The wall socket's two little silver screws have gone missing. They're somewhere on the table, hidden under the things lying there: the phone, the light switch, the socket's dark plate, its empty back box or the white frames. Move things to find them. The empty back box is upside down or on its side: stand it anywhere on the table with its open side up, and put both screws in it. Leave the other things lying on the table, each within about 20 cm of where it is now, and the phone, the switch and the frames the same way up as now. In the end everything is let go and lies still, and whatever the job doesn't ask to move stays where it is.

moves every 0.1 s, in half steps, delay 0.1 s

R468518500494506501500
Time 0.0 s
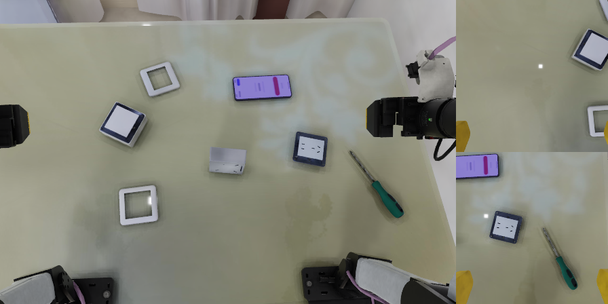C569 R584644321498589545600499507094 L408644313496589546600501508094

R437536503486512502500
R391560504477514503500
R369572505473520503500
R360584506470524501500
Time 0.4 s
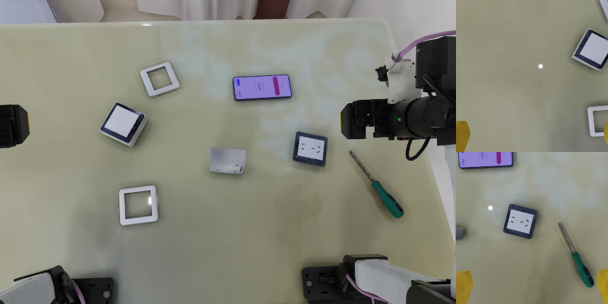C569 R571650321495593538600501509094 L408644313496589546600501508094

R360586508468528500500
R362584509470530499500
R360580508470530499500
R356572510474528499500
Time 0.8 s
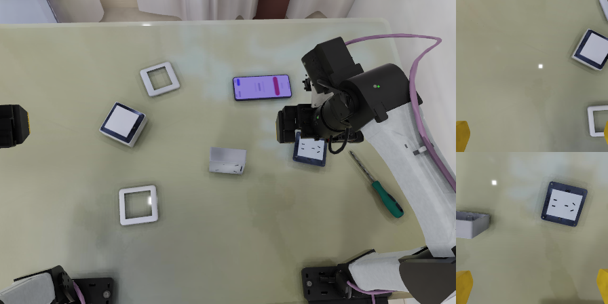C569 R546666321498598517600501505094 L408644313496589546600501508094

R354564512474526501500
R356564510475522503500
R358566508475520503500
R396568498480516502500
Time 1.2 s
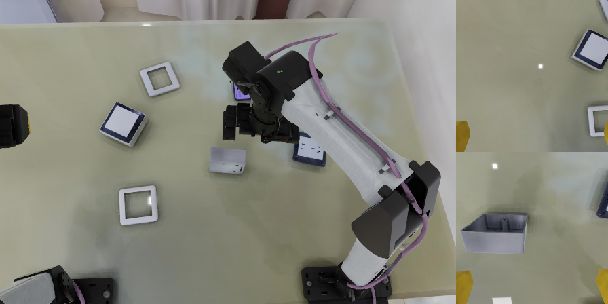C569 R524677324500600506600500499094 L408644313496589546600501508094

R432570492484512500500
R474558485488510499500
R491548489492508499500
R497540490494504497500
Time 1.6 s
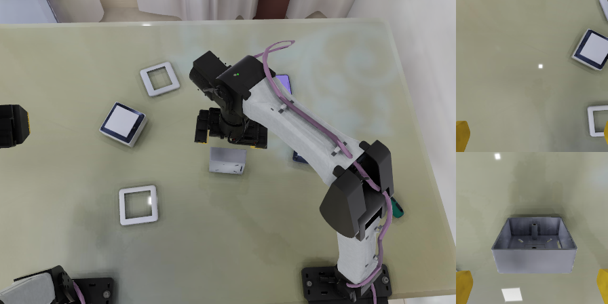C569 R510688324499600498600501494094 L408644313496589546600501508094

R497532492494502497500
R497520492
R499516492
R501514490494502497500
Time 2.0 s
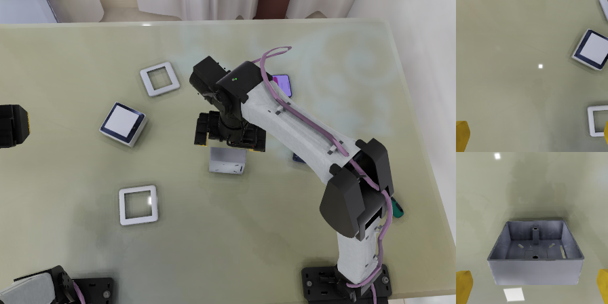C569 R510692324498600498600501492094 L408644313496589546600501508094

R501512488494502497500
R501512488494502495500
R501510488494500495500
R501508490494500495500
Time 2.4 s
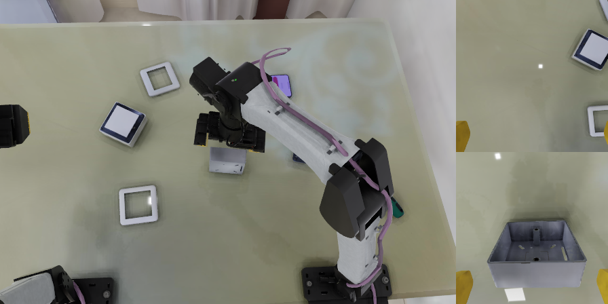C569 R510692324498600498600502492094 L408644313496589546600501508094

R503508490494500497500
R505504492
R505500494
R504500496
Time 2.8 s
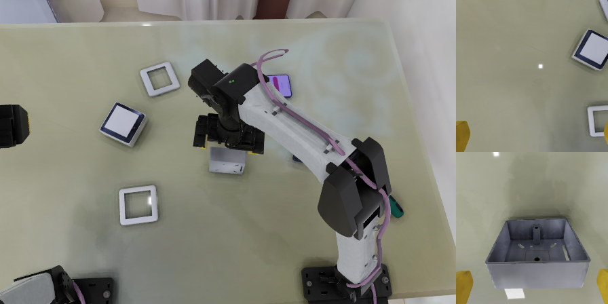C569 R510693323499600496600501492094 L408644313496589546600501508094

R504500498
hold
hold
hold
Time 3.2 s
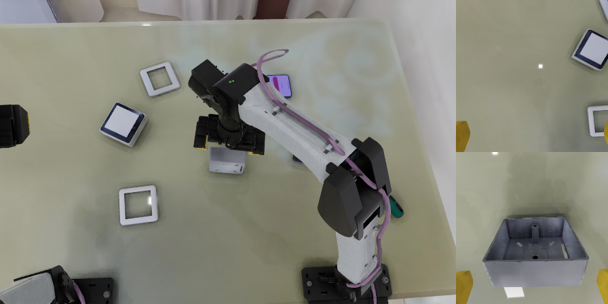C569 R510694323499600495600500492094 L408644313496589546600501508094

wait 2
R500504500502498500500
R502510498502496498500
R500506500
R495500508
R493496509506496503500
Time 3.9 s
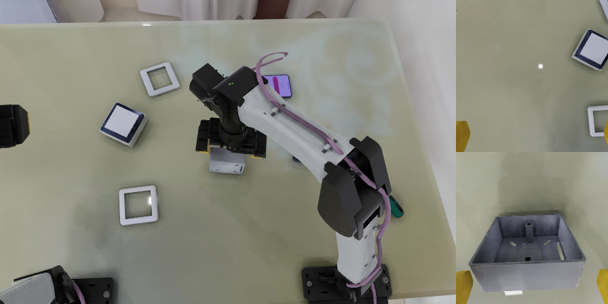C569 R511695321501600493600498492094 L408644313496589546600501508094

R493496509506496503500
R493496509506496503500
R493496509506498503500
R493496509506498503500
R495496508
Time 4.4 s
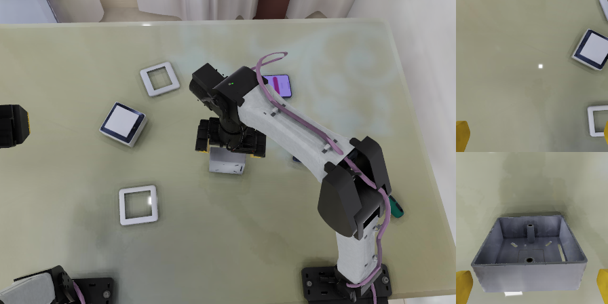C569 R511695322501600494600499492094 L408644313496589546600501508094

R497494506
R498494504
R500494502
R500496502
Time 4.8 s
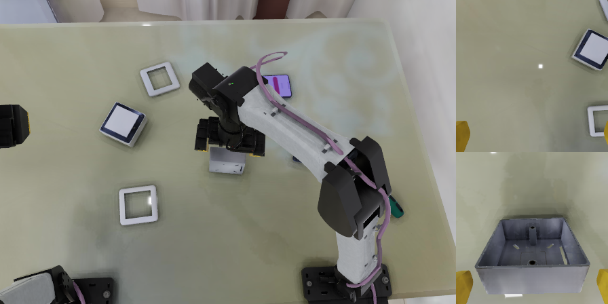C569 R510695322500600495600499493094 L408644313496589546600501508094

R500496502
R498496502
R498496500
R498496500
R498496502
R500496502
R500496502
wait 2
R500508502
R498522502
R498534502
R502546496
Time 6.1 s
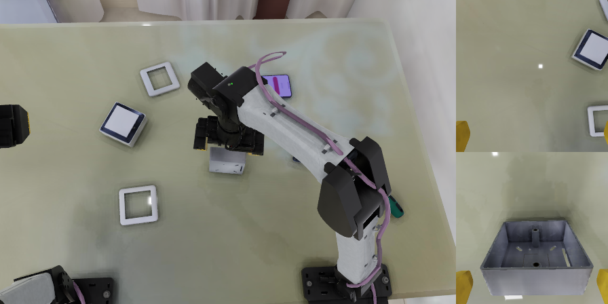C569 R509696323499600497600500493094 L408644313496589546600501508094

R505548492
R505546492
R503538494
R503534494
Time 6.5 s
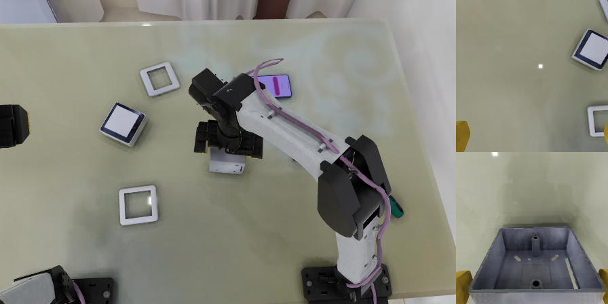C569 R510700323499600497600500493094 L408644313496589546600501508094

R505528494
R505522492
R507520493
R507520491
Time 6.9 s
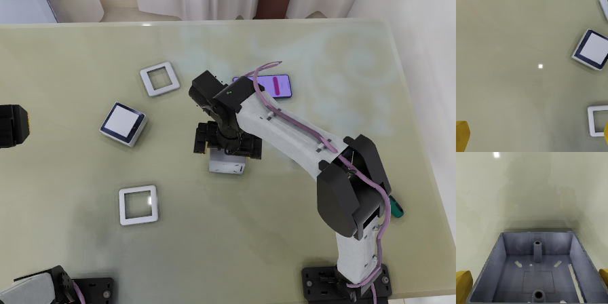C569 R509702324498600497600501493094 L408644313496589546600501508094

R507520491494500495500
R507518491494500495500
R507516491494500495500
R507514493
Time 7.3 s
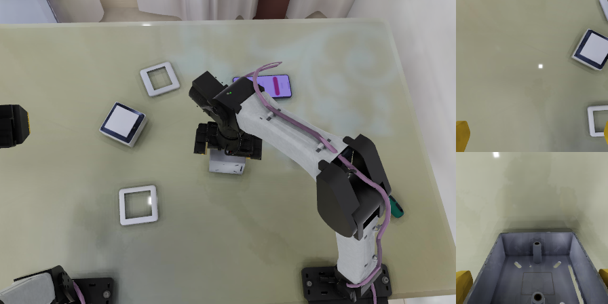C569 R510702323499600497600501493094 L408644313496589546600501508094

R505512494
R502510496
R502508496
R500504498
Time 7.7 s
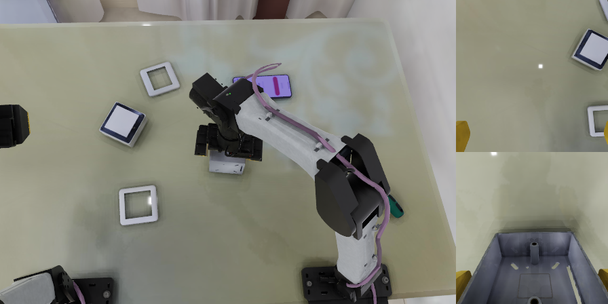C569 R510704323500600496600500493094 L408644313496589546600501508094

R500502498
hold
hold
hold
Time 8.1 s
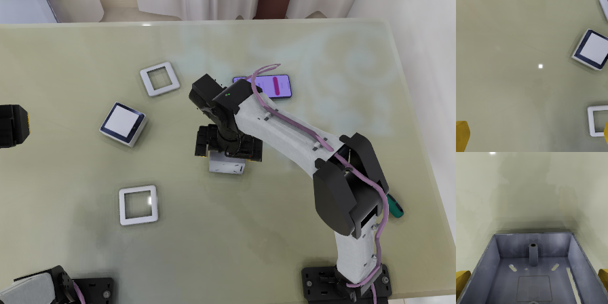C569 R510704323500600495600499493094 L408644313496589546600501508094

hold
R500500498500500502495
R500500500500500502495
R500500500500500502494
R498500500502500502494
R495454508512498503494
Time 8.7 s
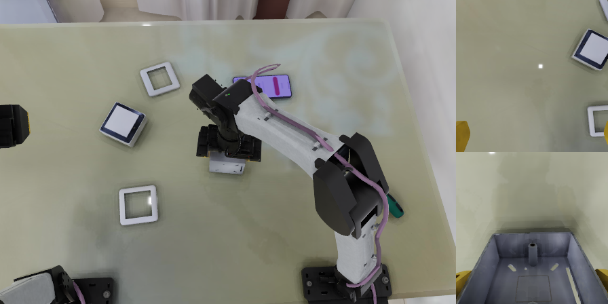C569 R510705322501600495600499493087 L408644313496589546600501508094

R490408515523498507494
R476408497550486504495
R464414484576474503495
R452436458600468503507
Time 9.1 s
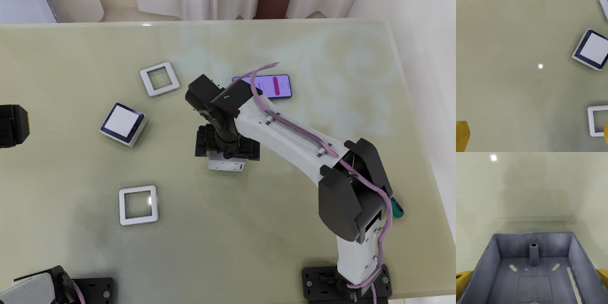C569 R509699321501600505600499498086 L408644313496589546600501508094

R443454455616468507500
R432458464626478522500
R421446473632484539500
R419452471625492554500
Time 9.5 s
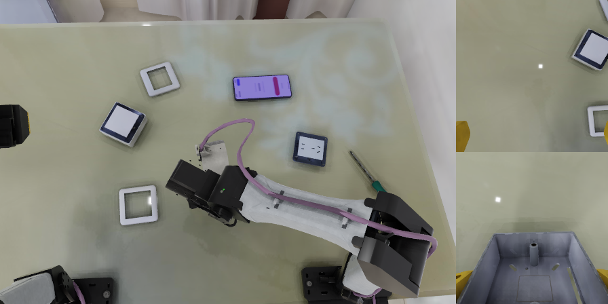C569 R504700303497587549596489525086 L408644313496589546600501508094

R420462463618496562500
R436484481588504558500
R450506498563510551500
R468514515536514540500
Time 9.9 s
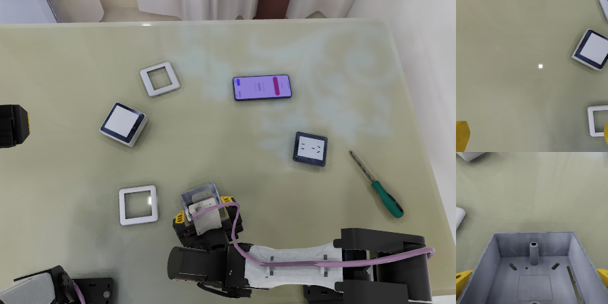C569 R496704293478556580593489534086 L408644313496589546600501508094

R484524516521510527500
R493524511510506515500
R497526506505502507500
R500526502
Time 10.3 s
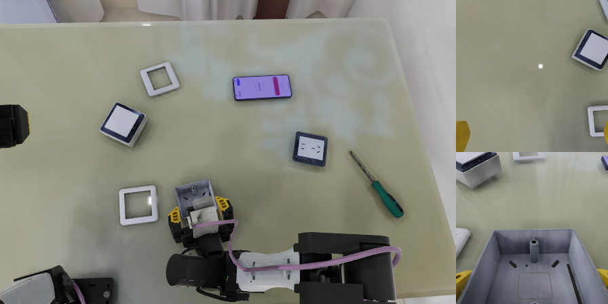C569 R492708295476538589596499527086 L408644313496589546600501508094

R502528500
R502526498
R502526498494498497500
R502524496492496497500
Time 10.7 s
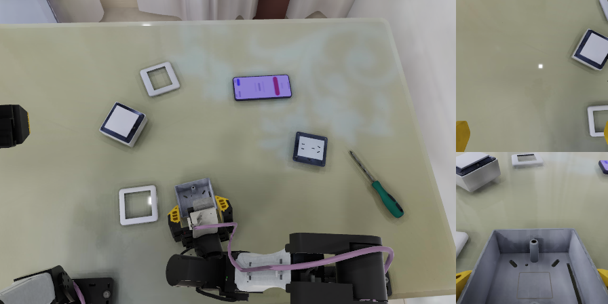C569 R492708296476535591597499526086 L408644313496589546600501508094

R502524496492496497500
R502524496492496497500
R502524496492496497500
R502522498494498497500
R502522496494498497500
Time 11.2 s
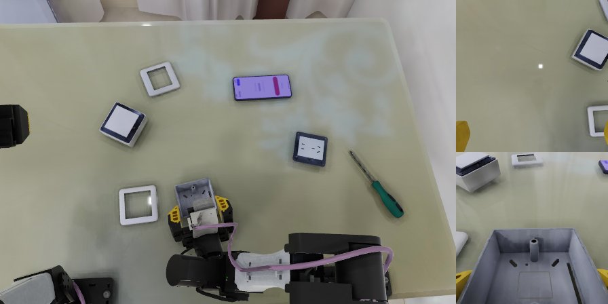C569 R492709296476535591597499526086 L408644313496589546600501508094

R502518496494498497500
R500510498
R500504498
hold
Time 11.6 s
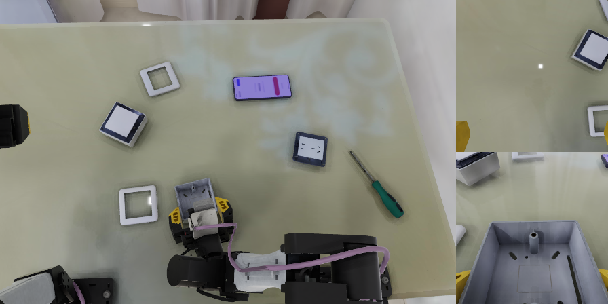C569 R493711295476537590596499526086 L408644313496589546600501508094

hold
hold
R500500500498500500514 L520526520494508501500
R498500500498500500509 L542552541486516502500
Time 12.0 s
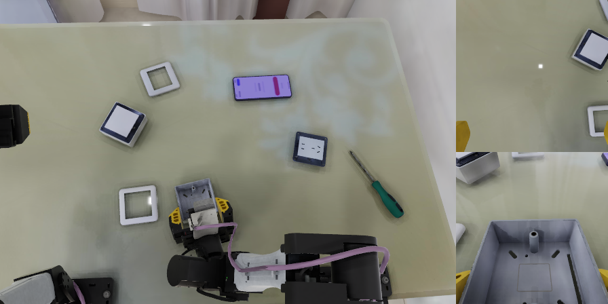C569 R493712295475539589596499527087 L408644313496589545600501508094

R493448505504502504506 L569592568475526505500
R487392509509504511500 L581618586467530506500
R503374510507504509500 L586628592465532508500
R517368512503504508500 L586626594467532508500
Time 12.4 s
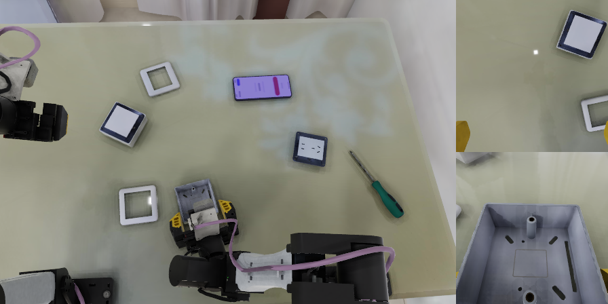C569 R494711293475545586595496530094 L421658322502595531599501490094

R573392526492504499500 L586622590469532509500
R620412540481506492500 L586618590469534507500
R656422548473508487500 L584604594475532505500
R662428542470504484500 L580598592479532506500
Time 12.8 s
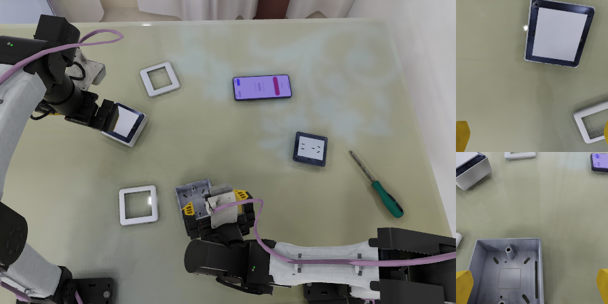C569 R501698296474550583596501529094 L434678334503599511596500473094

R655424538469498486500 L557592563485524504500
R653420535469494486500 L534588536490518503500
R653424533468490484500 L511570509492510501500
R646422529468488482500 L500558502496506502500
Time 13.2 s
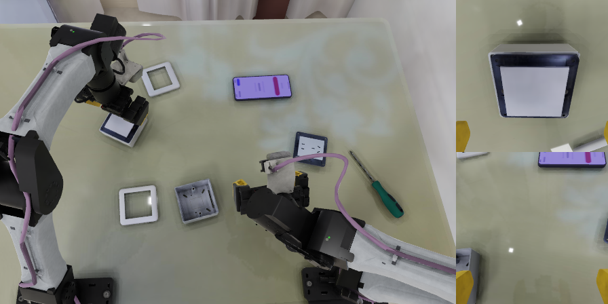C569 R528686304481566573598505522094 L446695346502600501592499460094

R642426528466484482500 L498548498496504502500
R638436528464482480500 L496542496496502502500
R638436530464482482500 L498528498
R633430531468480484500 L496522498494502501500
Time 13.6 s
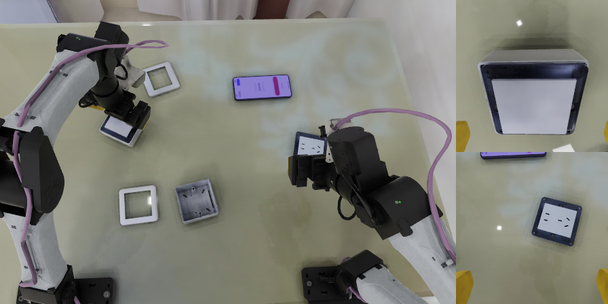C569 R559675312491583555599504511094 L446701346502600501591499459094

R609432528477478487500 L496518496494502501500
R590440522483478488500 L497518494494502503500
R559452511493478489500 L496516496494502503500
R545460513499482490500 L497516494494502503500
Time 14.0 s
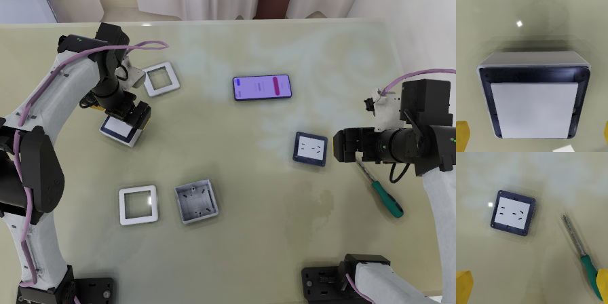C569 R578669318493592537599504510094 L446701346502600501591499459094

R533472510503486490500 L497512494494502501500
R529476513507490489500 L498506496
R521474514511492489500
R517472514513494489500
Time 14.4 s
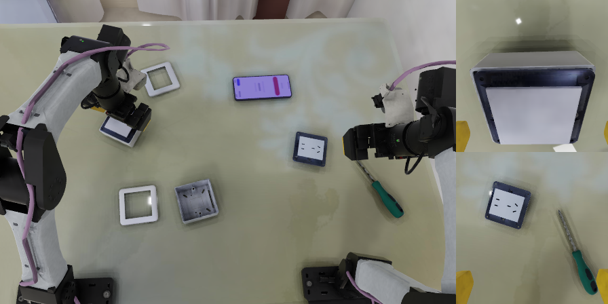C569 R581668318491595531599505515094 L446703346501600499591498458094

R516470516515496490500
R516468516515496490500
R516468518515496490500
R516468518515496488500
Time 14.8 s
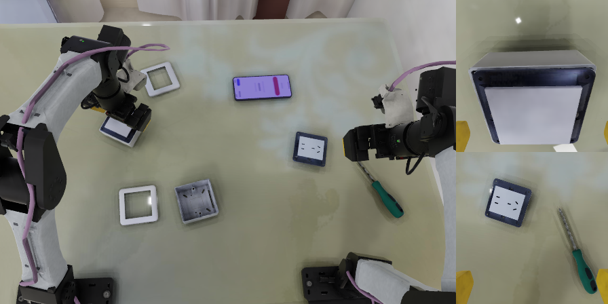C569 R581668318490595530599505516094 L446704346501600499591498458094

R514474516513498489500
R513484510511500491500
R511490507509500493500
R508490505507500495500
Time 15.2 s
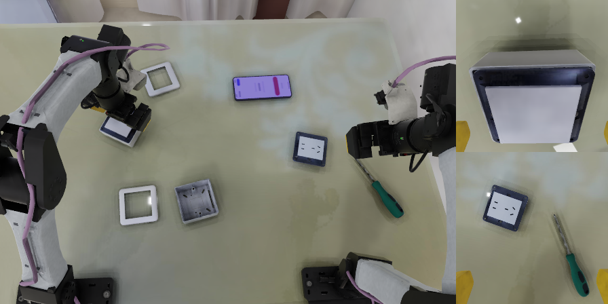C569 R582666319492594534598502518094 L446703346501600499591498458094

R504494502
hold
hold
hold
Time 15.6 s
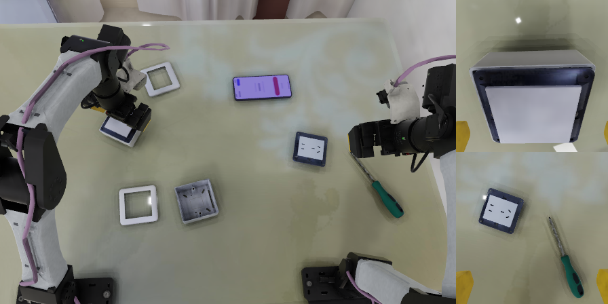C569 R584665320494593536598499518094 L446703346501600499591498458094

hold
L498512502
L497524506
L497536506
L500546502
L500546498
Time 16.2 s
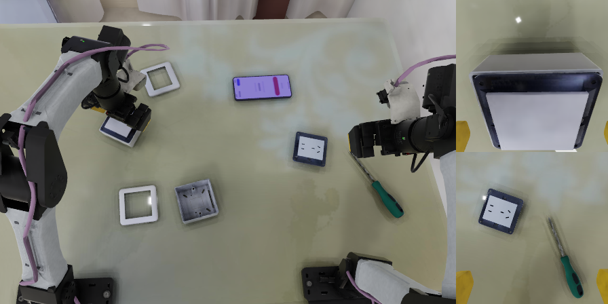C569 R584665320494593536598499518094 L446705347501600498591498458094

L500544498
L500536498
L500528500
L500522498
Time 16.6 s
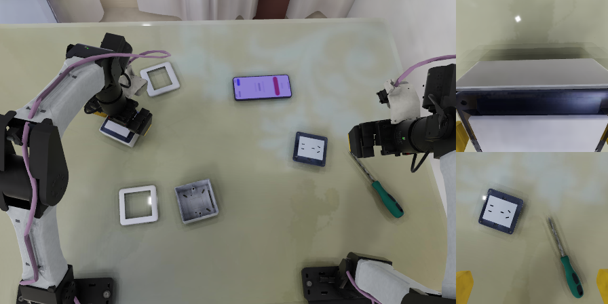C569 R584665320494593536598499518094 L446710346501600498591498458094

L500516498
L500514496
L500512496
L501512494
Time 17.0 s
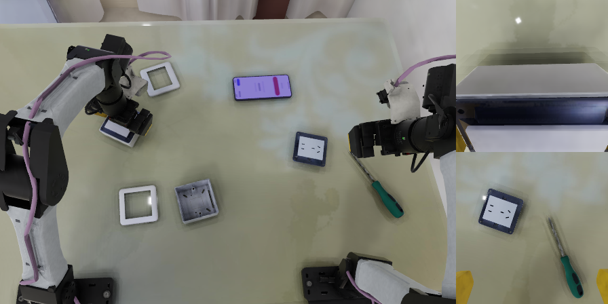C569 R584665320494593536598499518094 L446711347501600499591498458094

L501510494
L500506496
hold
hold
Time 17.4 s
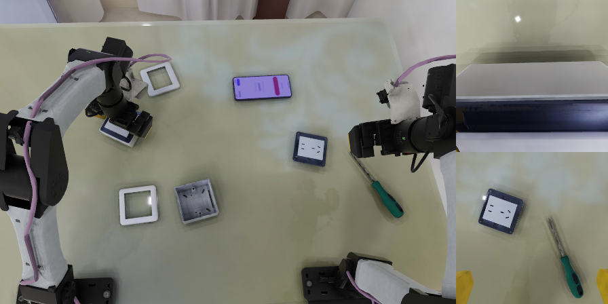C569 R584665320494593536598499518094 L445713346501600498591498458094

hold
hold
hold
L500500500500500500476
L500502500500500500476
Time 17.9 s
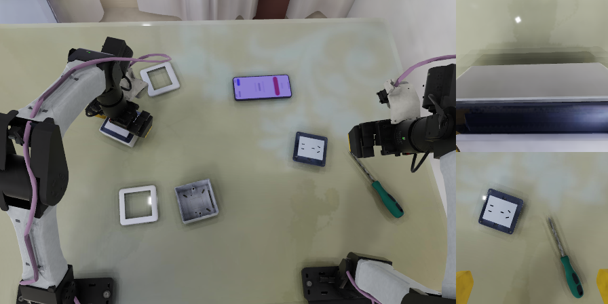C569 R584665320494593536598499518094 L445713346501600498591498458090

L500454498502500500485
L498408498504502500485
L470400503500502502485
L443404510498504502490
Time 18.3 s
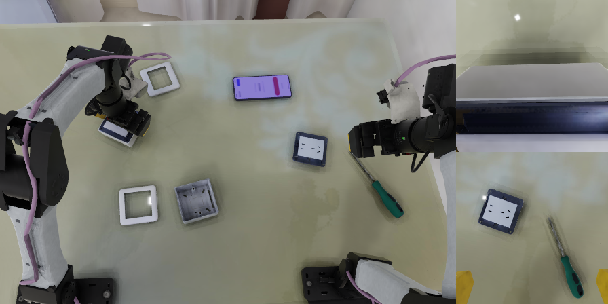C569 R584665320494593536598499518094 L445710346501600497591498458086

L392432510493502505490
L354462506487500507490
L340486510487500509490
L341502514485502508490
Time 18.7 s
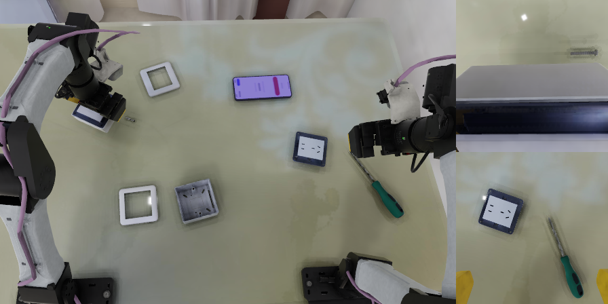C569 R584665320494593536598499518094 L429700350500600497592499460086

L384526509489506507490
L421544505492508503490
L464546496494508501490
L492546499496508500490
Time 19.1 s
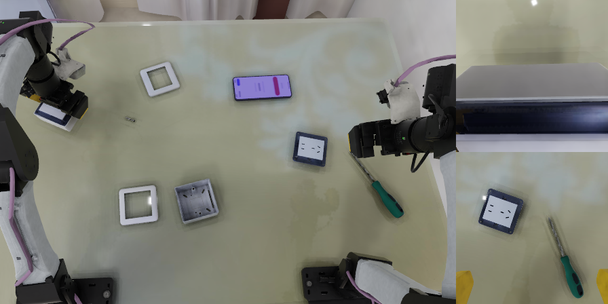C569 R584665320494593536598499518094 L408706352497600491592500462086

L502536500
L502524504
L501514506
L502510504
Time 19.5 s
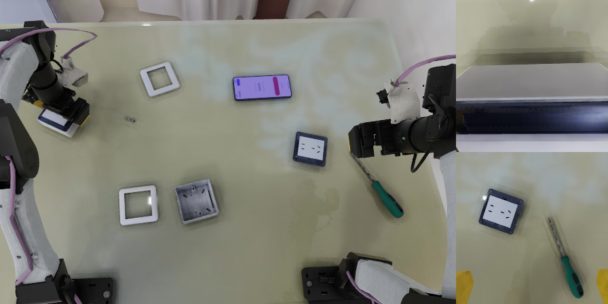C569 R584665320494593536598499518094 L408712351497599489591499459086

L502508502
L502504500
hold
hold
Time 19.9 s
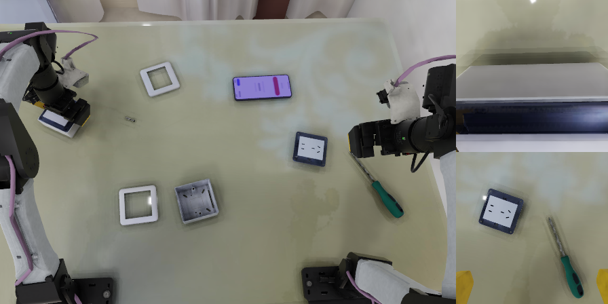C569 R584665320494593536598499518094 L407713352497599490591499459086

hold
hold
L502500500500500500514
L502500500500500500509
L502454498502500500508
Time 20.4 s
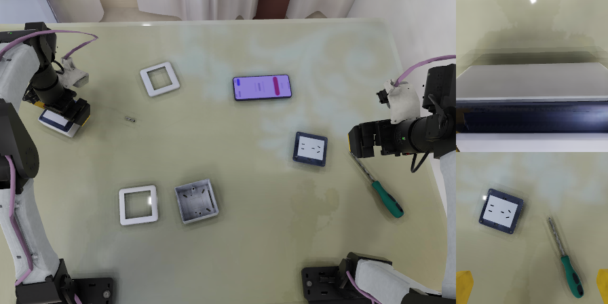C569 R584665320494593536598499518094 L407713352497599490591499459090

L502408496
L504392498504492500500
L506392501506482503500
L535422492506452501500
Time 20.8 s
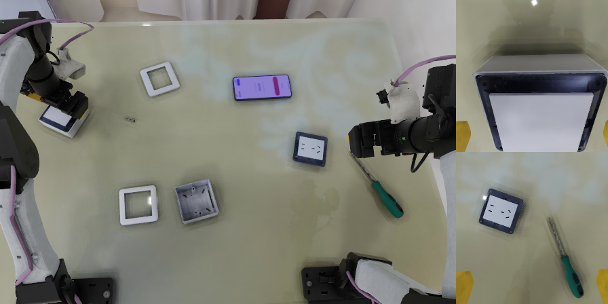C569 R584665320494593536598499518094 L407705354496600492592500460093

L562438487510422501500
L586458490512398501460
L598468491514380502460
L597474499516370500460
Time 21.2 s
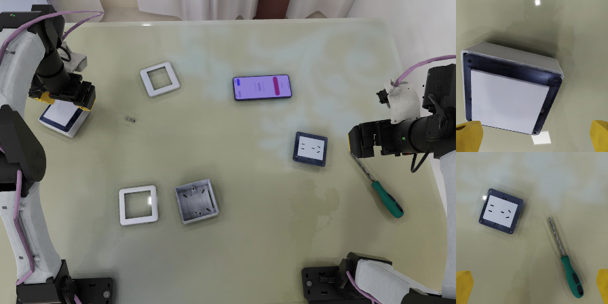C569 R584665320494593536598499518094 L417700352496600491599503490065

L594480503516364500466
L592478506516360498475
L592476508516360498492
L591476510519366496500
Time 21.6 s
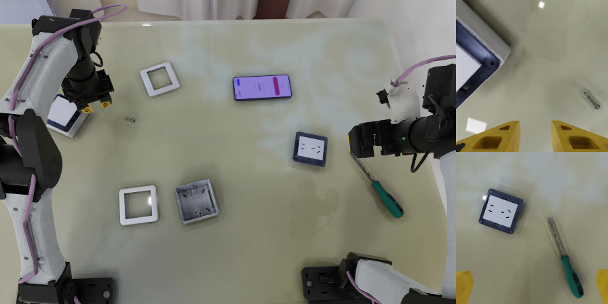C569 R584665320494593536598499518094 L433702352498600492588506548021

L589478512519372494500
L565502509515400494500
L540524504511426495500
L516528504508452497500
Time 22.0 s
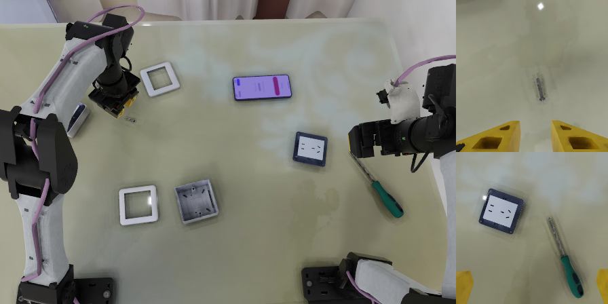C569 R584665320494593536598499518094 L447704352500600496553504585021

L501520508508470497500
L500504514510482497500
L501500512510490497500
L499494508508492497500
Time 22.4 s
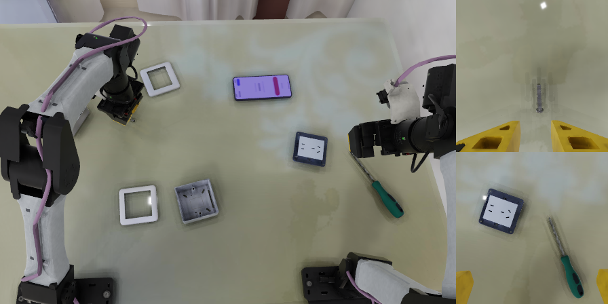C569 R584665320494593536598499518094 L448710352500600496541503591021

L497488506506494499500
L497482506506494499500
L497480506506494499500
L498480504504494498500
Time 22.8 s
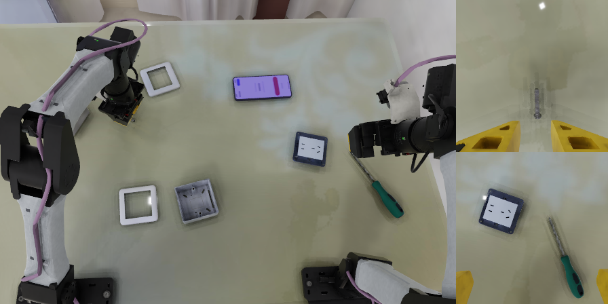C569 R584665320494593536598499518094 L448712352500600497540502592021

L498480504504496498500
L498480504
L498480504
L498482504
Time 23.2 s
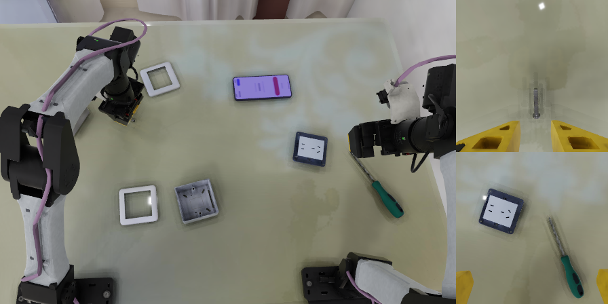C569 R584665320494593536598499518094 L448711352501600498539502592021

L498486502
L498492502
hold
hold
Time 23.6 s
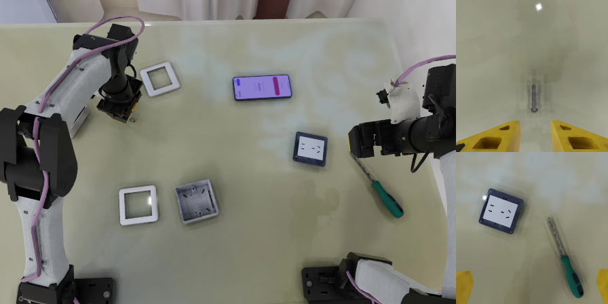C569 R584665320494593536598499518094 L448709352501600499538500593021

hold
hold
hold
hold
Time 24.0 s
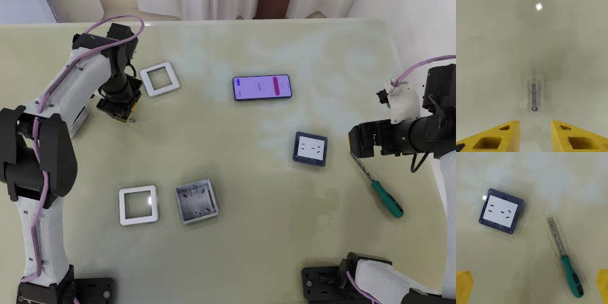C569 R584665320494593536598499518094 L448709353501600499538500593021

hold
L500518500
L500532502
L500546502
L498558498
L498558496
L498554496
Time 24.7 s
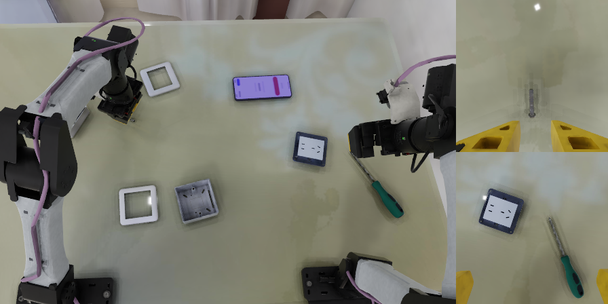C569 R584665320494593536598499518094 L448711353501600500538499593021

L498544498
L498540496
L498536496
L499534494
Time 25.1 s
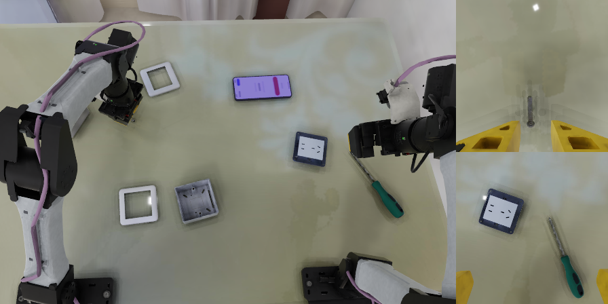C569 R584665320494593536598499518094 L448713353502600502538498593021

L499532492494500501500
L499526494
L498514496
hold
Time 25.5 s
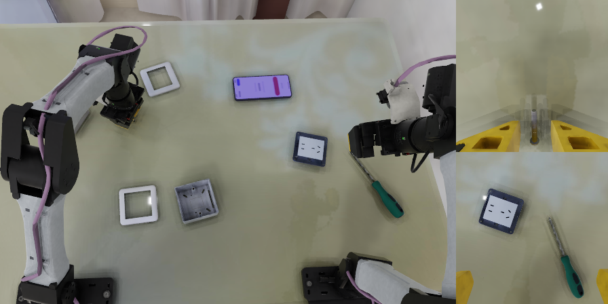C569 R584665320494593536598499518094 L448717352501600499538500593021

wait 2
L500504500500500500495
L500508500500500500495
L500508498500500502494
L498508498500500502494
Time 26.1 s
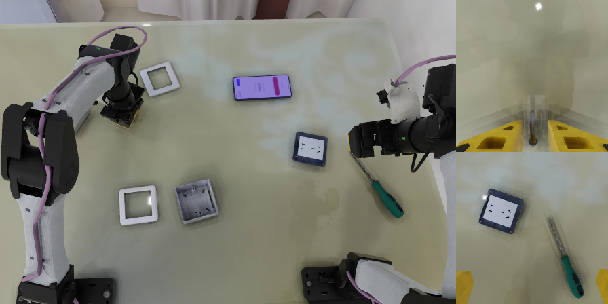C569 R584665320494593536598499518094 L448717353501600500538500593017

L498508496498500502494
L498508496498500502495
L498508496498500502495
L498508498500500502495
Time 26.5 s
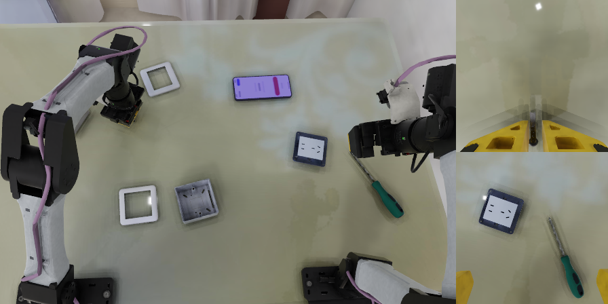C569 R584665320494593536598499518094 L448717353501600500538500593007

L498508498500500502495
L498508498
L498508496
L498508496
L498508496498500502507
L498508496
L498508496
L498456496500500500500
L498406498502500500500
L511372489506502499500
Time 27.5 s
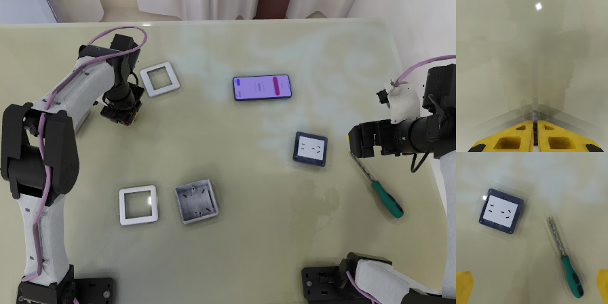C569 R584665320494593536598499518094 L448717352501600499538501593002

L526348485512504497500
L555376440510510499500
L581408403508516499500
L601440373504520498500
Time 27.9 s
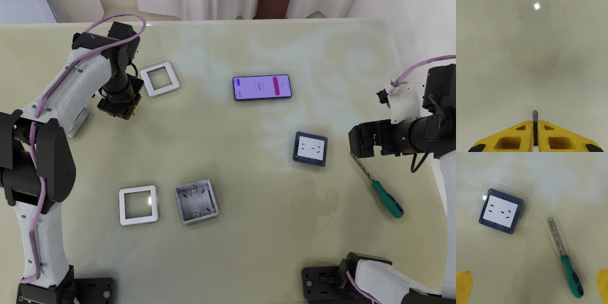C569 R584665320494593536598499518094 L451704348501600501540499592002

L605460369504520498500
L604462383509518495500
L605460389511516493500
L607460389511516491500
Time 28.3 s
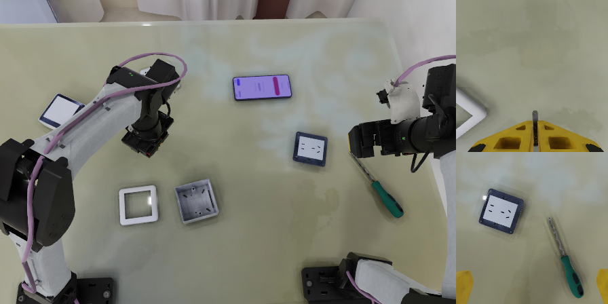C569 R584665320494593536598499518094 L468703325499600496554504584002

L607464389511514491500
L605476391509514491500
L600484397507514491500
L573508428507508493500
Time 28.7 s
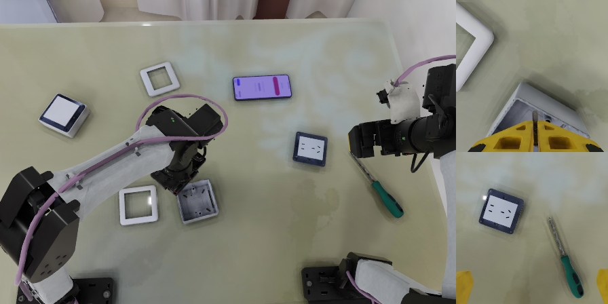C569 R584665320494593536598499518094 L485703305499600497565503576002

L543528457505502494500
L520530486504496496500
L512526503502494496500
L513514506505496494500
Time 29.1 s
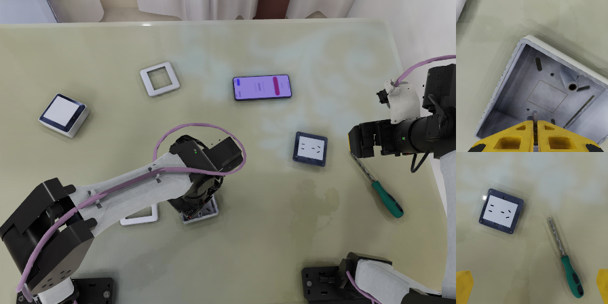C569 R584665320494593536598499518094 L491709296498600497568503573002

L509518505
L510518503
L509516505
L510514503
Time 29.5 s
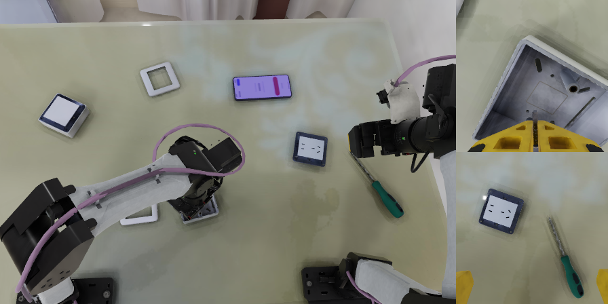C569 R584665320494593536598499518094 L491709296499600498568502574002

L510514503
L510514503
L509514505
L509512505
L510512503
L510512503
L510512503
L508512505
L508512505
L510512503
L510520503
L510528503
L509532505
L510534503
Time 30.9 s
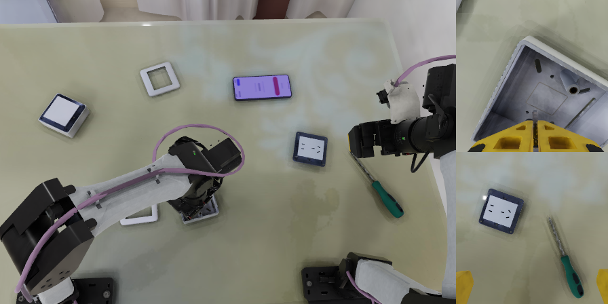C569 R584665320494593536598499518094 L491709296499600498567502574002

L510534503500498498514
L508534503500498500510
L508524503500498500505
L512494503
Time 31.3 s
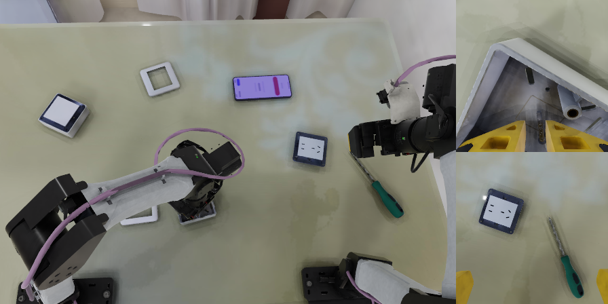C569 R584665320494593536598499518094 L491716296498600497567503574013

L513480506505500494500
L511480505505500494500
L509438505507500493500
L507394507507502493500
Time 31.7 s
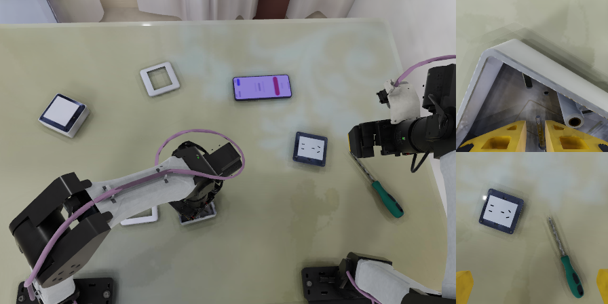C569 R584665320494593536598499518094 L491716296498600497567503574013

L499388526508506497500
L487406543510510503500
L462452588515518514540
L441484632520522520540
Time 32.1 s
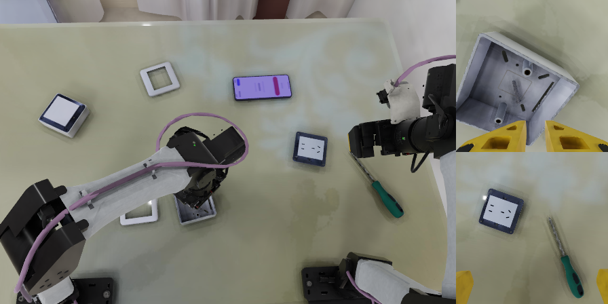C569 R584665320494593536598499518094 L494702302504600503568495573022

L433500666525526525540
L432506673527530527540
L436502674527534527533
L442496677529536527514
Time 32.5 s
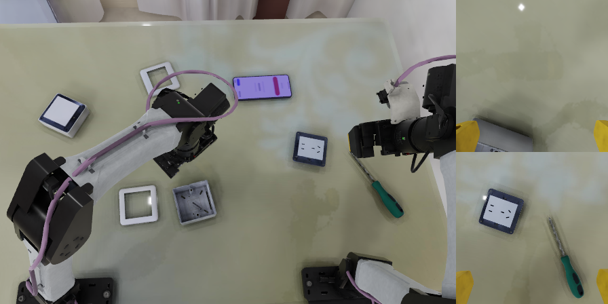C569 R584665320494593536598499518094 L484701326495599514573494568086

L444494679529538527500
L442496679531536528500
L442496679529536527500
L442496679531534528500
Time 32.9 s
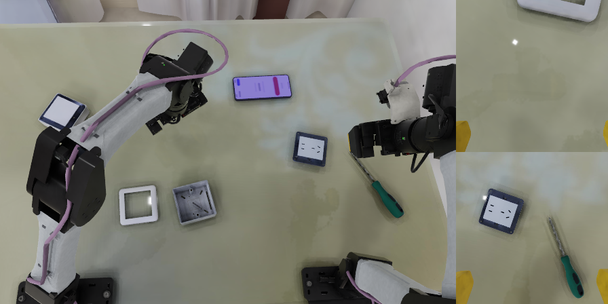C569 R584665320494593536598499518094 L476702354488595528582493557093

L446496673531530526500
L452498662530528523500
L465528613520522518500
L476560570510518517500
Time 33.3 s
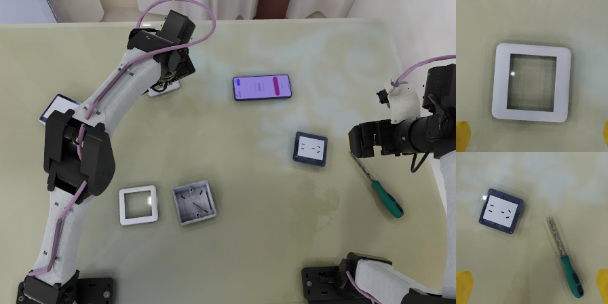C569 R584665320494593536598499518094 L467703380484589543589493546093

L488568531503512512500
L494566517501508510500
L499550512501506506500
L501534512504504504500
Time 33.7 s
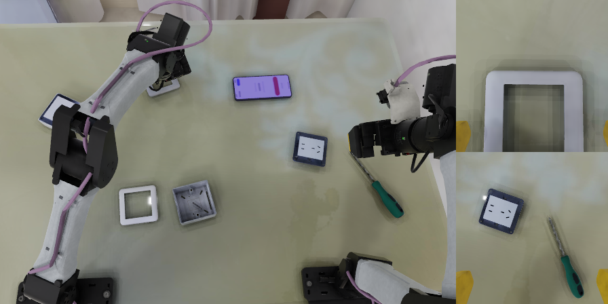C569 R584665320494593536598499518094 L464711384483588543591497542093

L500520514506504505500
L501516512506504505500
L499516510504502504500
L499514508
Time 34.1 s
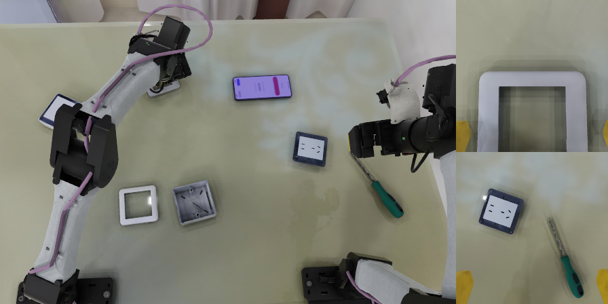C569 R584665320494593536598499518094 L465713384483588544591497541093

L499510510
L499510510
L499510508
L499508506
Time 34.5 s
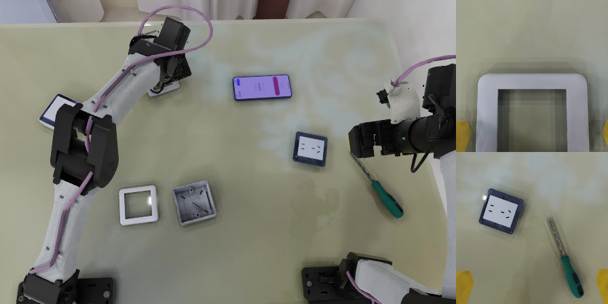C569 R584665320494593536598499518094 L464714385482588545591498541093

L500502504
L502498502
L502496502
hold
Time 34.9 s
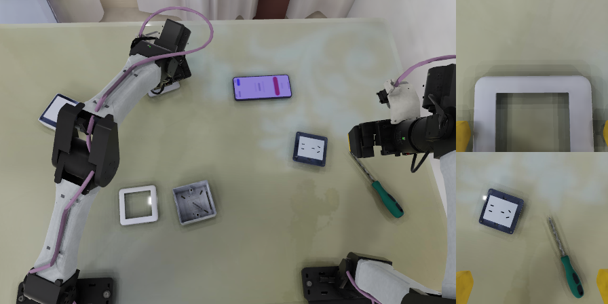C569 R584665320494593536598499518094 L464715385481587545591499541093

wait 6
L498502500500502500500
L496506500
L496506500
L498508496
L499508494
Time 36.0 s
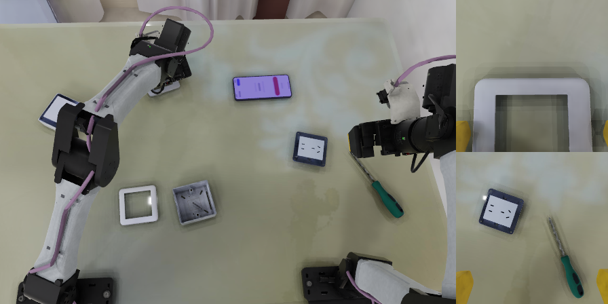C569 R584665320494593536598499518094 L464715386482587546592498540093

L499508494
L499506494
L499506494
L499504494
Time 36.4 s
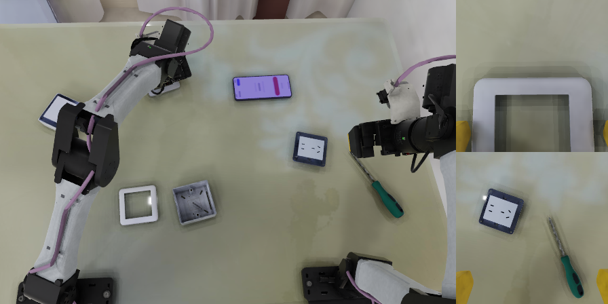C569 R584665320494593536598499518094 L464716386481587546592499540093

hold
L502494500
L502494500
L502494500
L502494500
L502494500
L502494500
L502494500
L502494500
L502496500500500500478
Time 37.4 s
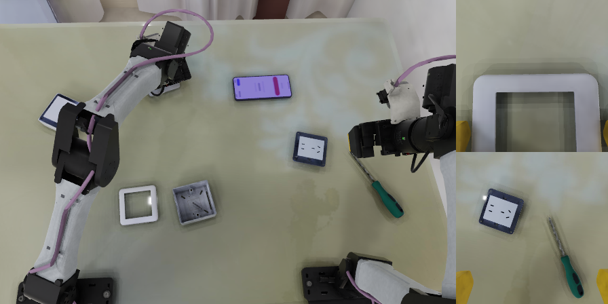C569 R584665320494593536598499518094 L464717385481587545592499539093

L502498500500500500478
L502458502502504500486
L502420504502506498486
L473408505504518498486
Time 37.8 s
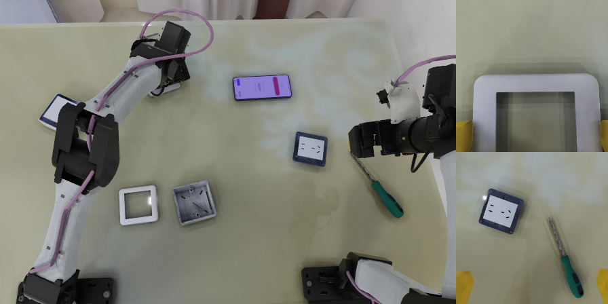C569 R584665320494593536598499518094 L464716385482588545592500539087

L445406510506528499490
L381434505506540503490
L338464510506546505490
L338500512508546505490
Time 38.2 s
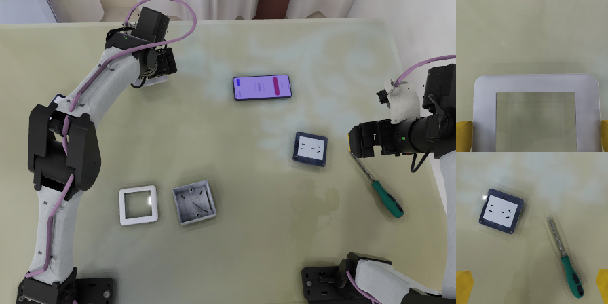C569 R584665320494593536598499518094 L454705384489588546596498527087

L361516520510546503490
L431530522512538503490
L485534524512532501490
L519524524512524499490
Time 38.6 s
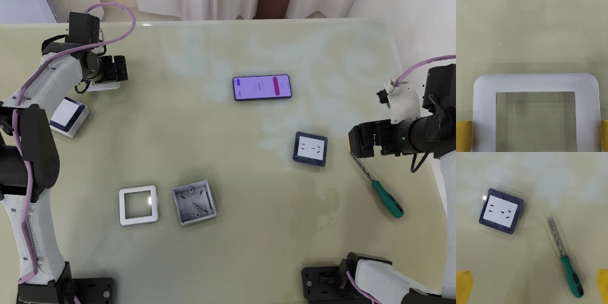C569 R584665320494593536598499518094 L428711382493589544599500516087

L524522523510516499490
L514524518508508501490
L509528511504506500490
L507528507
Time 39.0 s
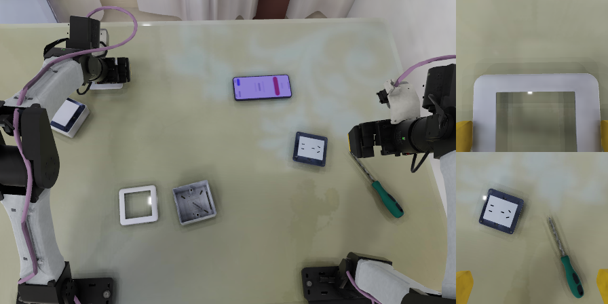C569 R584665320494593536598499518094 L430712384497587549600499507087

L505526507
L505524507
L504524504
L504526504
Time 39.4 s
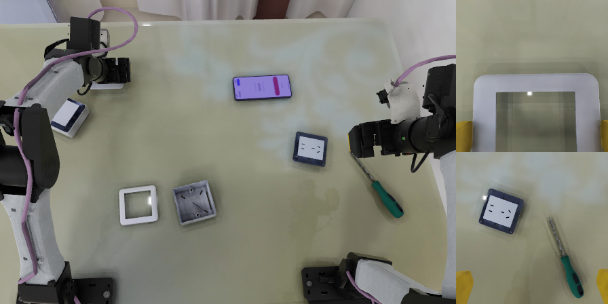C569 R584665320494593536598499518094 L430712385498587550600499507087

L504526502
L504526502
L502522498
L502512500
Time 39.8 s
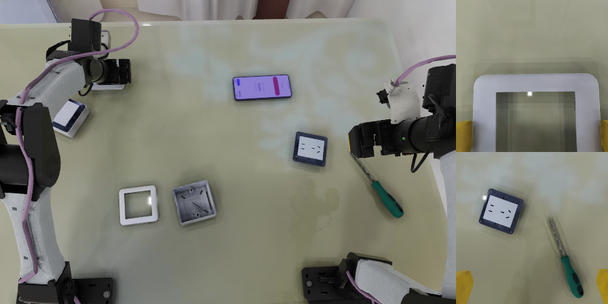C569 R584665320494593536598499518094 L430715385498587550600499506087

hold
L502496502
L502496502
hold
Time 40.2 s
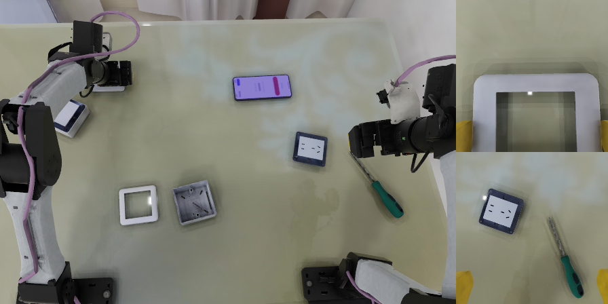C569 R584665320494593536598499518094 L430716385498587549600499505087

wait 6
R482532514490514501500 L500498500500498500514
R465562528482528502500 L500498502500498500508
R439610541466540502500 L500448504504498500507
R430644550454550501500 L500400504508500501500
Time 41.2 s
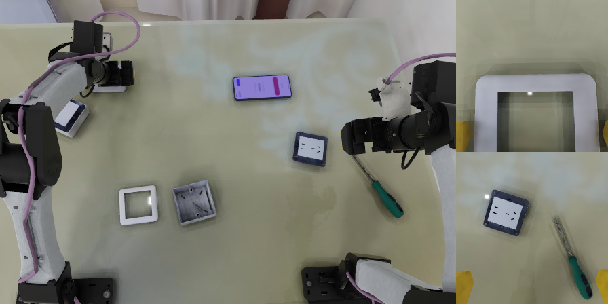C569 R579669322494595531599502513094 L431716385498587549600499505093

R429654554452552497500 L496394481504502500500
R431652557456552495500 L493396455500504500500
R453630543472542495500 L484398414496506500500
R472606535487532494500 L475412380492508501500
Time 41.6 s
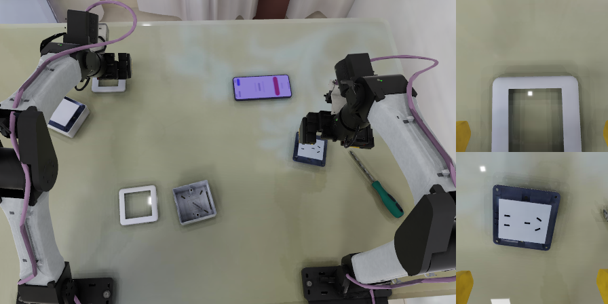C569 R566694329497600503600503494094 L431705383499586550600499504093

R492572521499522494500 L468418352488510501500
R501560506499514494500 L459414342488510503500
R504550496497506494500 L458408340488512501500
R505542494497504494500 L462410337488514501500
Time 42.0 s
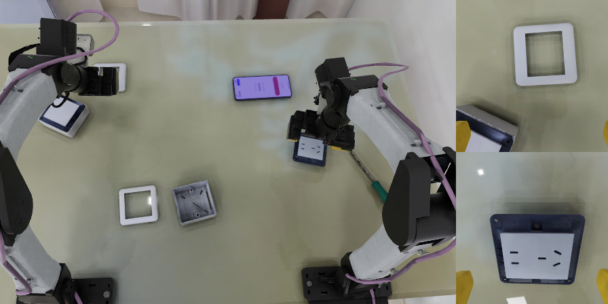C569 R563704333497600501598503483094 L426692363500589546600500500093

R505532492495502493500 L467416333486514500500
R507526491495500493500 L469426327484516500500
R507522491495500493500 L471430330484516500500
R507520489495500493500 L473434332484514500500
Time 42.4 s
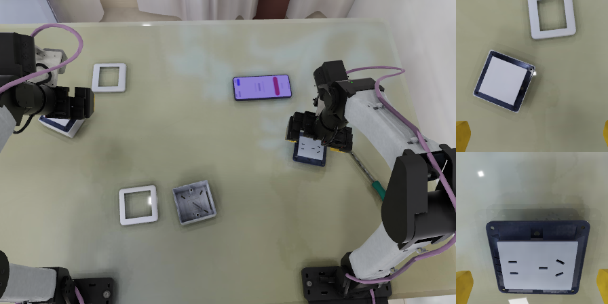C569 R563706333497600502598503482094 L421678343502589545600500496093

R508520487493500493500 L480450357482512500500
R508520485493500493500 L487468382482512498500
R506518487493498493500 L494488415482510498500
R503512490494498495500 L495490439486508498500
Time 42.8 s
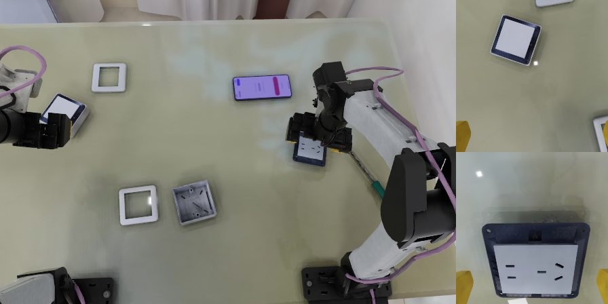C569 R563708333498600501598502482094 L416667322503591540600501492093

R502504496 L499486460494506497500
L497482472
L500482478
L502482482
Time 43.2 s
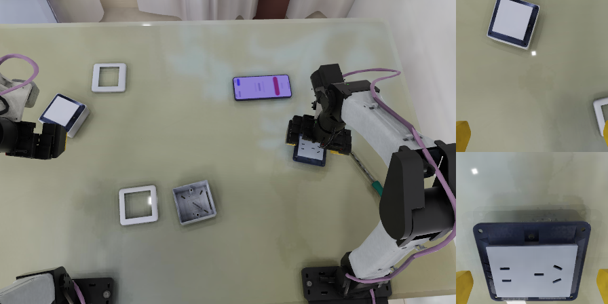C569 R563709332500600499598500482094 L415667317504593535599499489093

L504482486
L502484486
L501484488
L501486490
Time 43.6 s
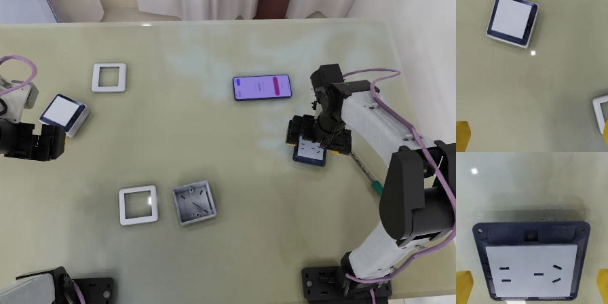C569 R563709332500600499598500482094 L415667317505593536599499489093

L501492494
hold
hold
hold
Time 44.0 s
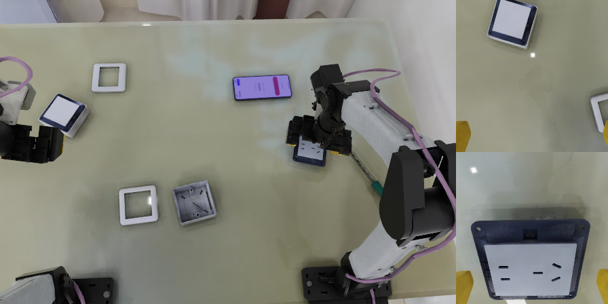C569 R564709332500600499598499482094 L415665316505593537599499489093

hold
R498510504
R496522504502500500500
R496532504
R496536504
R496530504
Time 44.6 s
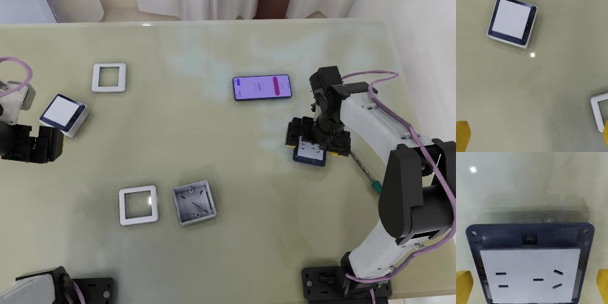C569 R564712331500600498598499482094 L415665316505593537599499489093

R495524506
R495516506
R497510506
R498508504
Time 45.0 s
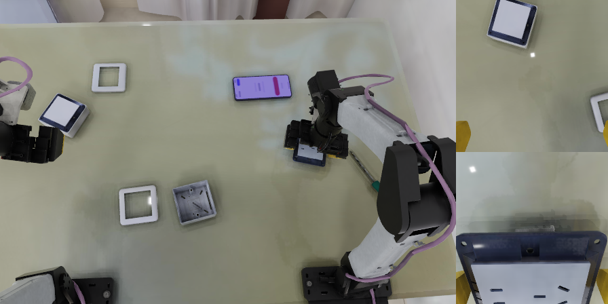C569 R563714331500600498598499482094 L415665316505593537599499489093

R498508502
R498508502
R498508502
R498506502
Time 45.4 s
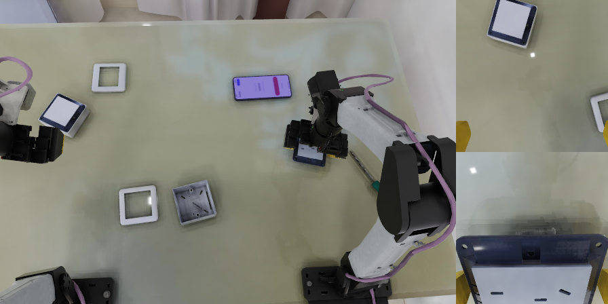C569 R563715332500600499598500482094 L415665316505593537599499489093

R498504502
hold
hold
hold
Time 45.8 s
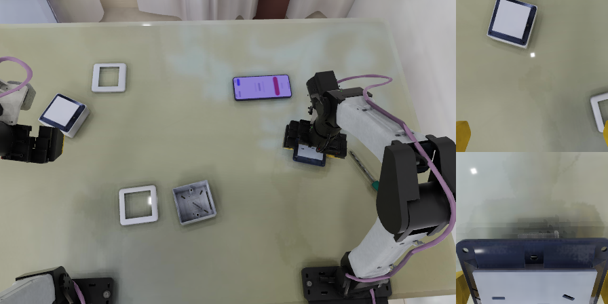C569 R563715332500600500598500483094 L415665316505593537599499489093

hold
R500502498500500500473
R500502498500500500473
R500458500502500500486
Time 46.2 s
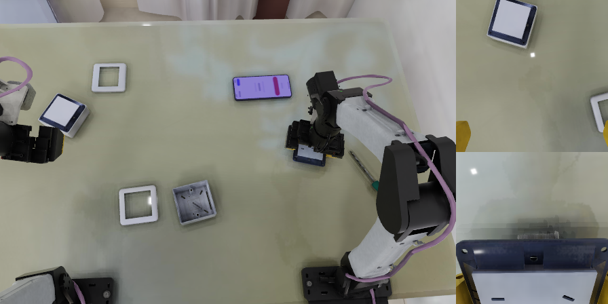C569 R563715332500600500598500482082 L415665316505593537599499489093

R502414500504498500487
R515402524500498500487
R526398553502498500487
R548428592
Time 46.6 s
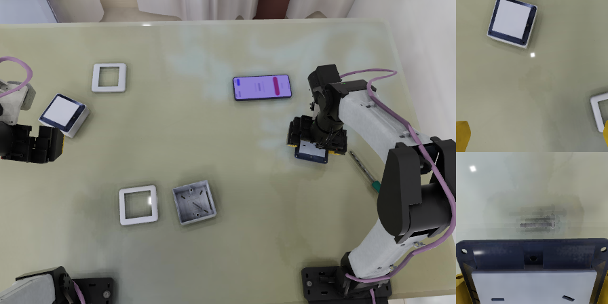C569 R563708334500600499599500483082 L415665316505593537599499489093

R572468607
R578498607492498499490
R575502603496496500490
R551510580502494500490
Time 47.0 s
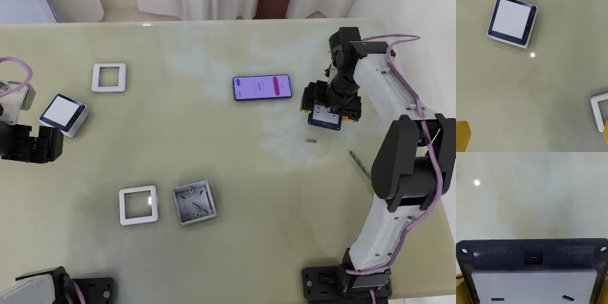C569 R571703352500600501598500480082 L415665316505593537599499489093

R535520562506494499490
R520536522500494500490
R513546506496494500490
R512534503
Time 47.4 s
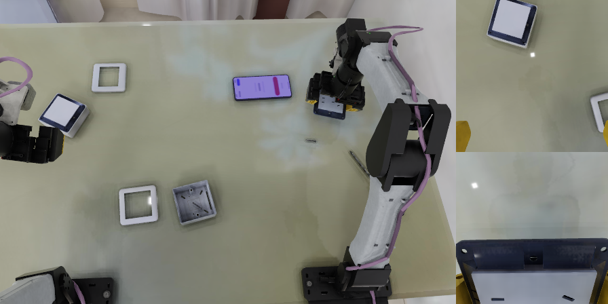C569 R577709362500600500598500482082 L415665315505593537599499489093

R512526501
R512516503
R511510507
R511506507
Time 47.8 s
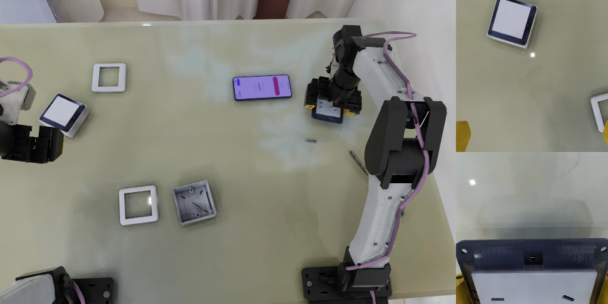C569 R577714361500600499599499483082 L415665316505593537599499489093

R511502505
R512502503
R512500501
R512500501
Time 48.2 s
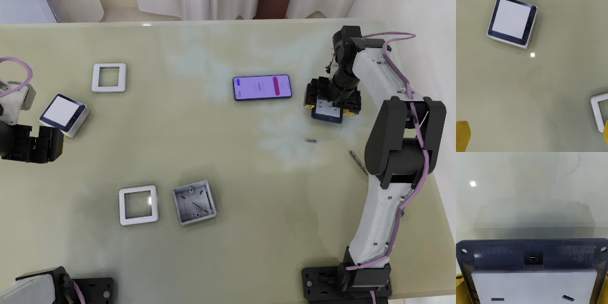C569 R577715362500600500599500483082 L415665316505593537599499489093

R512500501
R510500501
R508500501
hold
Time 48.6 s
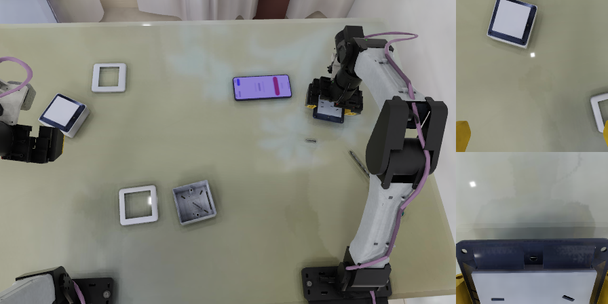C569 R578715362500600500599500483082 L415665316505593537599499489093

hold
hold
hold
R498500502500502500514
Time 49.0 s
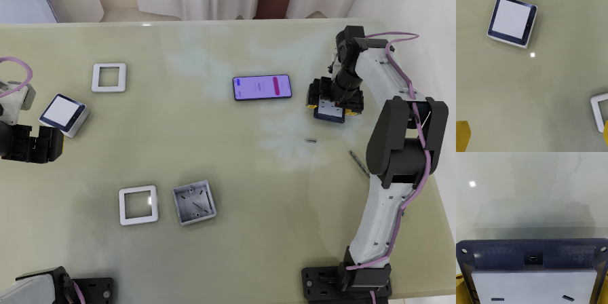C569 R578715362500600500599500484082 L415665316505593537599499489093

R500500500500502500514
R500454500502500500511
R500408500506498501500
R498386502508488501500
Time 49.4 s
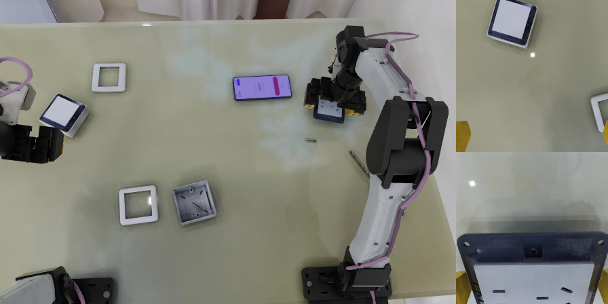C569 R578714361500600499599499484094 L415665316505593537599499489093

R496374500510478499500
R487402476508446499460
R477434457504418496460
R468456442502394496460
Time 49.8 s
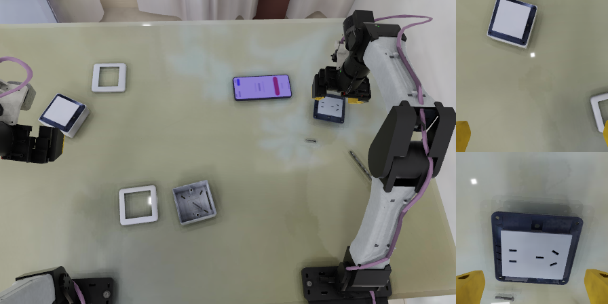C569 R578702362501600502600500497065 L415665316505593537599499489093

R461468439502382496466
R455466449506374497476
R455460455510370499492
R456458459510368499500
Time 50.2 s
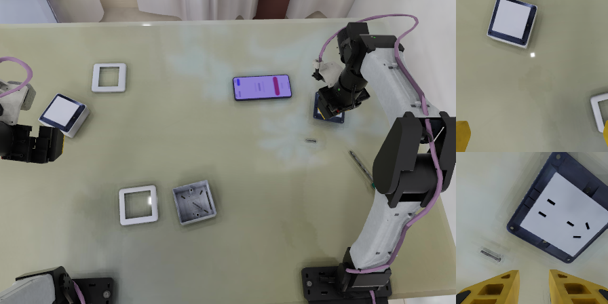C569 R574701351501600499587500549022 L415665316505593537599499489093

R459460457510368499500
R458472459508372499500
R459484457506378499500
R467514468504406500500
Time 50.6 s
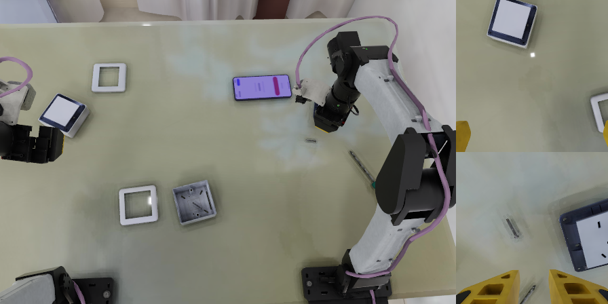C569 R570699344501600500549499587022 L415665316505593537599499489093

R474540477502434502500
R483542490504460502500
R486532500506478503500
R485518506508486503500
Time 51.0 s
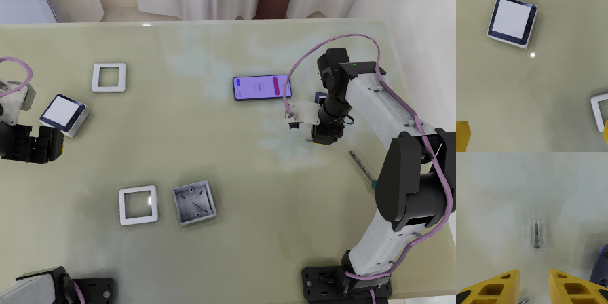C569 R567706338502600498512502599022 L415665316505593537599499489093

R487512507506492503500
R488508501502494502500
R488502499
R489502495
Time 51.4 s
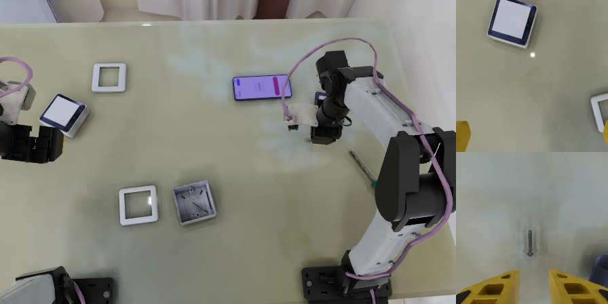C569 R567708340502600501509498600022 L415665316505593537599499489093

R489502493
R489502493
R489502493
R489502493
R493500493
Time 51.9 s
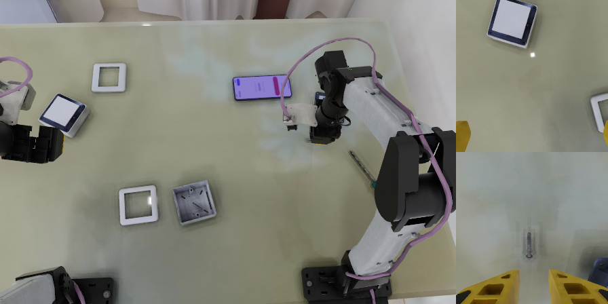C569 R567708340502600502508498600022 L415665316505593537599499489093

R494500495
R498500496
R498500496
R498500496
R498500496
R498500496
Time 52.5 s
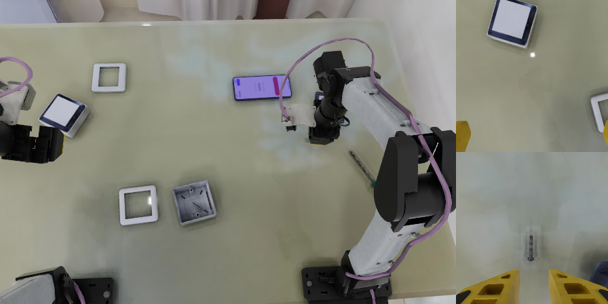C569 R566709340502600501507499600022 L415665316505593537599499489093

hold
hold
hold
hold
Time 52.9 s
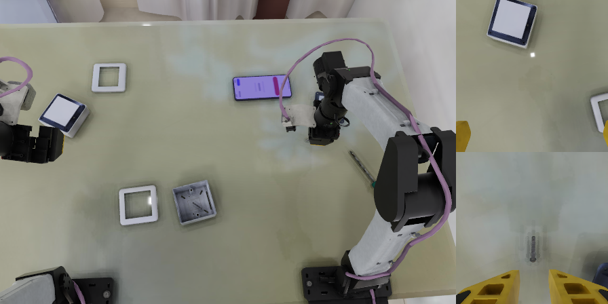C569 R566709339501600501507499600022 L415665316505593537599499489093

hold
R500514502502506500500
R500528504502510502500
R500540504502512502500
R499542512504510500500
R498532514506508501500
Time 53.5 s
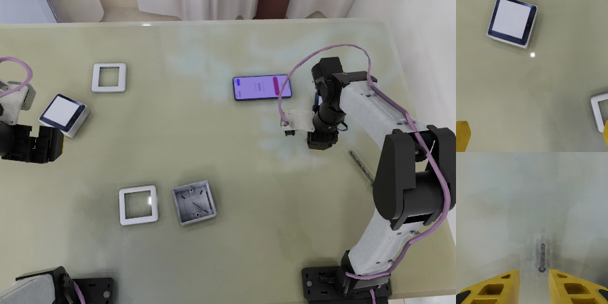C569 R566713337501600498509502600022 L415665316505593537599499489094

R498522518508506501500
R498510518508506501500
R498504518508504501500
R498502514506504501500
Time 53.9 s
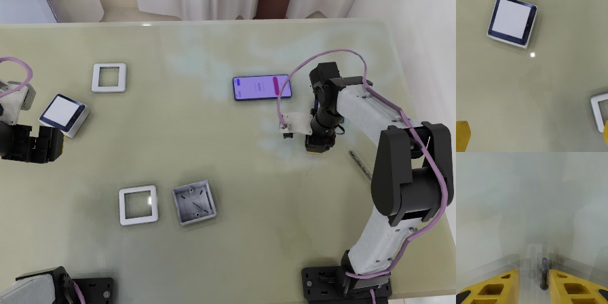C569 R566717337501600498511502599022 L415665316505593537599499489094

R499502512506504501500
R499502512504504500500
R499502510
R499500510
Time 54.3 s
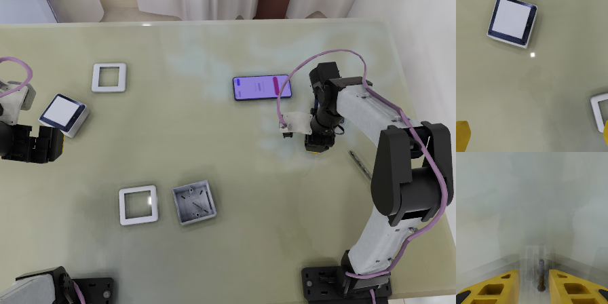C569 R565717338501600499511501599022 L415665316505593537599499489094

R499498510
R499498510
R499498510
R499498508
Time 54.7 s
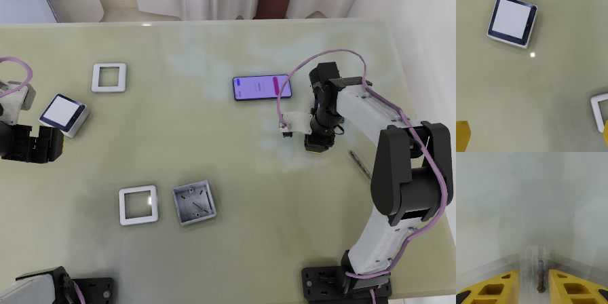C569 R565717338501600499513501599022 L415665316505593537599499489094

R501498508
R502498504
hold
hold
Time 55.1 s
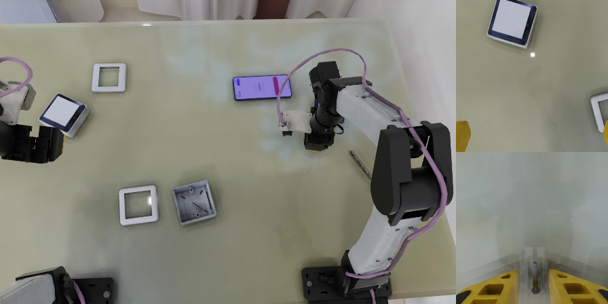C569 R565717339501600500513500599022 L415665316505593537599499489094

hold
R500502500500500500495
R500506498500498500495
R500506498500500500494
R502506496500500500494
R502506496500500500494
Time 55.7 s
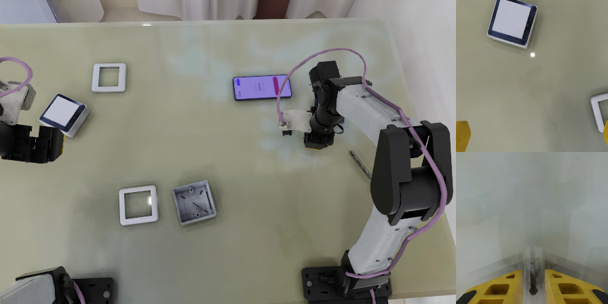C569 R565717339500600501513499599014 L415665316505593537599499489094

R500506496500500500495
R500506496498498500495
R501506494498498500495
R503506494
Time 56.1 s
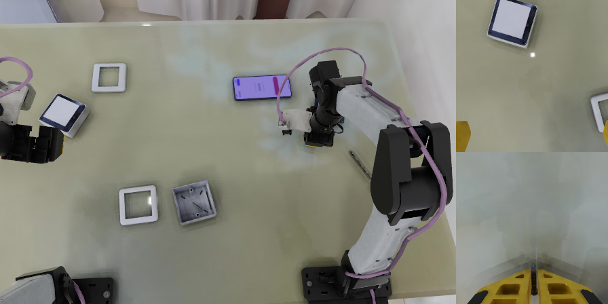C569 R565717340500600501513499599003 L415665316505593537599499489094

R501506494
R501506494
R501506494
R501506494
R501506494
R501506494
R501458494500502500500
R500410496
R483376490504504500500
R465348492510506501500
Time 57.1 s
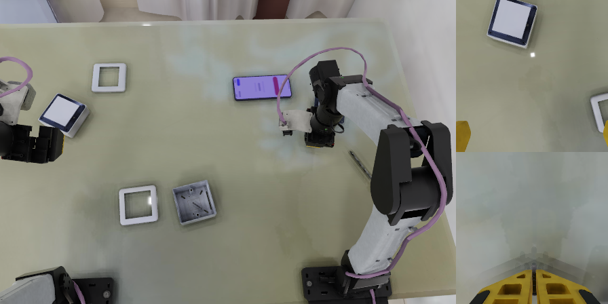C569 R565715339501600499512501599002 L415665316505593537599499489094

R420378457510506501500
R388422423502506500500
R368460403496506502500
R368476403496510502500
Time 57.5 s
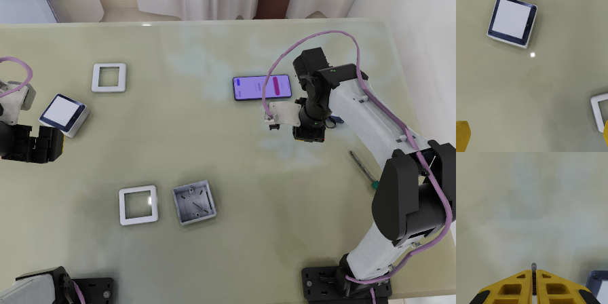C569 R551700334499600504510496599002 L415665316505593537599499489094

R369478413498514500500
R366476418500516500500
R366472418500516500500
R368472423500518500500
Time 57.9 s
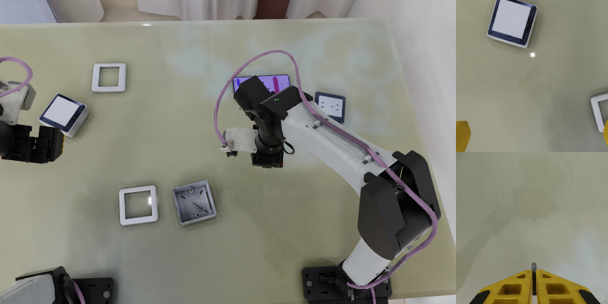C569 R531701320501600500507500600002 L415665316505593537599499489094

R366474424500518500500
R364476422500516500500
R367482427502514502500
R371488433504514504500
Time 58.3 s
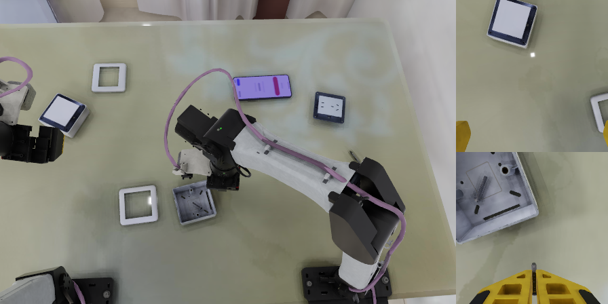C569 R504700305501600500507500600002 L415665316505593537599499489094

R413518452502514502500
R449542472502514500500
R481542490500512500500
R492534503502510502500
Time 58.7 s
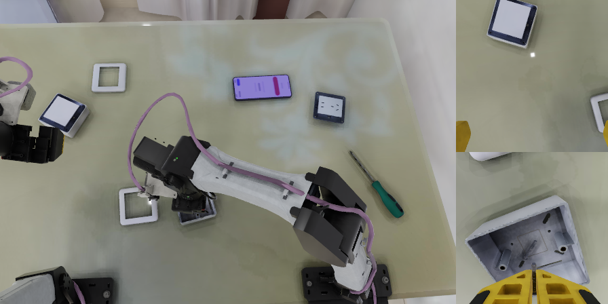C569 R490706296502600500508500600002 L415665316505593537599499489094

R491518505504508504500
R491508507504506504500
R489500507504504504500
R491494507504504504500
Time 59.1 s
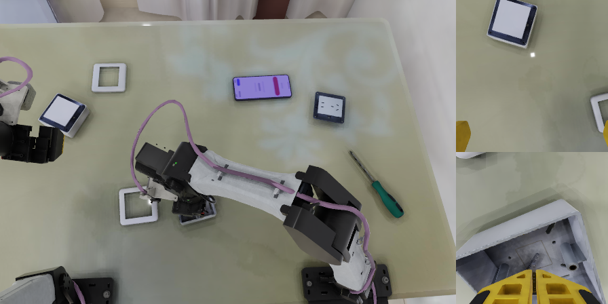C569 R490711296502600500510500599002 L415665316505593537599499489094

R495492506
R496492504
R496490504
R496488504
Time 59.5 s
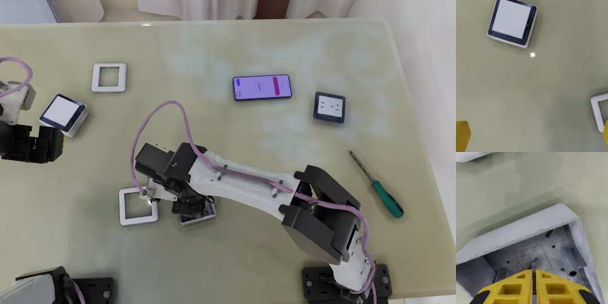C569 R490712296502600500510500599002 L415665316505593537599499489094

R495488506
R496488504
R496488504
R496488504
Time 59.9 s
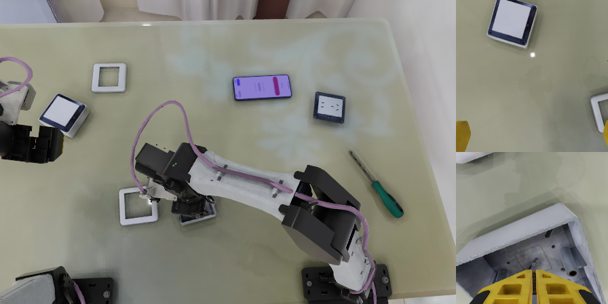C569 R490712296502600500512500599002 L415665316505593537599499489094

R496488504
R496488504
R496488504
R498490504
R500492502
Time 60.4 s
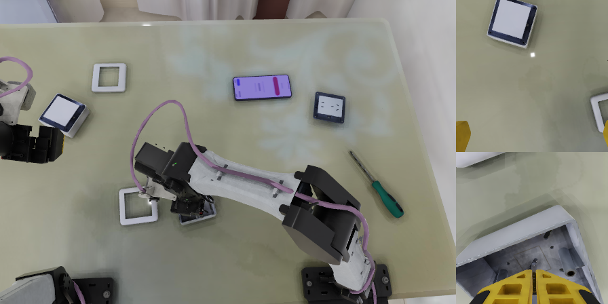C569 R490711296501600500512500599002 L415665316505593537599499489094

R500494500
R500494500
R500494500
hold
hold
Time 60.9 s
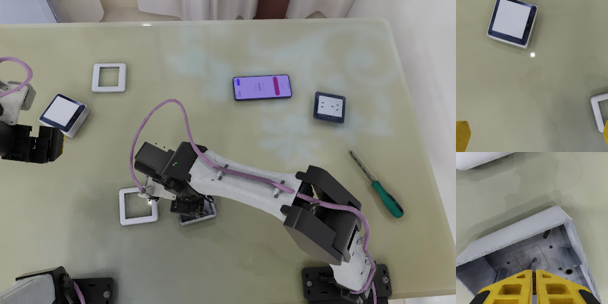C569 R489711297500600500512500599002 L415665316505593537599499489094

hold
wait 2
R500500500500500500511
R500500500500500500511
R500458502502502504508
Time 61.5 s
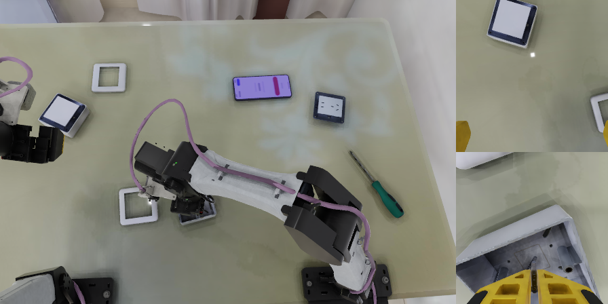C569 R489710296500600500512500599004 L415665316505593537599499489094

R500414504503504508500
R529408511505514511500
R563428515505526511500
R618454521501544508540
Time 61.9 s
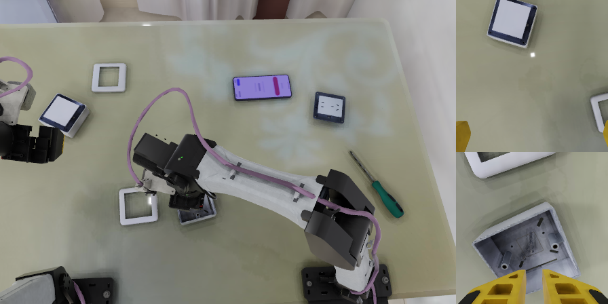C569 R489698298493600504514497599012 L415665316505593537599499489094

R652472527497556506540
R660470530499562508540
R656462530501564512540
R650460525503562512534
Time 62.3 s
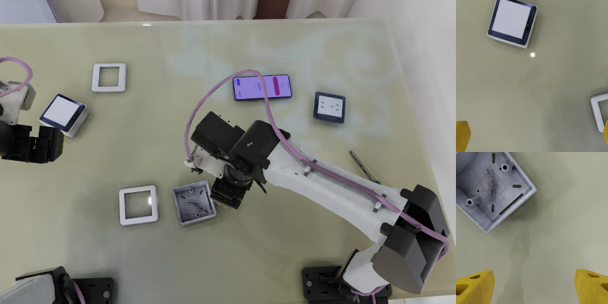C569 R514689303490599508542497591070 L415665316505593537599499489094

R649464521501560512514
R647466521501558510500
R643468520503558510500
R640464528505556511500
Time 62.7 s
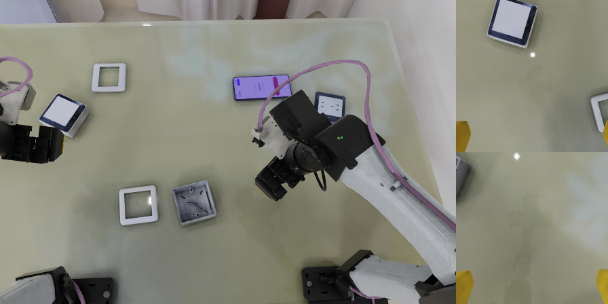C569 R540678309486597519571496570094 L415665316505593537599499489094

R635458533507556511500
R634458539509552511500
R630454545513550510500
R608464540511540509500
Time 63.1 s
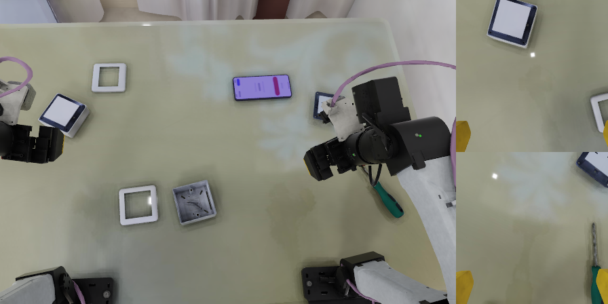C569 R565670314491595530592496540094 L415665316505593537599499489094

R585476534507530507500
R556490524503518506500
R540500521499512506500
R524508517497506506500
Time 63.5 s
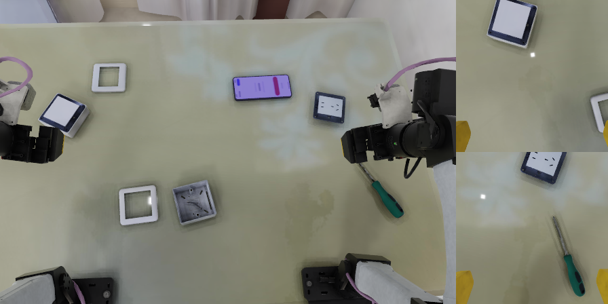C569 R581664318496593538598496520094 L415665316505593537599499489094

R514510516497504506500
R506510515
R500510516
R498510516
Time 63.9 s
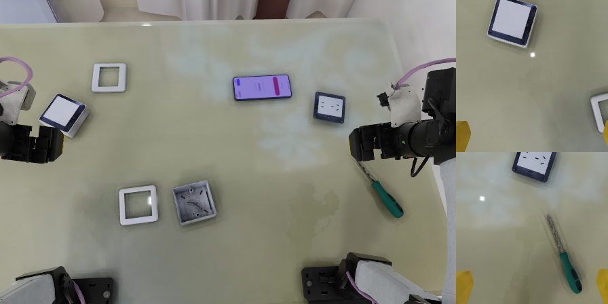C569 R583664318497593537599497517094 L415665316505593537599499489094

R498510516
R498510516
R498510516
R500508514
R501504512
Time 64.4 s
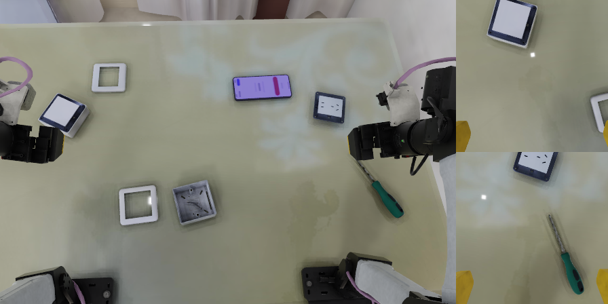C569 R583665318495593536599499517094 L415665316505593537599499489094

R501498510
R499498508
R500498504
R500500502
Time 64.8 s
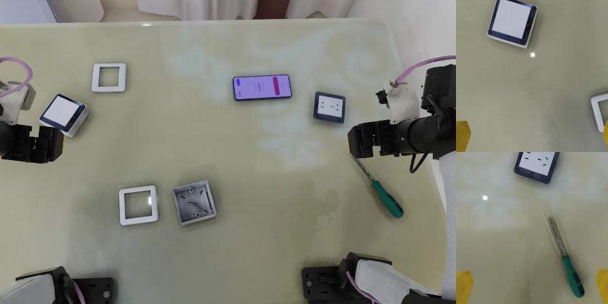C569 R583665320494593536598499517094 L415665316505593537599499489094

hold
hold
hold
hold
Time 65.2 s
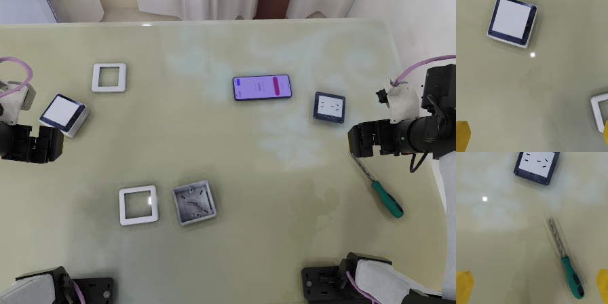C569 R583665320494593537598499517094 L415665316505593537599499489094

hold
hold
hold
hold
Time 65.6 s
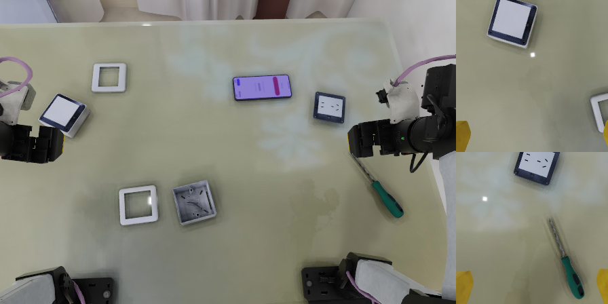C569 R583665320494593537598499517094 L415665316505593537599499489094

hold
hold
hold
hold
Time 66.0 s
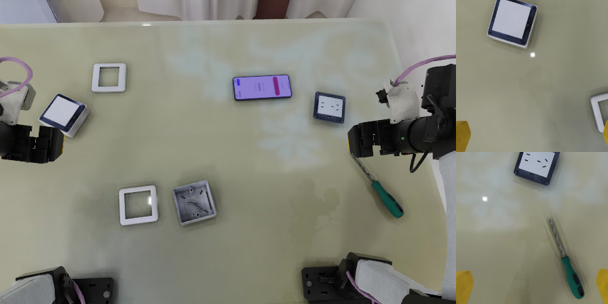C569 R583665320494593537598499517094 L415665316505593537599499489094

hold
hold
hold
hold
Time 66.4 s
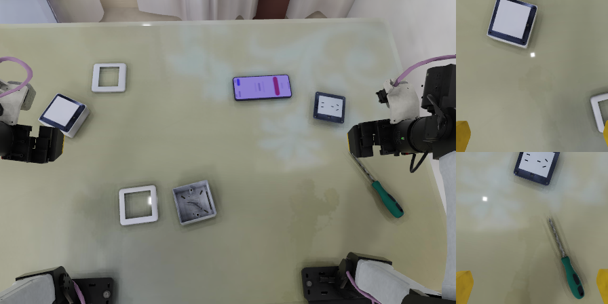C569 R583665320494593537598499517094 L415665316505593537599499489094

done
